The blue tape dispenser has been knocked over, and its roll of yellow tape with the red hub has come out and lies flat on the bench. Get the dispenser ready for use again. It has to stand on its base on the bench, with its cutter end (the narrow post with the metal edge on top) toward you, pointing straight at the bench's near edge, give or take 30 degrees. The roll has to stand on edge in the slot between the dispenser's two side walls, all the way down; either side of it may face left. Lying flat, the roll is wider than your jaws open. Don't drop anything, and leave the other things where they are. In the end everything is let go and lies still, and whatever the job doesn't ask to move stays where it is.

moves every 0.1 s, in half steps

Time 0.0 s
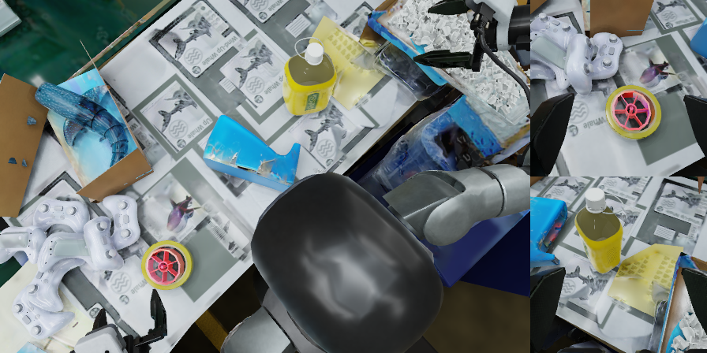C581 R561626326425560527536503593082e597614272 L443649225475559577594495534082e485647179

R487514491501494508500
R473528482503490518500
R431544462504472530492
R397554448506454538492e493560488
R368548436510440531490e488550507
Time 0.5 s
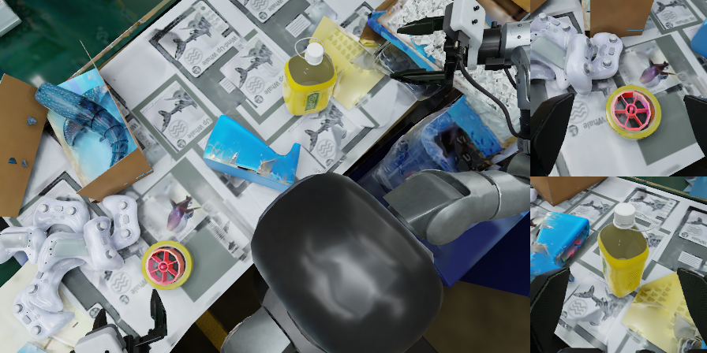C581 R552632322413546519523505597075e597623270 L443649225475559577594495534082e485647179

R357536431516434525494
R355524427521432515492
R359522425522432507495
R375528426528436492492
R387532427531438486494
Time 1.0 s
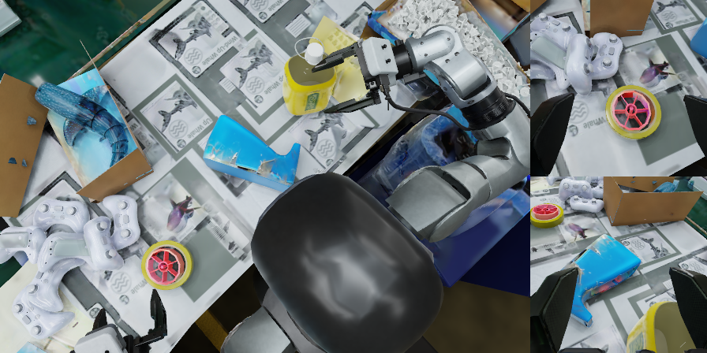C581 R519638307410538477471487595063e590628282 L443649225475559577594495534082e485647179

R410540436533444478492
R426546443535448476495
R451558453534452468493
R465564460534454466495
R488574471535456458493
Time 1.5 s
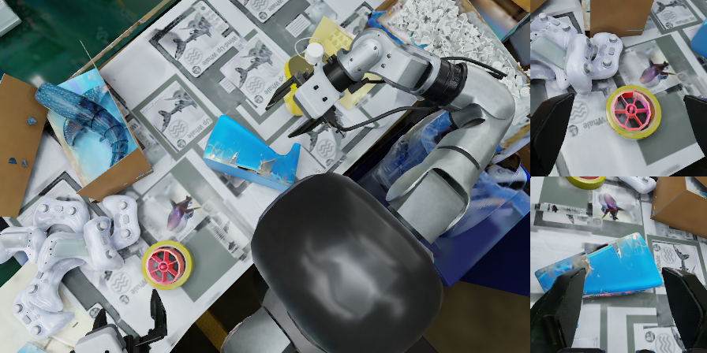C581 R505646297432561460434473570052e579624297 L443649225475559577594495534082e485647179

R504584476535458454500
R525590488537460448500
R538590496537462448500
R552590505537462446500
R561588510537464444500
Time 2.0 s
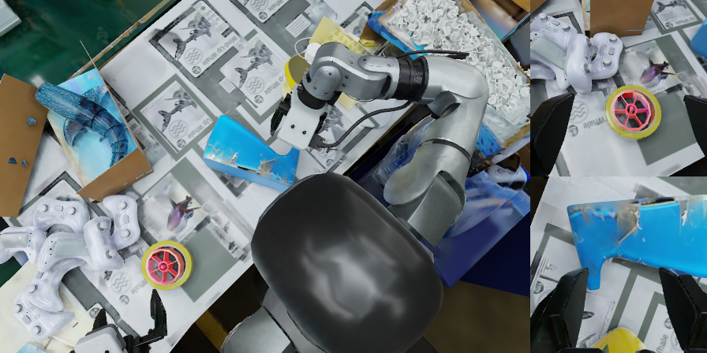C581 R509661295467587463411485544049e570623302 L443649225475559577594495534082e485647179

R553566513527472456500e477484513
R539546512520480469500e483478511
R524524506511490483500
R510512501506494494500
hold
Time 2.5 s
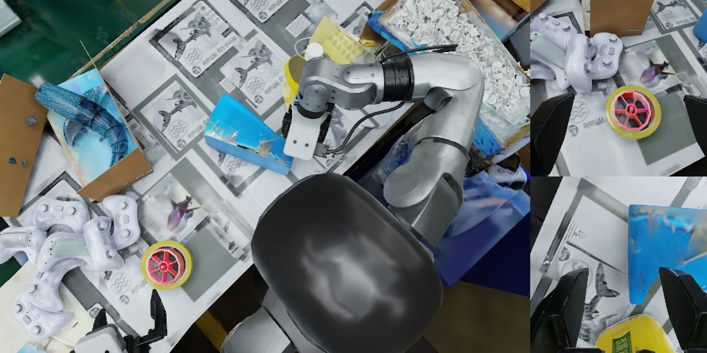C581 R517671296492596472405501530049e567621304 L443649225475559577594495534082e485647179

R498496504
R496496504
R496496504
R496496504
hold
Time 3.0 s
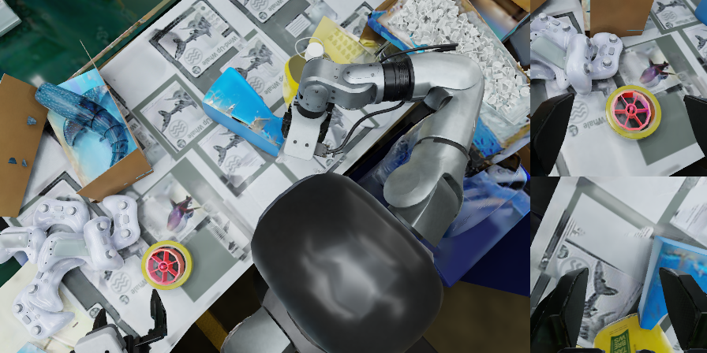C581 R517671296492596473404500529049e567620304 L443649225475559577594495534082e485647179

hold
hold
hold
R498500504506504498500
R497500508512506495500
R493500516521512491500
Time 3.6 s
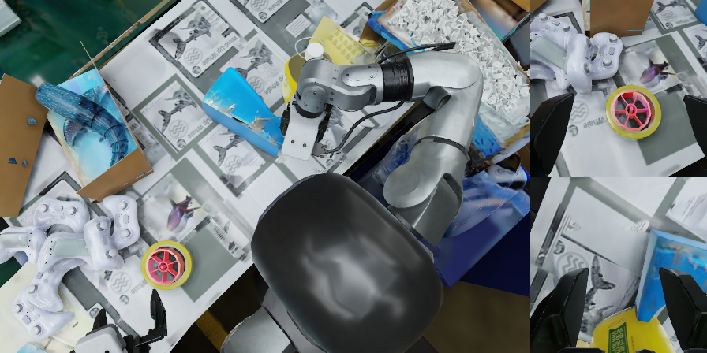C581 R516670298492597478405499531049e565620305 L443649225475559577594495534082e485647179

R491500521529516486500
R490502527535518484500e451484517
R492504529539520482500e443478516
R497512540539522480500
R497518548539524480500
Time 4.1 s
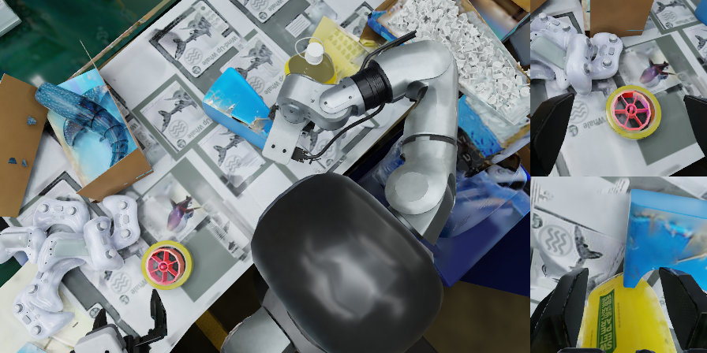C581 R513670304502600506409499542049e555617308 L443649225475559577594495534082e485647179

R500536556535522482500
R500552556531518486500
R505562540517510491500e472514498
R506562528510504495500e484514497
R511556513
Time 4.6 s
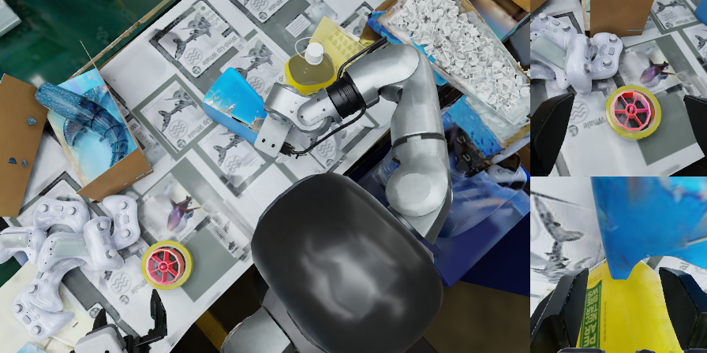C581 R513680313511597522414499550049e548620308 L443649225475559577594495534082e485647179

R506550506
R502536504
R498528498
R498518492496496500460
R495510490496496500460
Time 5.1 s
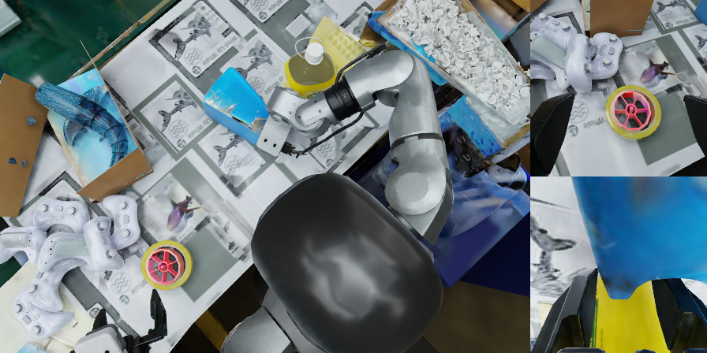C581 R514686315512597522414499551026e548623307 L443649225475559577594495534082e485647179

R498506492498498500465
R494502496500498502484
R492502497500498502486
R492502497500498502486
R492502497500498502486
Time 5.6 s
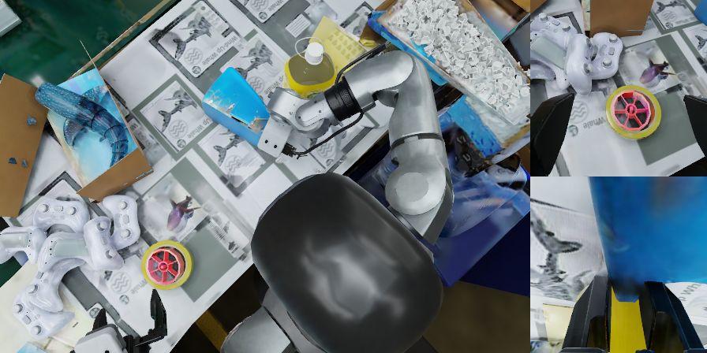C581 R515686314513597521414500551015e547623307 L443649225475559577594495534082e485647179

R486502493
R479502487500502502490
R458500471500512502490
R443500457500518502490
R500500500500500500490
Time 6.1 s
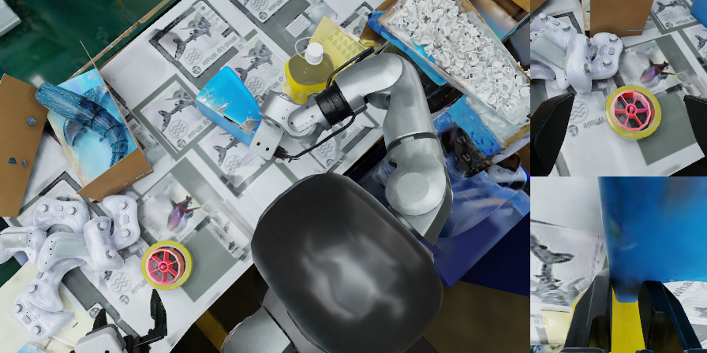C581 R509686311511597522416498554014e544624307 L443649225475559577594495534082e485647179

R500500500500500500490
R523494517500492498490
R498498496
R496498496
R496498496
R496490494
R494480494
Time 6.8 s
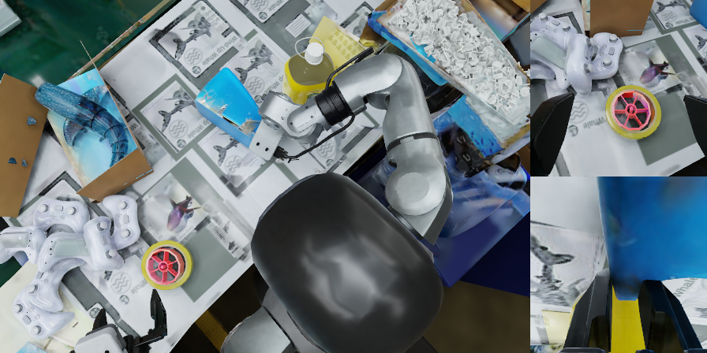C581 R511685312512597521416499554014e543624306 L443649225475559577594495534082e485647179

R472472476498506500490
R449468461500516502490
R427476451502526504490
R421484451504534504490e395494461
R421492453504538502490e397492448
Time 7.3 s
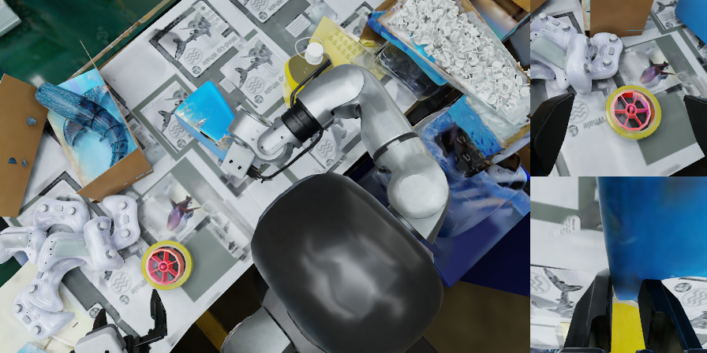C581 R499682300515597517422501562014e529625302 L443649225475559577594495534082e485647179

R425494453504540502490
R446512469506532502490
R461524484506522504490
R476522504506514504490
R484516507504508504490
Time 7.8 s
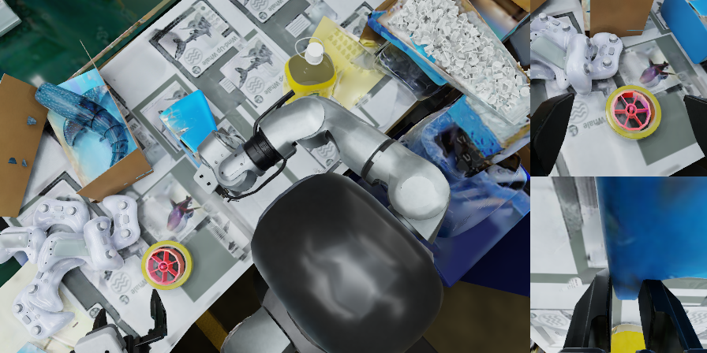C581 R489685293518597516432500573015e516627291 L443649225475559577594495534082e485647179

R495508508
R498502506e496494500
R498500506502502500530e496492500
R500502506502502500531
R502500506502502498525
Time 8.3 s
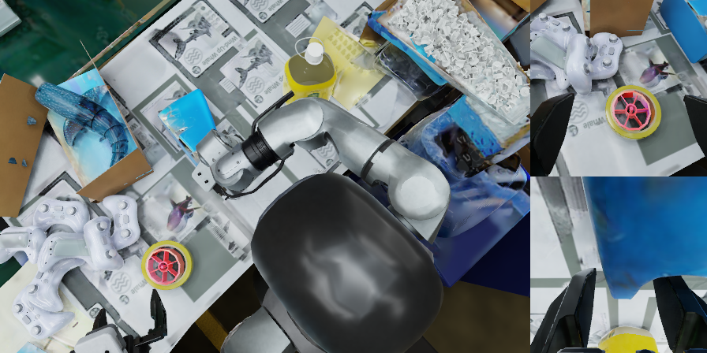C581 R488686294517597517433498574041e516627291 L443649225475559577594495534082e485647179

R502500502500500498506
hold
hold
hold
hold
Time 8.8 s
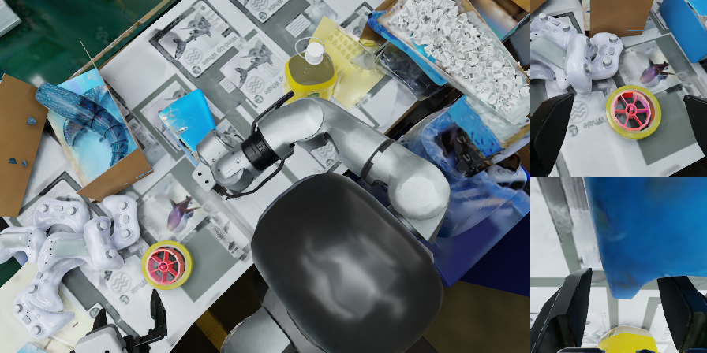C581 R488686294517597517433499574044e516626291 L443649225475559577594495534082e484647180

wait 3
R498488498 L493498514499508508500
R498478496 L486496529499516514500
R501454492494500502500 L476490562494530530493
R505436488486498503500 L471486584491540543493
R521440485463498514500 L477484608487542547492e433476522
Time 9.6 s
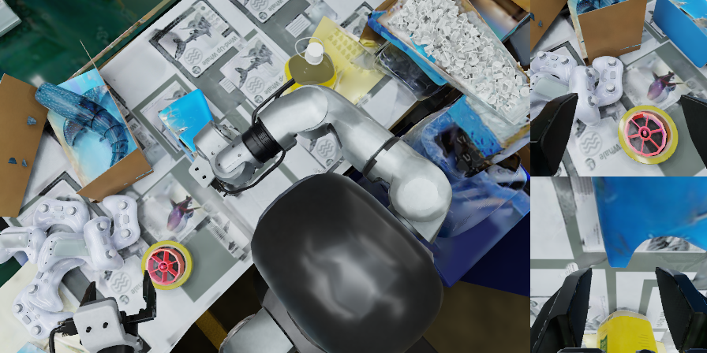C581 R488678294515598514433500574044e519622295 L439647236478557580598514517075e477647183

R535456480445496523500 L487484619487540543495e426468529
R543468479438498538500e625504574 L512492622489538523493
R534466474443498550500e638516553 L525500615492534506495
R533464476452504557500 L542516602489528491493
R527462480462508559500 L552524593487526483495
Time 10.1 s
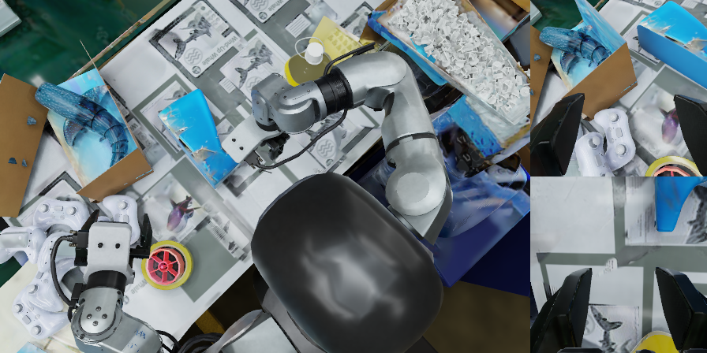C581 R501673293489596475436513576044e545623306 L442643262492558581596528490065e462641194

R523454491475512556500 L563534584483528477494
R524450498483514551500 L569538578478530475500
R530450504491516545500 L579544571474532476493
R533452508496516538500 L586546569470536476495
R535450512502516530500 L590548560465538482493
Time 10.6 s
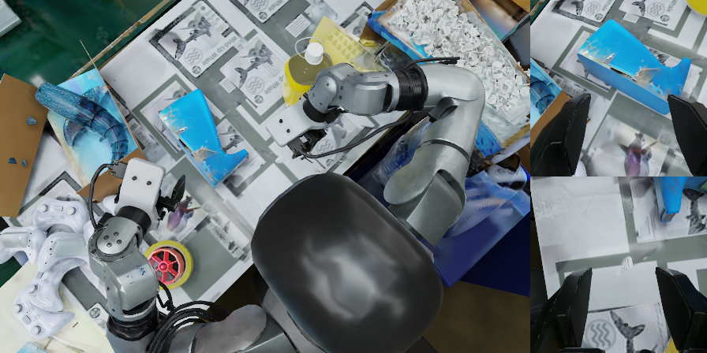C581 R511667293459585468445505584044e572624301 L459649280521568570593509464056e454637213

R537448514506516524500 L589548552463538488495
R541450515507518516500 L589550540460538497493
R543452517509520511500 L586552533458538503500
R550456525508526503500 L576550525455536513500
R558462530510532499500 L565552520455532521500e520446595
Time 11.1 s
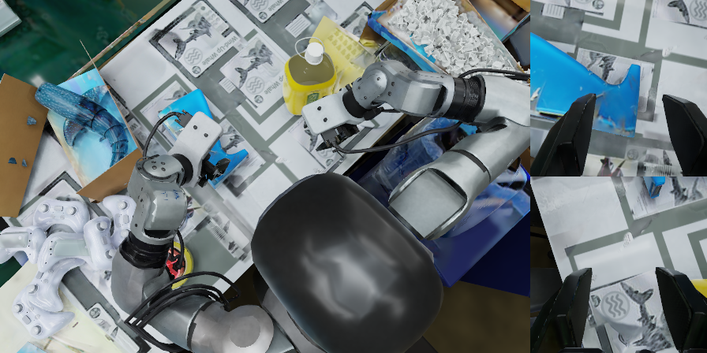C581 R523661296450584478461501592044e586618291 L478659289537584539578494437049e455631234

R552472529508532498500 L549552515456528533500e532442594
R544482525506530498500 L545554509454526539500
R525490520504518498500 L527550508457520549500
R515496511502508496500 L506544508461514557500
R508500503e504482498 L487528511475506552500
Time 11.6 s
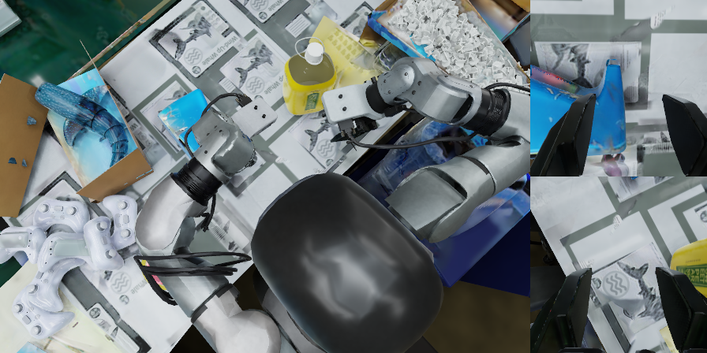C581 R529657299448584487474500597044e591619285 L488670291513599503566494425049e466621253

R508502501e504482496 L481514511487500541500
R504502500 L483500511497498522500
L489492511503498512500
L491488511504498506500
R504502498 L493488512506500506500
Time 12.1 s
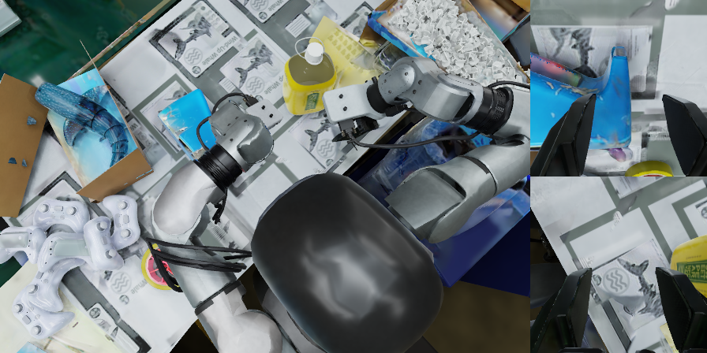C581 R530658299449585487475500597044e591617285 L487673291501600497566497425049e471619257

L495488512506500504500
L495486512506500504500
L497488510
L498492506
L500496504
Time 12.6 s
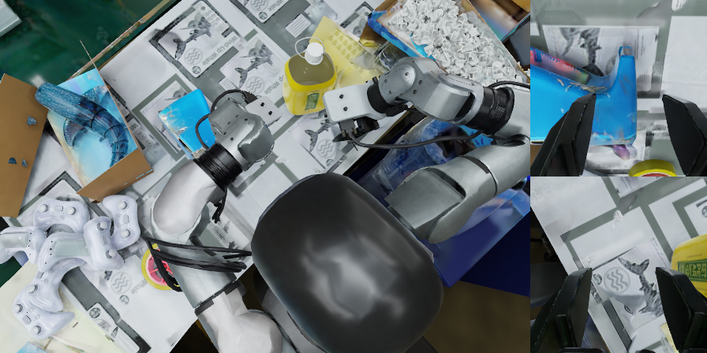C581 R530658299449585487475500597044e591617285 L486671292500600500567500425049e471618257

hold
hold
hold
hold
L502506500498502502500
L502512500498502504500
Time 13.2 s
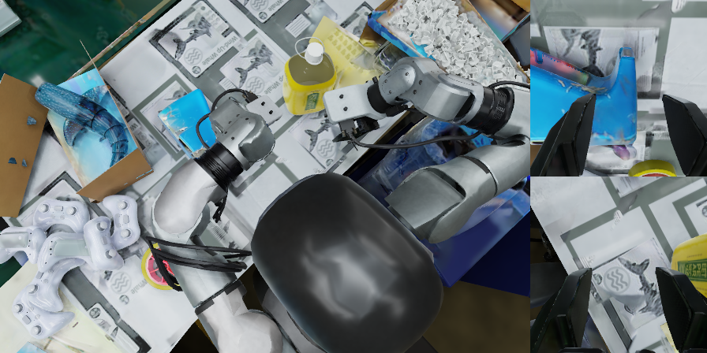C581 R530658299449585487475500597044e591617285 L486671292499600499566500425049e472619258

L502532500493500510500
L502550502487500517500
L496564500489498515500
L490564499495498508500
L484554497
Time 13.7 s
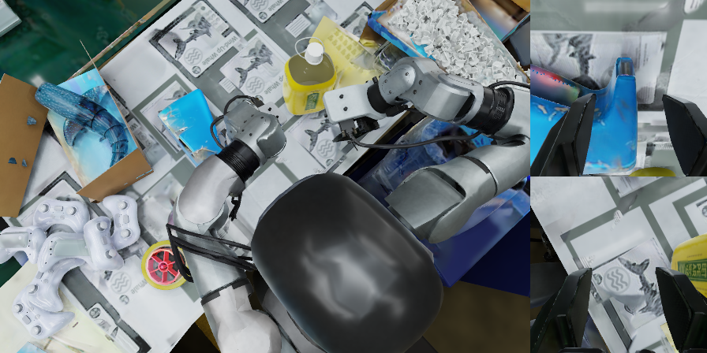C581 R530658299449585487475500597044e591617285 L487682292493600494567500425049e478624260

L492544499
L494532498
L496526498
L496516498500502502460
L498510498498502500460
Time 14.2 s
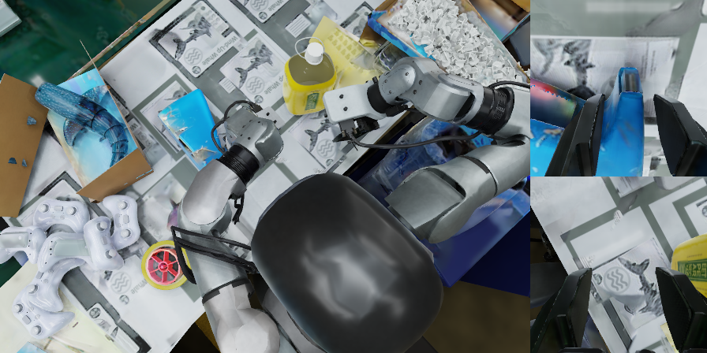C581 R530658299449585487475500597044e591617285 L486687292492600494567501425026e478628259

L498506496498500500465
L498506496498500500484
L498504496500500502487
L498504496498500500487
L498504496498500500487
L498494496
L498482498
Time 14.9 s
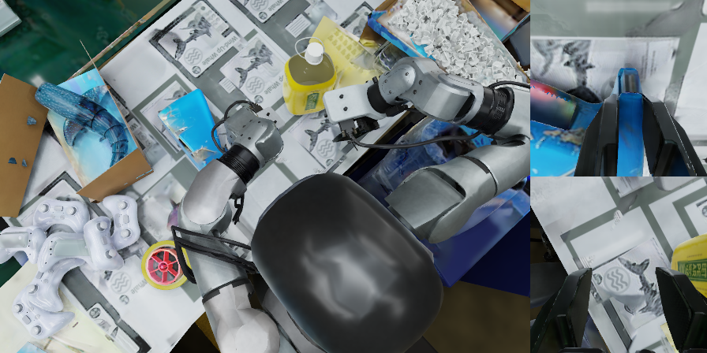C581 R530658299449585487475500597044e591617285 L486687292492599494566501425014e478627259

L498472498
L500466498
L502474500e496472504
L498480504e500476504
L498488506
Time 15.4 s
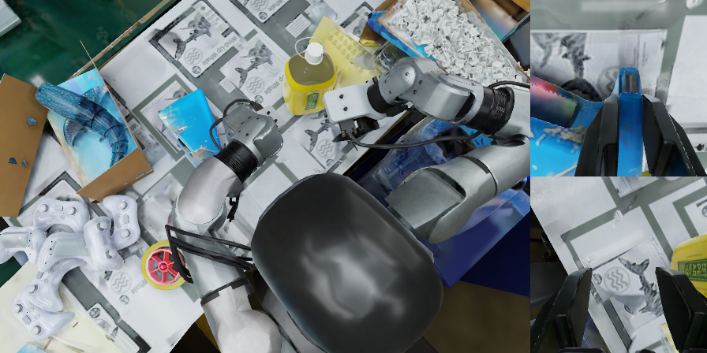C581 R530658299449585487475500597044e591617285 L487683291494599492566498425014e477624260

L496492506
L495490508504500504490
L495490510506500504490
L497492508
L498494504
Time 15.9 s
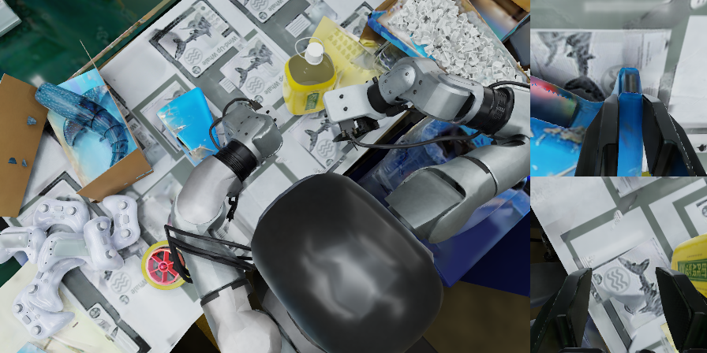C581 R530658299449585487475500597044e591617285 L486683292492600493566500425014e477623260

L500496502
hold
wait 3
L498488502504504496490
L494476502505508490490
L488466507518518473490
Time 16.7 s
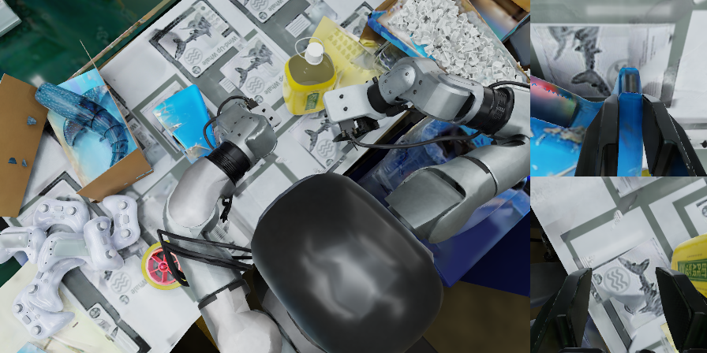C581 R530658299449585487475500597044e591617285 L484680292495600497565501424014e473622257

L489464511529528458490
L493462510541530447490
L505460512547530443490
L518458505550524439490
L522454503552518439490
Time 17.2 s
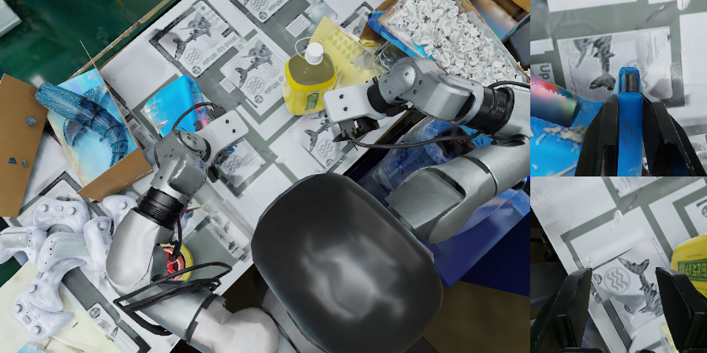C581 R530658299449585487475500597044e591617285 L478674291531592522557500418014e455624239

L528452492552510437490
L529450488554506434490
L533450482552500433490
L533450480550498431490
L533452484548494431490
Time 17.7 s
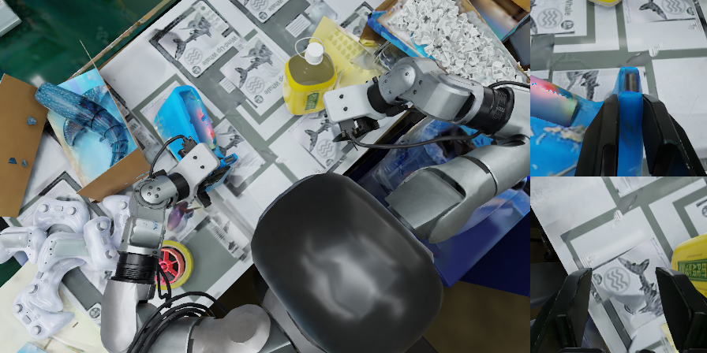C581 R530658299449585487475500597044e591617285 L481671285564560548561498421014e452634217

L529456484546492429490e530564442
L518464493548486433490e539572455
L510468495548484435490
L510488497547484447490
L506504498545480457490
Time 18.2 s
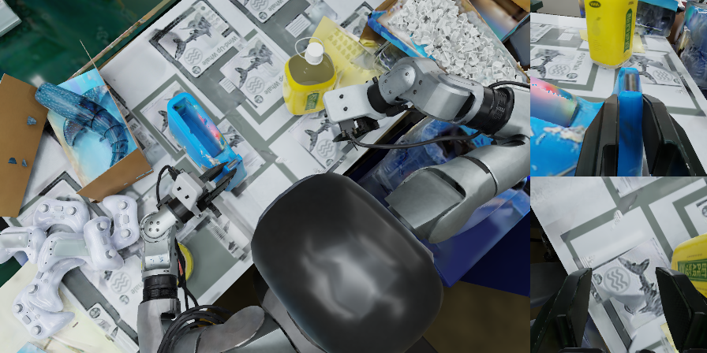C581 R530658299449585487475500597044e591617285 L484670284572512568569492429014e460647209

L504518498533486476490
L500526496519492489490
L500522494508498498490
L501520492
L503516492
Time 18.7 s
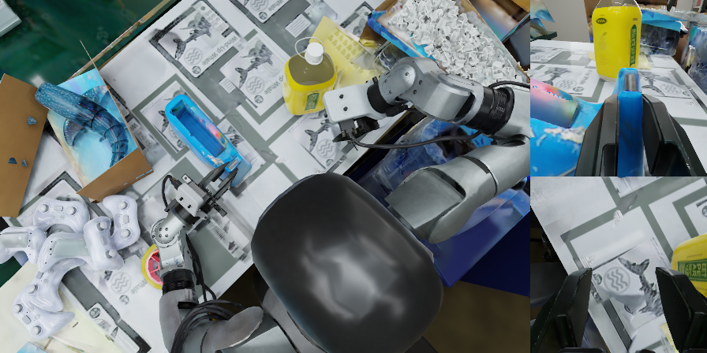C581 R530658299449585487475500597044e591617285 L484672285570498572572496430014e466654212

L503514492
L505514492496500496529
L503514492496500496529
L507510490496500496522
L511504489500502496505
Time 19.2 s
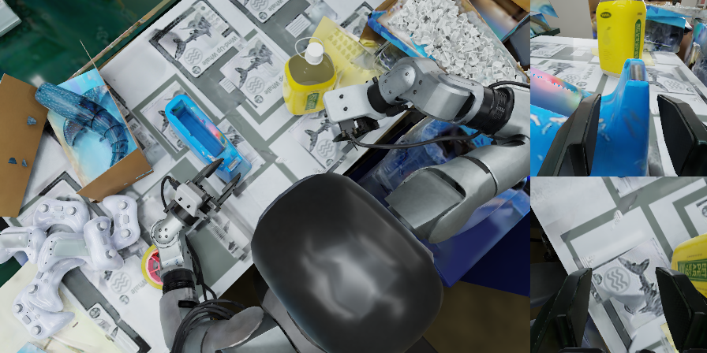C581 R530658299449585487475500597044e591617285 L483674285568500573573495432041e466654212

L511502491
L508502494
L506502496
L504502498
hold
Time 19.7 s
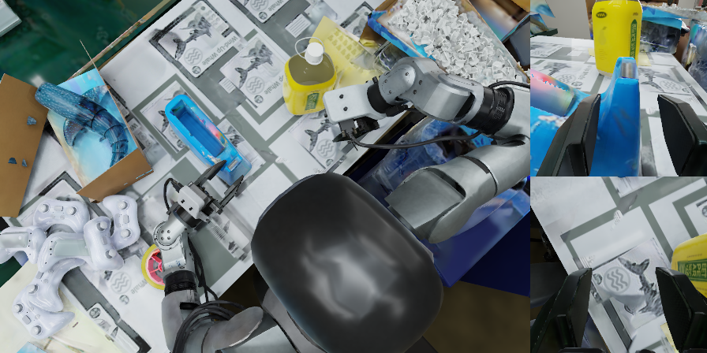C581 R530658299449585487475500597044e591617285 L484674284569499573572494431042e467654211

hold
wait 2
L483496483
L468490466
L450482445507502518500
L444474435514504535500
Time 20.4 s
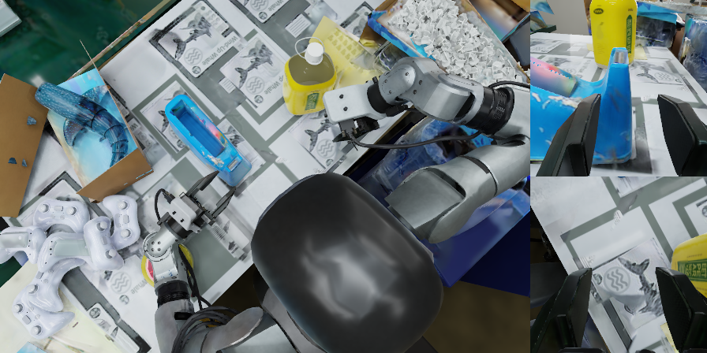C581 R530658299449585487475500597044e591617285 L479674277570503572572499430042e465652207

L450478437519508553500
L462484442520512561500
L469492450518518565500
L467496450514520567500
L463502452512524565509
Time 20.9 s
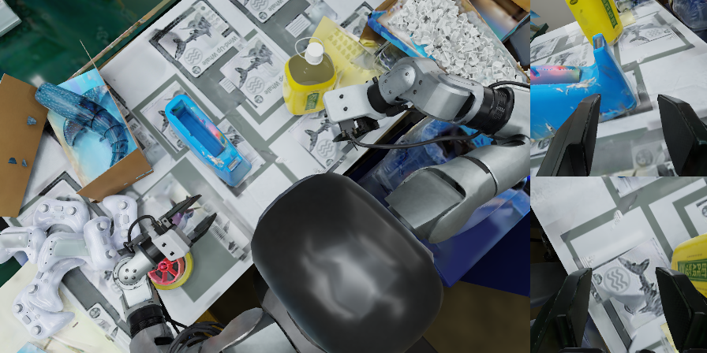C581 R530658299449585487475500597044e591617285 L471671265572526565555536425043e460644200

L459504452508526566509e487476491
L455508457506528566511
L447508457504528566507
L445514459500528566509
L443514461498528566506
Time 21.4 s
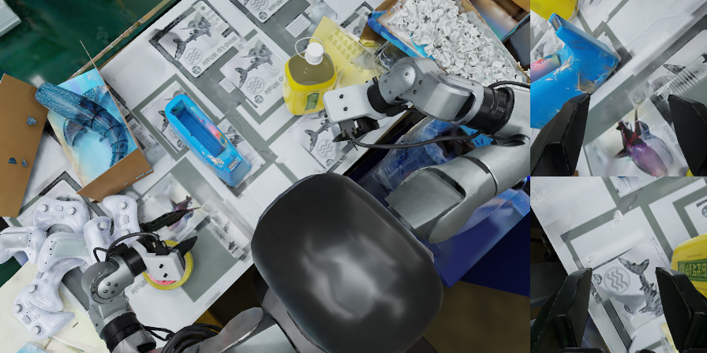C581 R530658299449585487475500597044e591617285 L463674256565557550514556418059e458639200

L443516461494528566509
L444516463492528565506
L444514465490526565509e490466493
L444512469488524567506e493470486
L446508471488520569509
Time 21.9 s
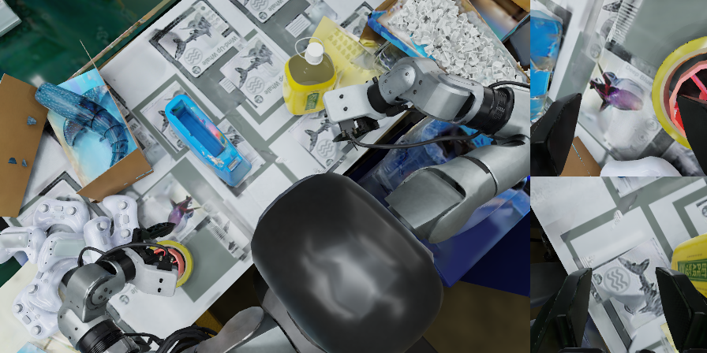C581 R530658299449585487475500597044e591617285 L453678248540586533470546416072e456634199

L451506479490518569506
L447498481490512571509
L447490487491510573506
L449484489491506575500
L451480491493502575500
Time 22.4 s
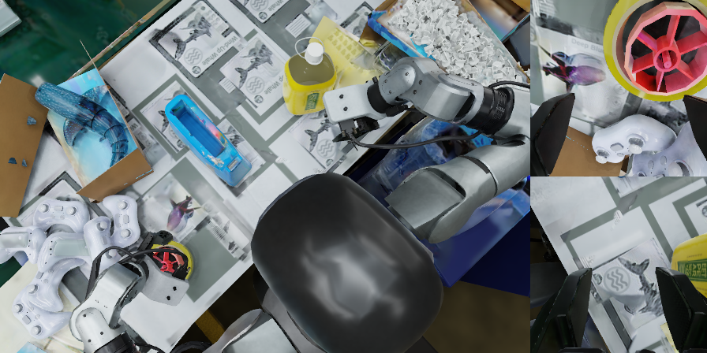C581 R530658299449585487475500597044e591617285 L446679243498598521445517418081e459633192

L458478495496498562500
L466478498499498548500
L476482502502496528500
L486490499501496514500
L490494501500496506500
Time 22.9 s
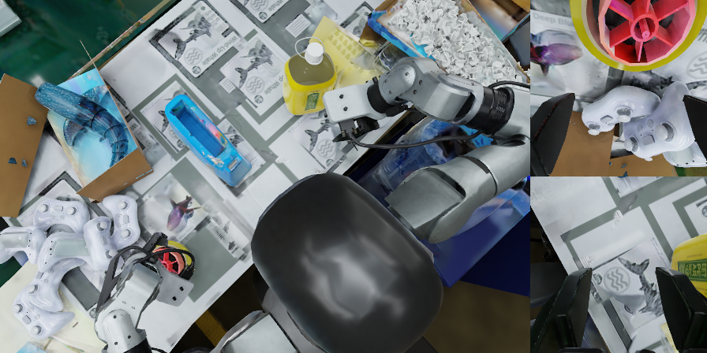C581 R530658299449585487475500597044e591617285 L441677242473594520442501418081e461634189

L492496499e498490498
L494496498e498490498
L494496500
L496498500
hold
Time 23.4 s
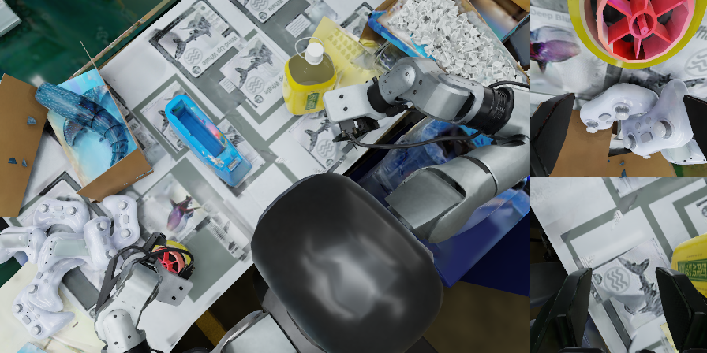C581 R530658299449585487475500597044e591617285 L441677242472594520443501418081e461634190

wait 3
L488522505
L477544509
L479568509
L484580501
L494568498
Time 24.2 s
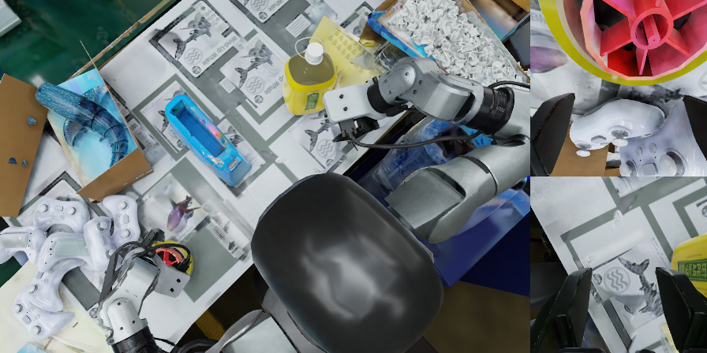C581 R530658299449585487475500597044e591617285 L437688244472594520444501417081e462639192

L496550496
L509526491
L521512487500504498500
L540502471495510490500
L553498459489516485500
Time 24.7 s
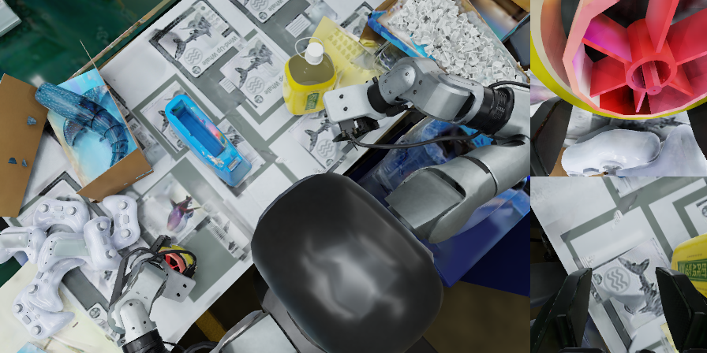C581 R530658299449585487475500597044e591617285 L440693239474595518442500418081e464640190

L569498448485522477500
L577498445484524475500
L573498447484524475500
L571498451485522477500
L558498462489518481500
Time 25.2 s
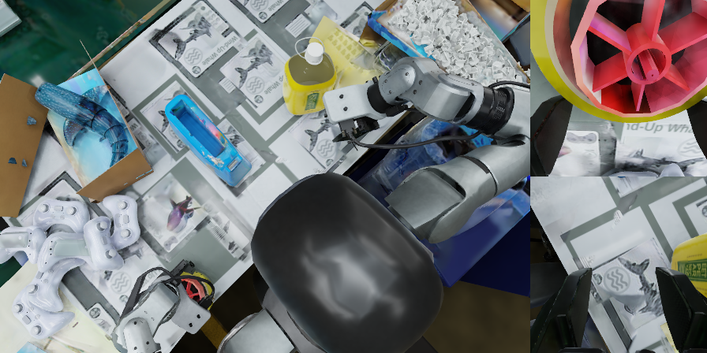C581 R530658299449585487475500597044e591617285 L453693227490599507431498428081e465634184

L550500471491514485500
L537500480493510488500
L531500484495508490500
L521500491498506492500
L516500495500504494500
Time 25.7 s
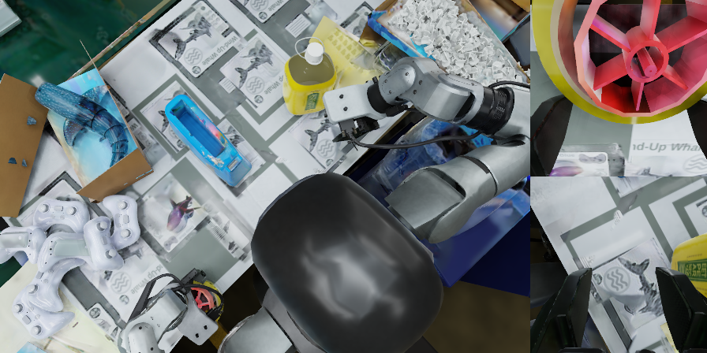C581 R530658299449585487475500597044e591617285 L458693223495600504427499432082e466632182

L508484501
L506470504
L499460508498488502500
L491458513499474510500
L481478515499458522500
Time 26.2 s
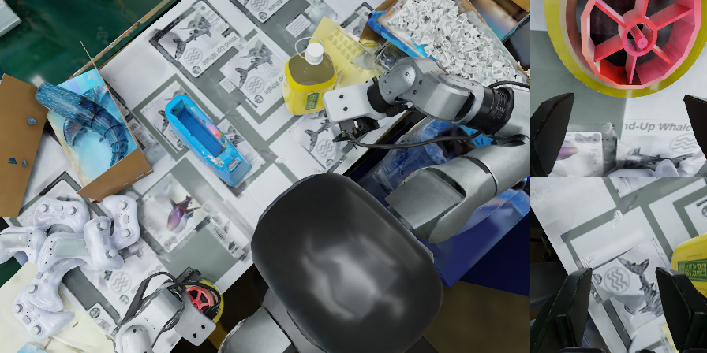C581 R530658299449585487475500597044e591617285 L456687223492600502431495428082e465628182

L473496516502450530500
L472506508504444536500
L470506494507444542500e525528486
L479498477515450541500e546510467
L484490465522456539500
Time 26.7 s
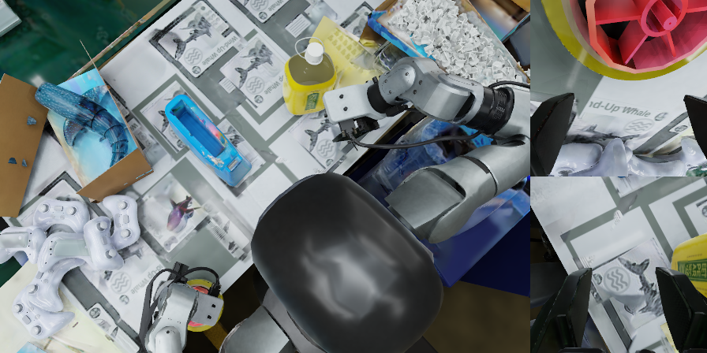C581 R530658299449585487475500597044e591617285 L451687222465594497470485406082e472632178

L494482464532466534500
L494476466536476532500
L500476466536486526500
L502478470533492522500
L506482474531496516494
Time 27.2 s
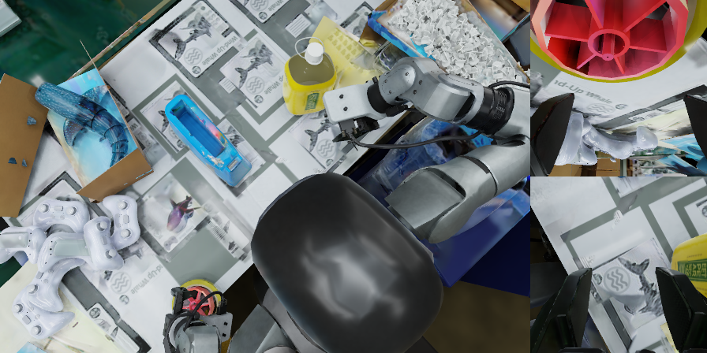C581 R530658299449585487475500597044e591617285 L452685212449586510488505401081e494627168

L510488473531498512494
L516494473531498508494
L518498471528498506500
L522502473530498502495
L526504472530498500500
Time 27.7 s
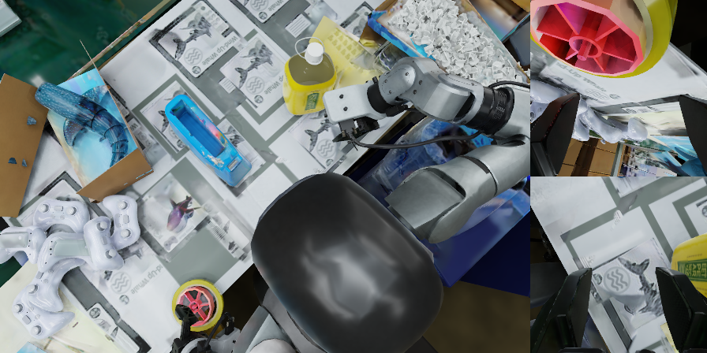C581 R530658299449585487475500597044e591617285 L455683207445578529489528405072e508621167

L530508472534496498495
L532510474536496496500
L539514476540496493500e518486505
L541514477544496491500e510492503
L543516479547494489495
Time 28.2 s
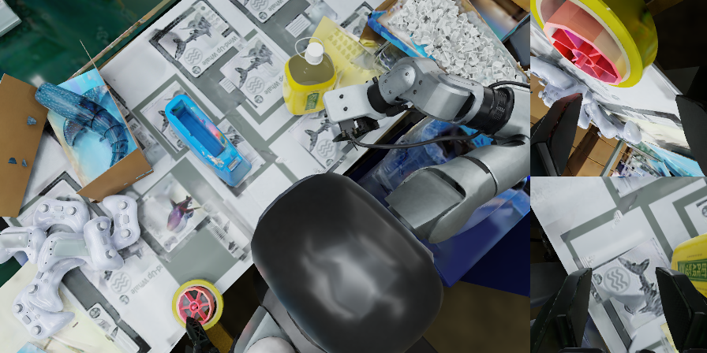C581 R530658299449585487475500597044e591617285 L461685203446567551490555417068e513619169

L543516479549492489495
L545518483553490487494
L549518485555488484500
L547518487557488484500
L547516487557488484500
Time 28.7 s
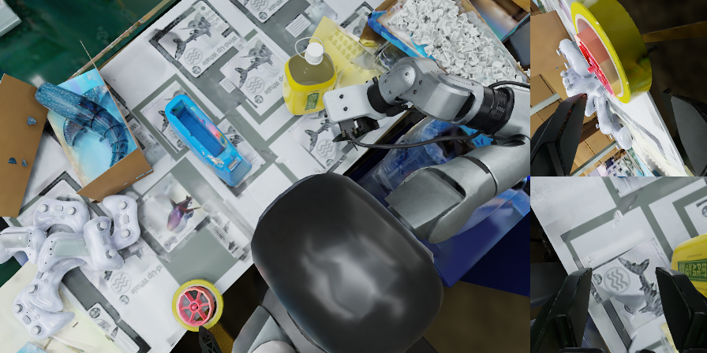C581 R530658299449585487475500597044e591617285 L467687202447543573496584447062e513627170

L547516487557486484500
L549516485557486484500
L547514487557484484500
L545512487555484484500
L534510492537486488500
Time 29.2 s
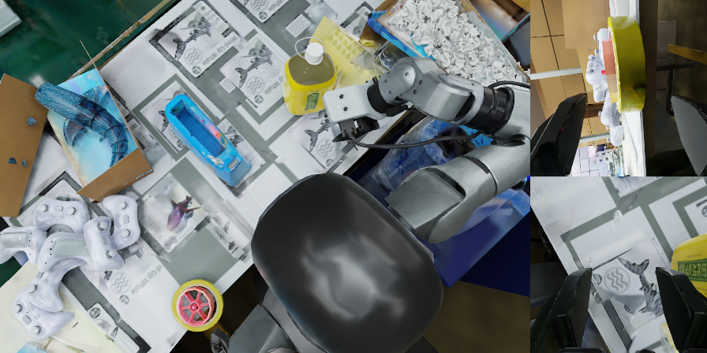C581 R530658299449585487475500597044e591617285 L473689202443512581502599488062e509640174

L520508497519492489500
L516504497505496492500
L514502497501498492500
L514502495500498494500
L514504495500498494500
L514504493500498494500
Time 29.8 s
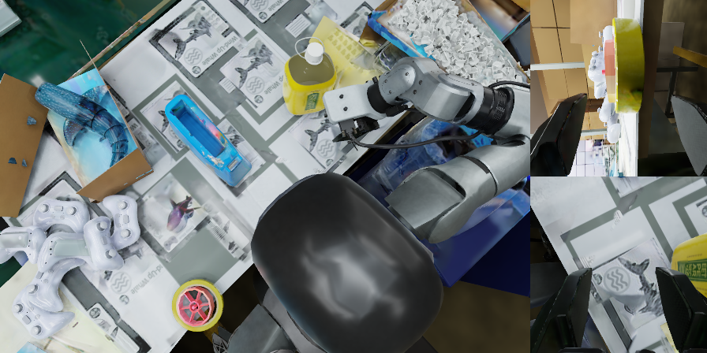C581 R530658299449585487475500597044e591617285 L473690203442508581504600493062e508642175

L514504493500498494500
L510502495500498494500
L506502498
hold
hold
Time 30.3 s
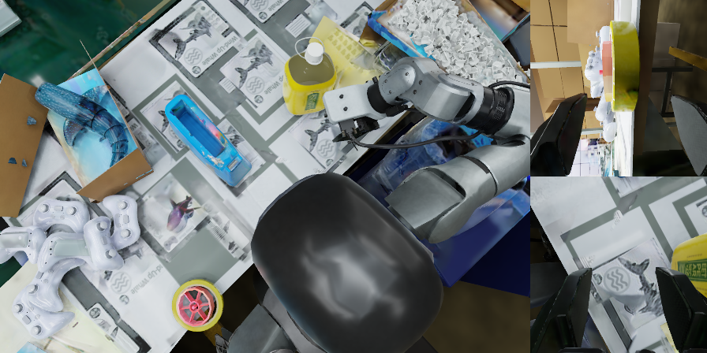C581 R530658299449585487475500597044e591617285 L475690202442510581507599493062e509642175

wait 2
L491500509
L481502517
L466500534
L457500545
L462498540
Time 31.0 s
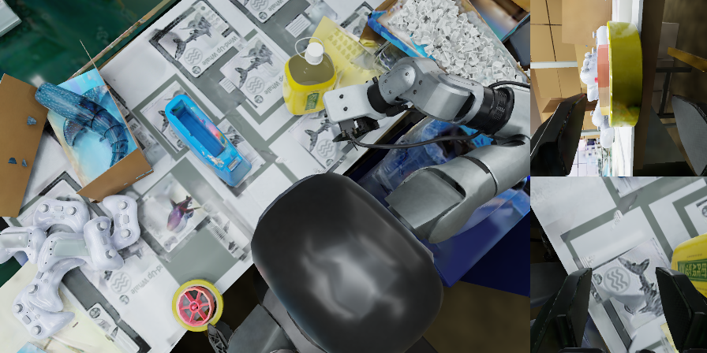C581 R530658299449585487475500597044e591617285 L470691207442511580508599492062e509642175

L472496530
L485496515500500502460
L491496509500500502460
L492496502500500502460
L494498500500500502471
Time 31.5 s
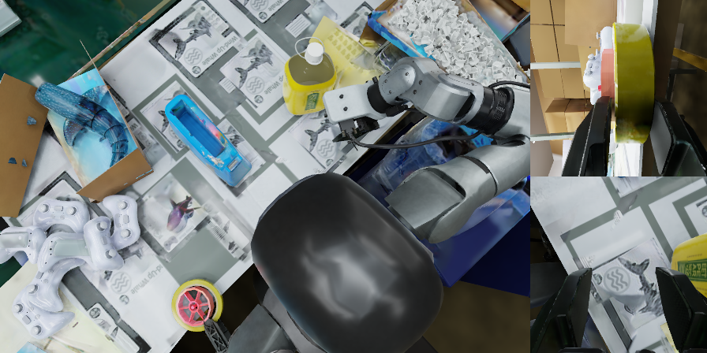C581 R530658299449585487475500597044e591617285 L468690210441509581507600494024e508643175

L496504500498500500477
L496504500498500500477
L496504500498500500477
L498490500
L498478500
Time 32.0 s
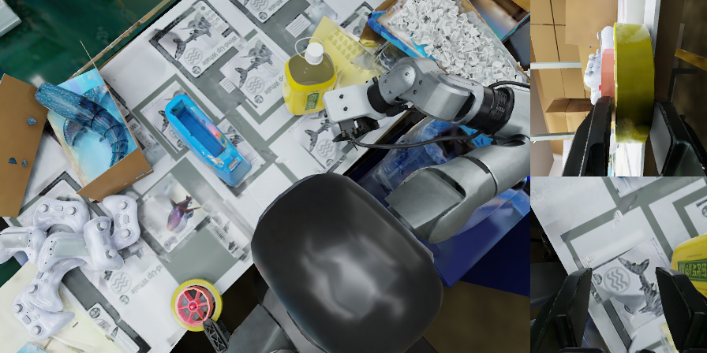C581 R530658299449585487475500597044e591617285 L468689210441510580507600493023e509642175

L491456509
L483438519
L476442528
L470448534508500505490
L479470523508500505490
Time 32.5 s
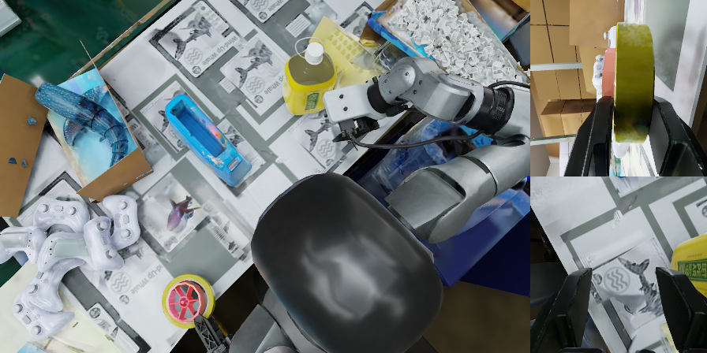C581 R530658299449585487475500597044e591617285 L464682214442513580509599490022e511636172

L489478511506500506490
L496486504504500504490
L496486504506500504490
L498486502506500504490
L498488500506500504490
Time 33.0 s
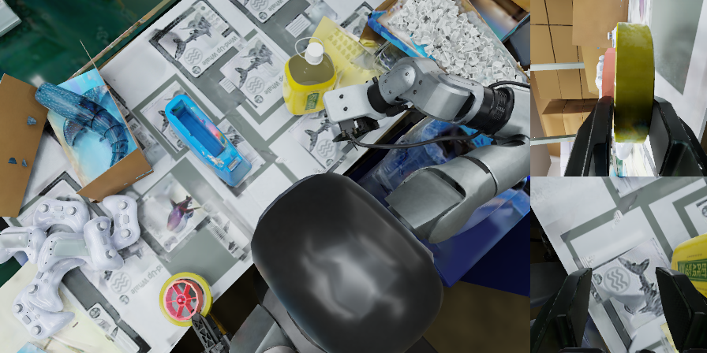C581 R530658299449585487475500597044e591617285 L464681215441512580508599491022e511635172

L498490500
L498494500
hold
hold
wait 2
L498496524508504494490
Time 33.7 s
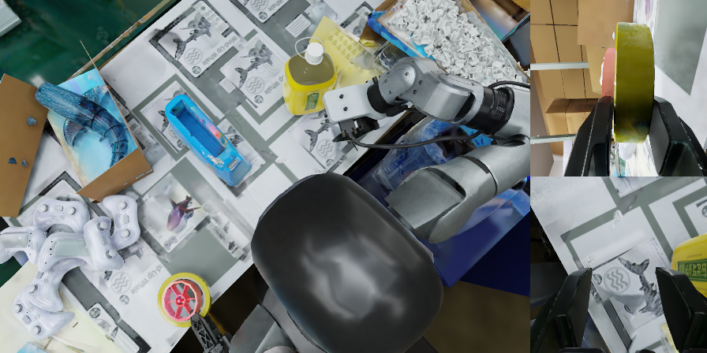C581 R530658299449585487475500597044e591617285 L463680215441510580508599493022e510636172

L497492546515510489490
L494478593529526478490
L494468623536538472490
L495456639534552472490
L498452634531558476490
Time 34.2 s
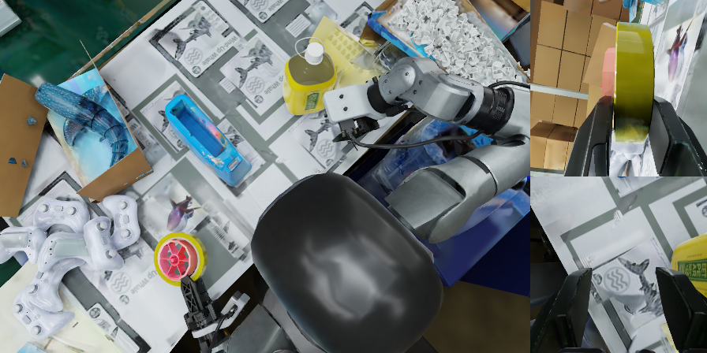C581 R530658299449585487475500597044e591617285 L460674237464499593522597509022e499641174

L502450624521564483490
L501450616515566489490
L502456598506564498490
L504458588502560502490
L505464572495554508490
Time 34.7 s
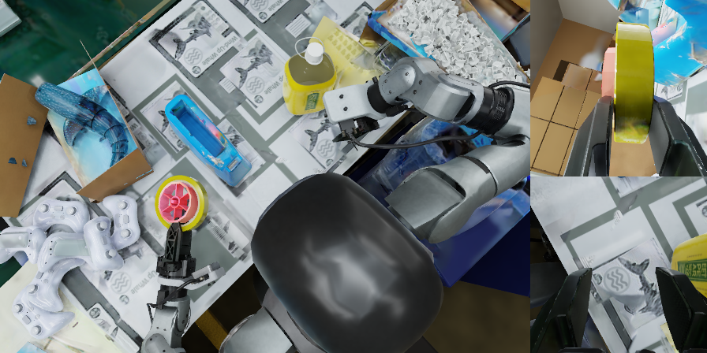C581 R530658299449585487475500597044e591617285 L460663261512493599527596504022e475645184

L504464564493552512490
L504468556489548519490
L503470552487544521490
L503472546484540525490
L503472542484538527490
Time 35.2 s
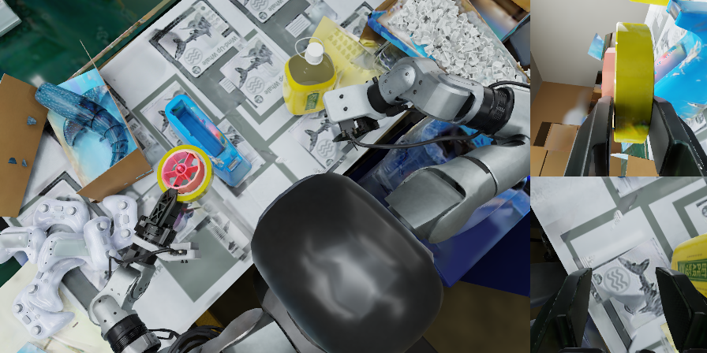C581 R530658299449585487475500597044e591617285 L461656273546506589509599488022e459641200

L501472540482536531490
L500474538480532533490
L500476536476528540490
L500474536477526542490
L500474536475524546490
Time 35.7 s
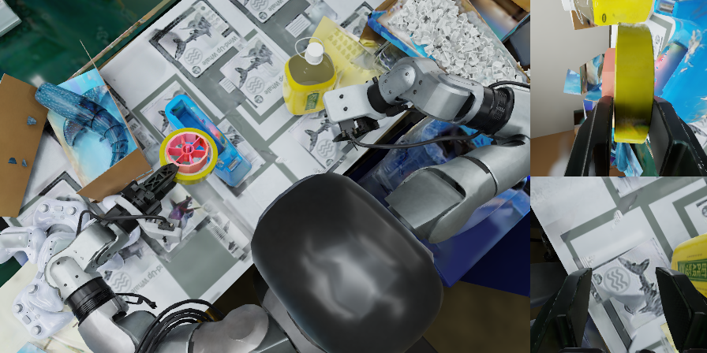C581 R530658299449585487475500597044e591617285 L462651282560536572477593473022e451631215

L502474536473520548490
L506478536471516550490
L506478538471512550490
L507478540471506550490
L509478540471502552490
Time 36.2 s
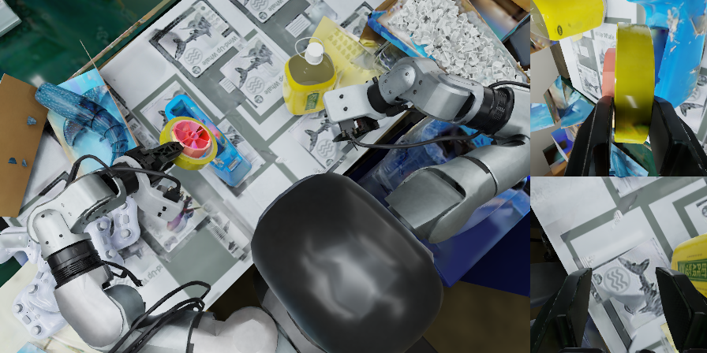C581 R530658299449585487475500597044e591617285 L464649289547571552441569459022e450618226

L509478540471496556490
L511476543470492558490
L511476545470486558490
L511474545470480560490
L509474544472472560490
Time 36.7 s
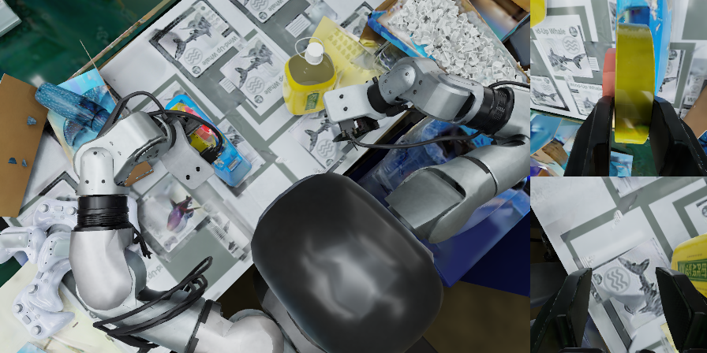C581 R530658299449585487475500597044e591617285 L468648297509595531422526443022e455609239

L509472544474468560490
L504484532483472543490
L496496524492478529490e538468534
L483492513501486516490e519472511
L491484513505494510490
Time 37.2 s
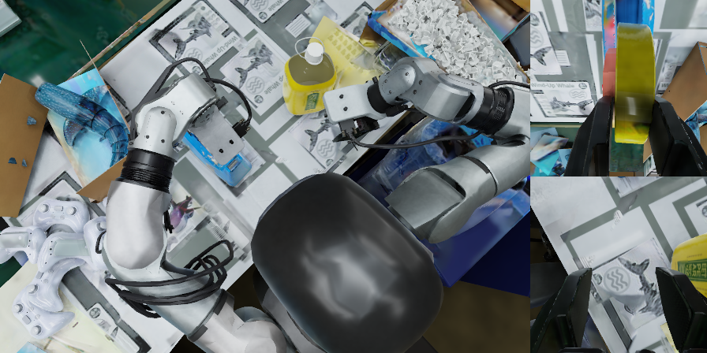C581 R530658299449585487475500597044e591617285 L470650301483597518427500432022e463604249

L493480508506496506490
L495474510506496506490
L495472512506498506490
L495472512506498506490
L497478508506500504490
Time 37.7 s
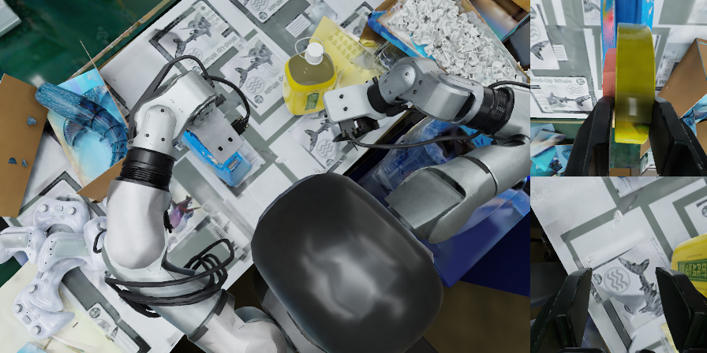C581 R530658299449585487475500597044e591617285 L469649302481596519428499431022e463603249

L500488504
L500492504
L500494502
L498496502
hold
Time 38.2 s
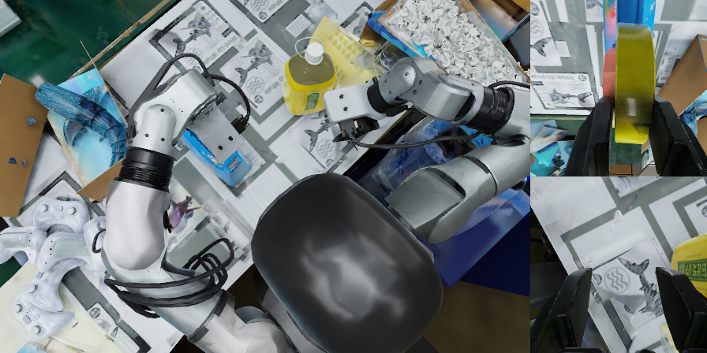C581 R530658299449585487475500597044e591617285 L469647302481596520428500431022e463603249

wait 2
L498504500
L498510500
L498522498
L496536498500498498490
L496552496
L496560498e496514502
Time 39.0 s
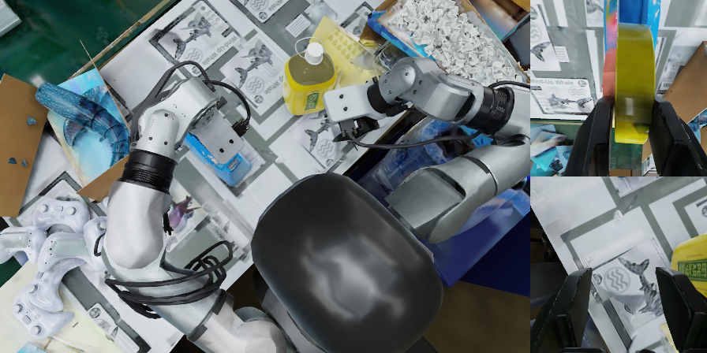C581 R530658299449585487475500597044e591617285 L469653302483596521428502431022e462605249

L496562498e498516504
L496564496
L500556498
L500546498
L500532500
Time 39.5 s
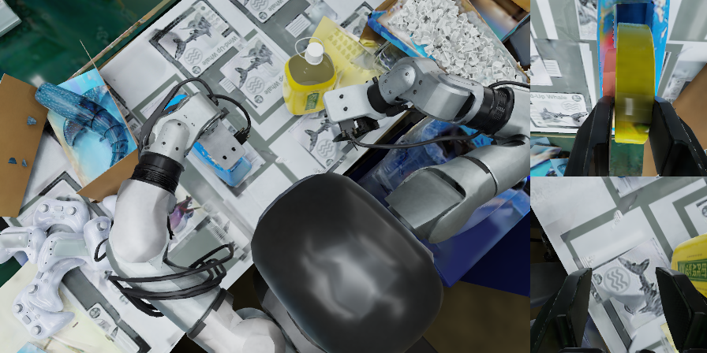C581 R530658299449585487475500597044e591617285 L469664302482596521429502430022e462609249

L500522500
L500514498
L498510498
L498508498
L498506498
L500506498
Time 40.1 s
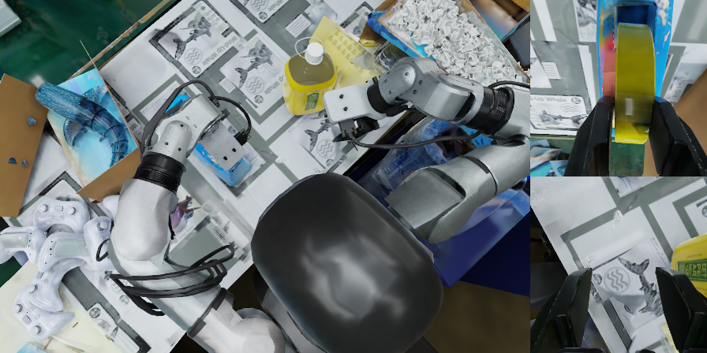C581 R530658299449585487475500597044e591617285 L469666302482596521429502430022e462610249

L500506496
L500506498
hold
hold
hold
hold
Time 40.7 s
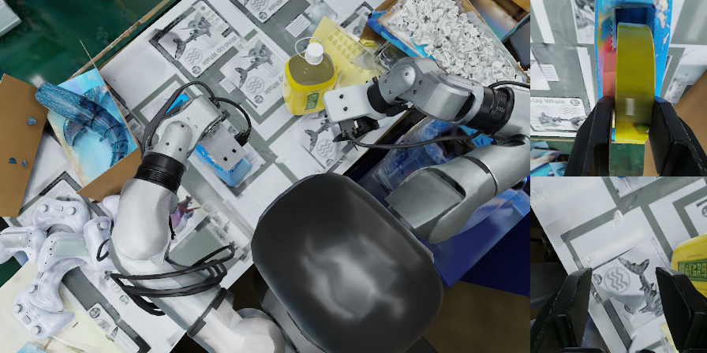C581 R530658299449585487475500597044e591617285 L469666302482596520428501430022e462610250

L500500500500500500523
L500500500500500500523
L500500500500500500519
hold
hold
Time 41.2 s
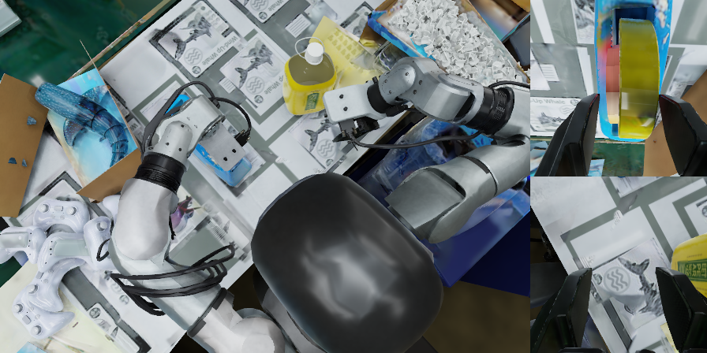C581 R530658299449585487475500597044e591617285 L469666302482596520428501430043e462610249

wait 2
L502492498
L504484496
L507460490
L511438487
L500426472
L487426459
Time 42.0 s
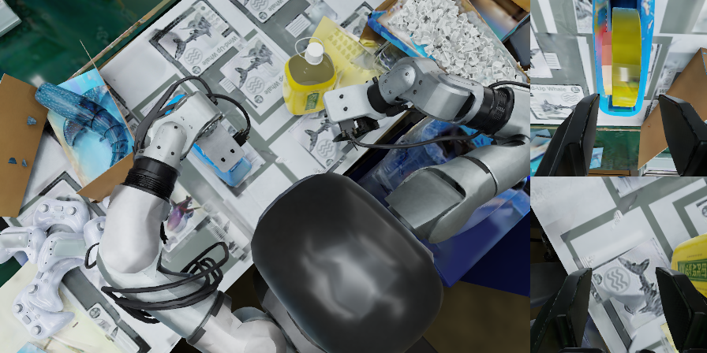C581 R530658299449585487475500597044e591617285 L467656299480596521429500430043e460605246

L479444457
L486462465
L497482480
L501490490
L508496498
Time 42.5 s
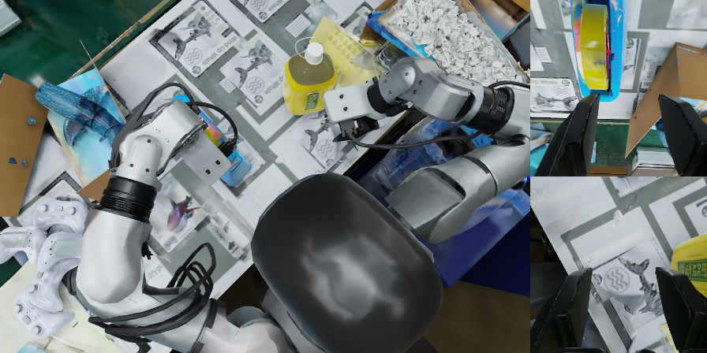C581 R530658299449585487475500597044e591617285 L464650294481596520429500430043e457601240

L506496500
L504496500
L504496500
L504496500
hold
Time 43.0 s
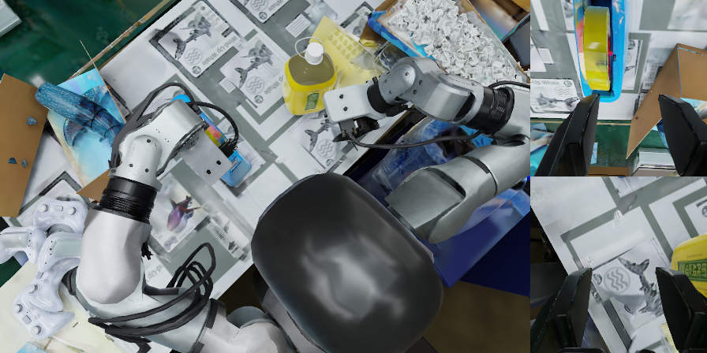C581 R530658299449585487475500597044e591617285 L464650294481596520428501430043e457601240

hold
hold
hold
hold
hold
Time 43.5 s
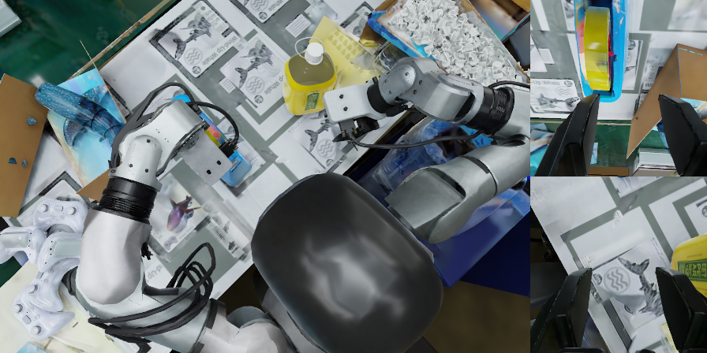C581 R530658299449585487475500597044e591617285 L465649294482596520428501430043e457601240

hold
hold
hold
hold
hold
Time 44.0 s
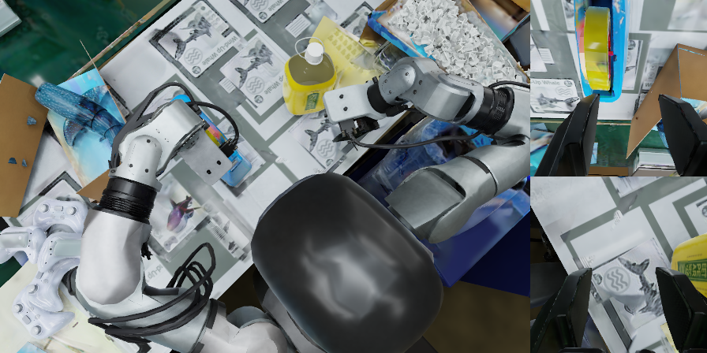C581 R530658299449585487475500597044e591617285 L465649294482596520428501430043e457601240

hold
hold
hold
hold
hold
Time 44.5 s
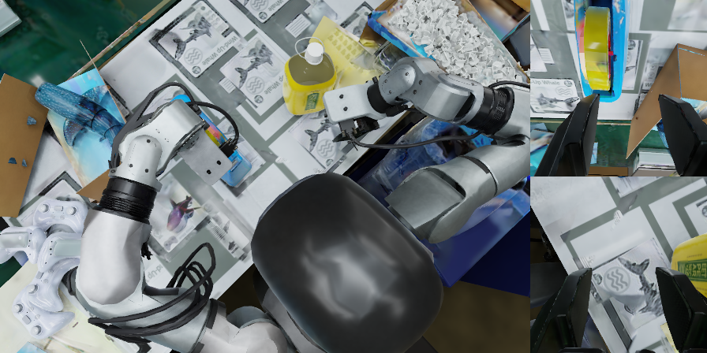C581 R530658299449585487475500597044e591617285 L465649294482596520428501430043e457601240

done
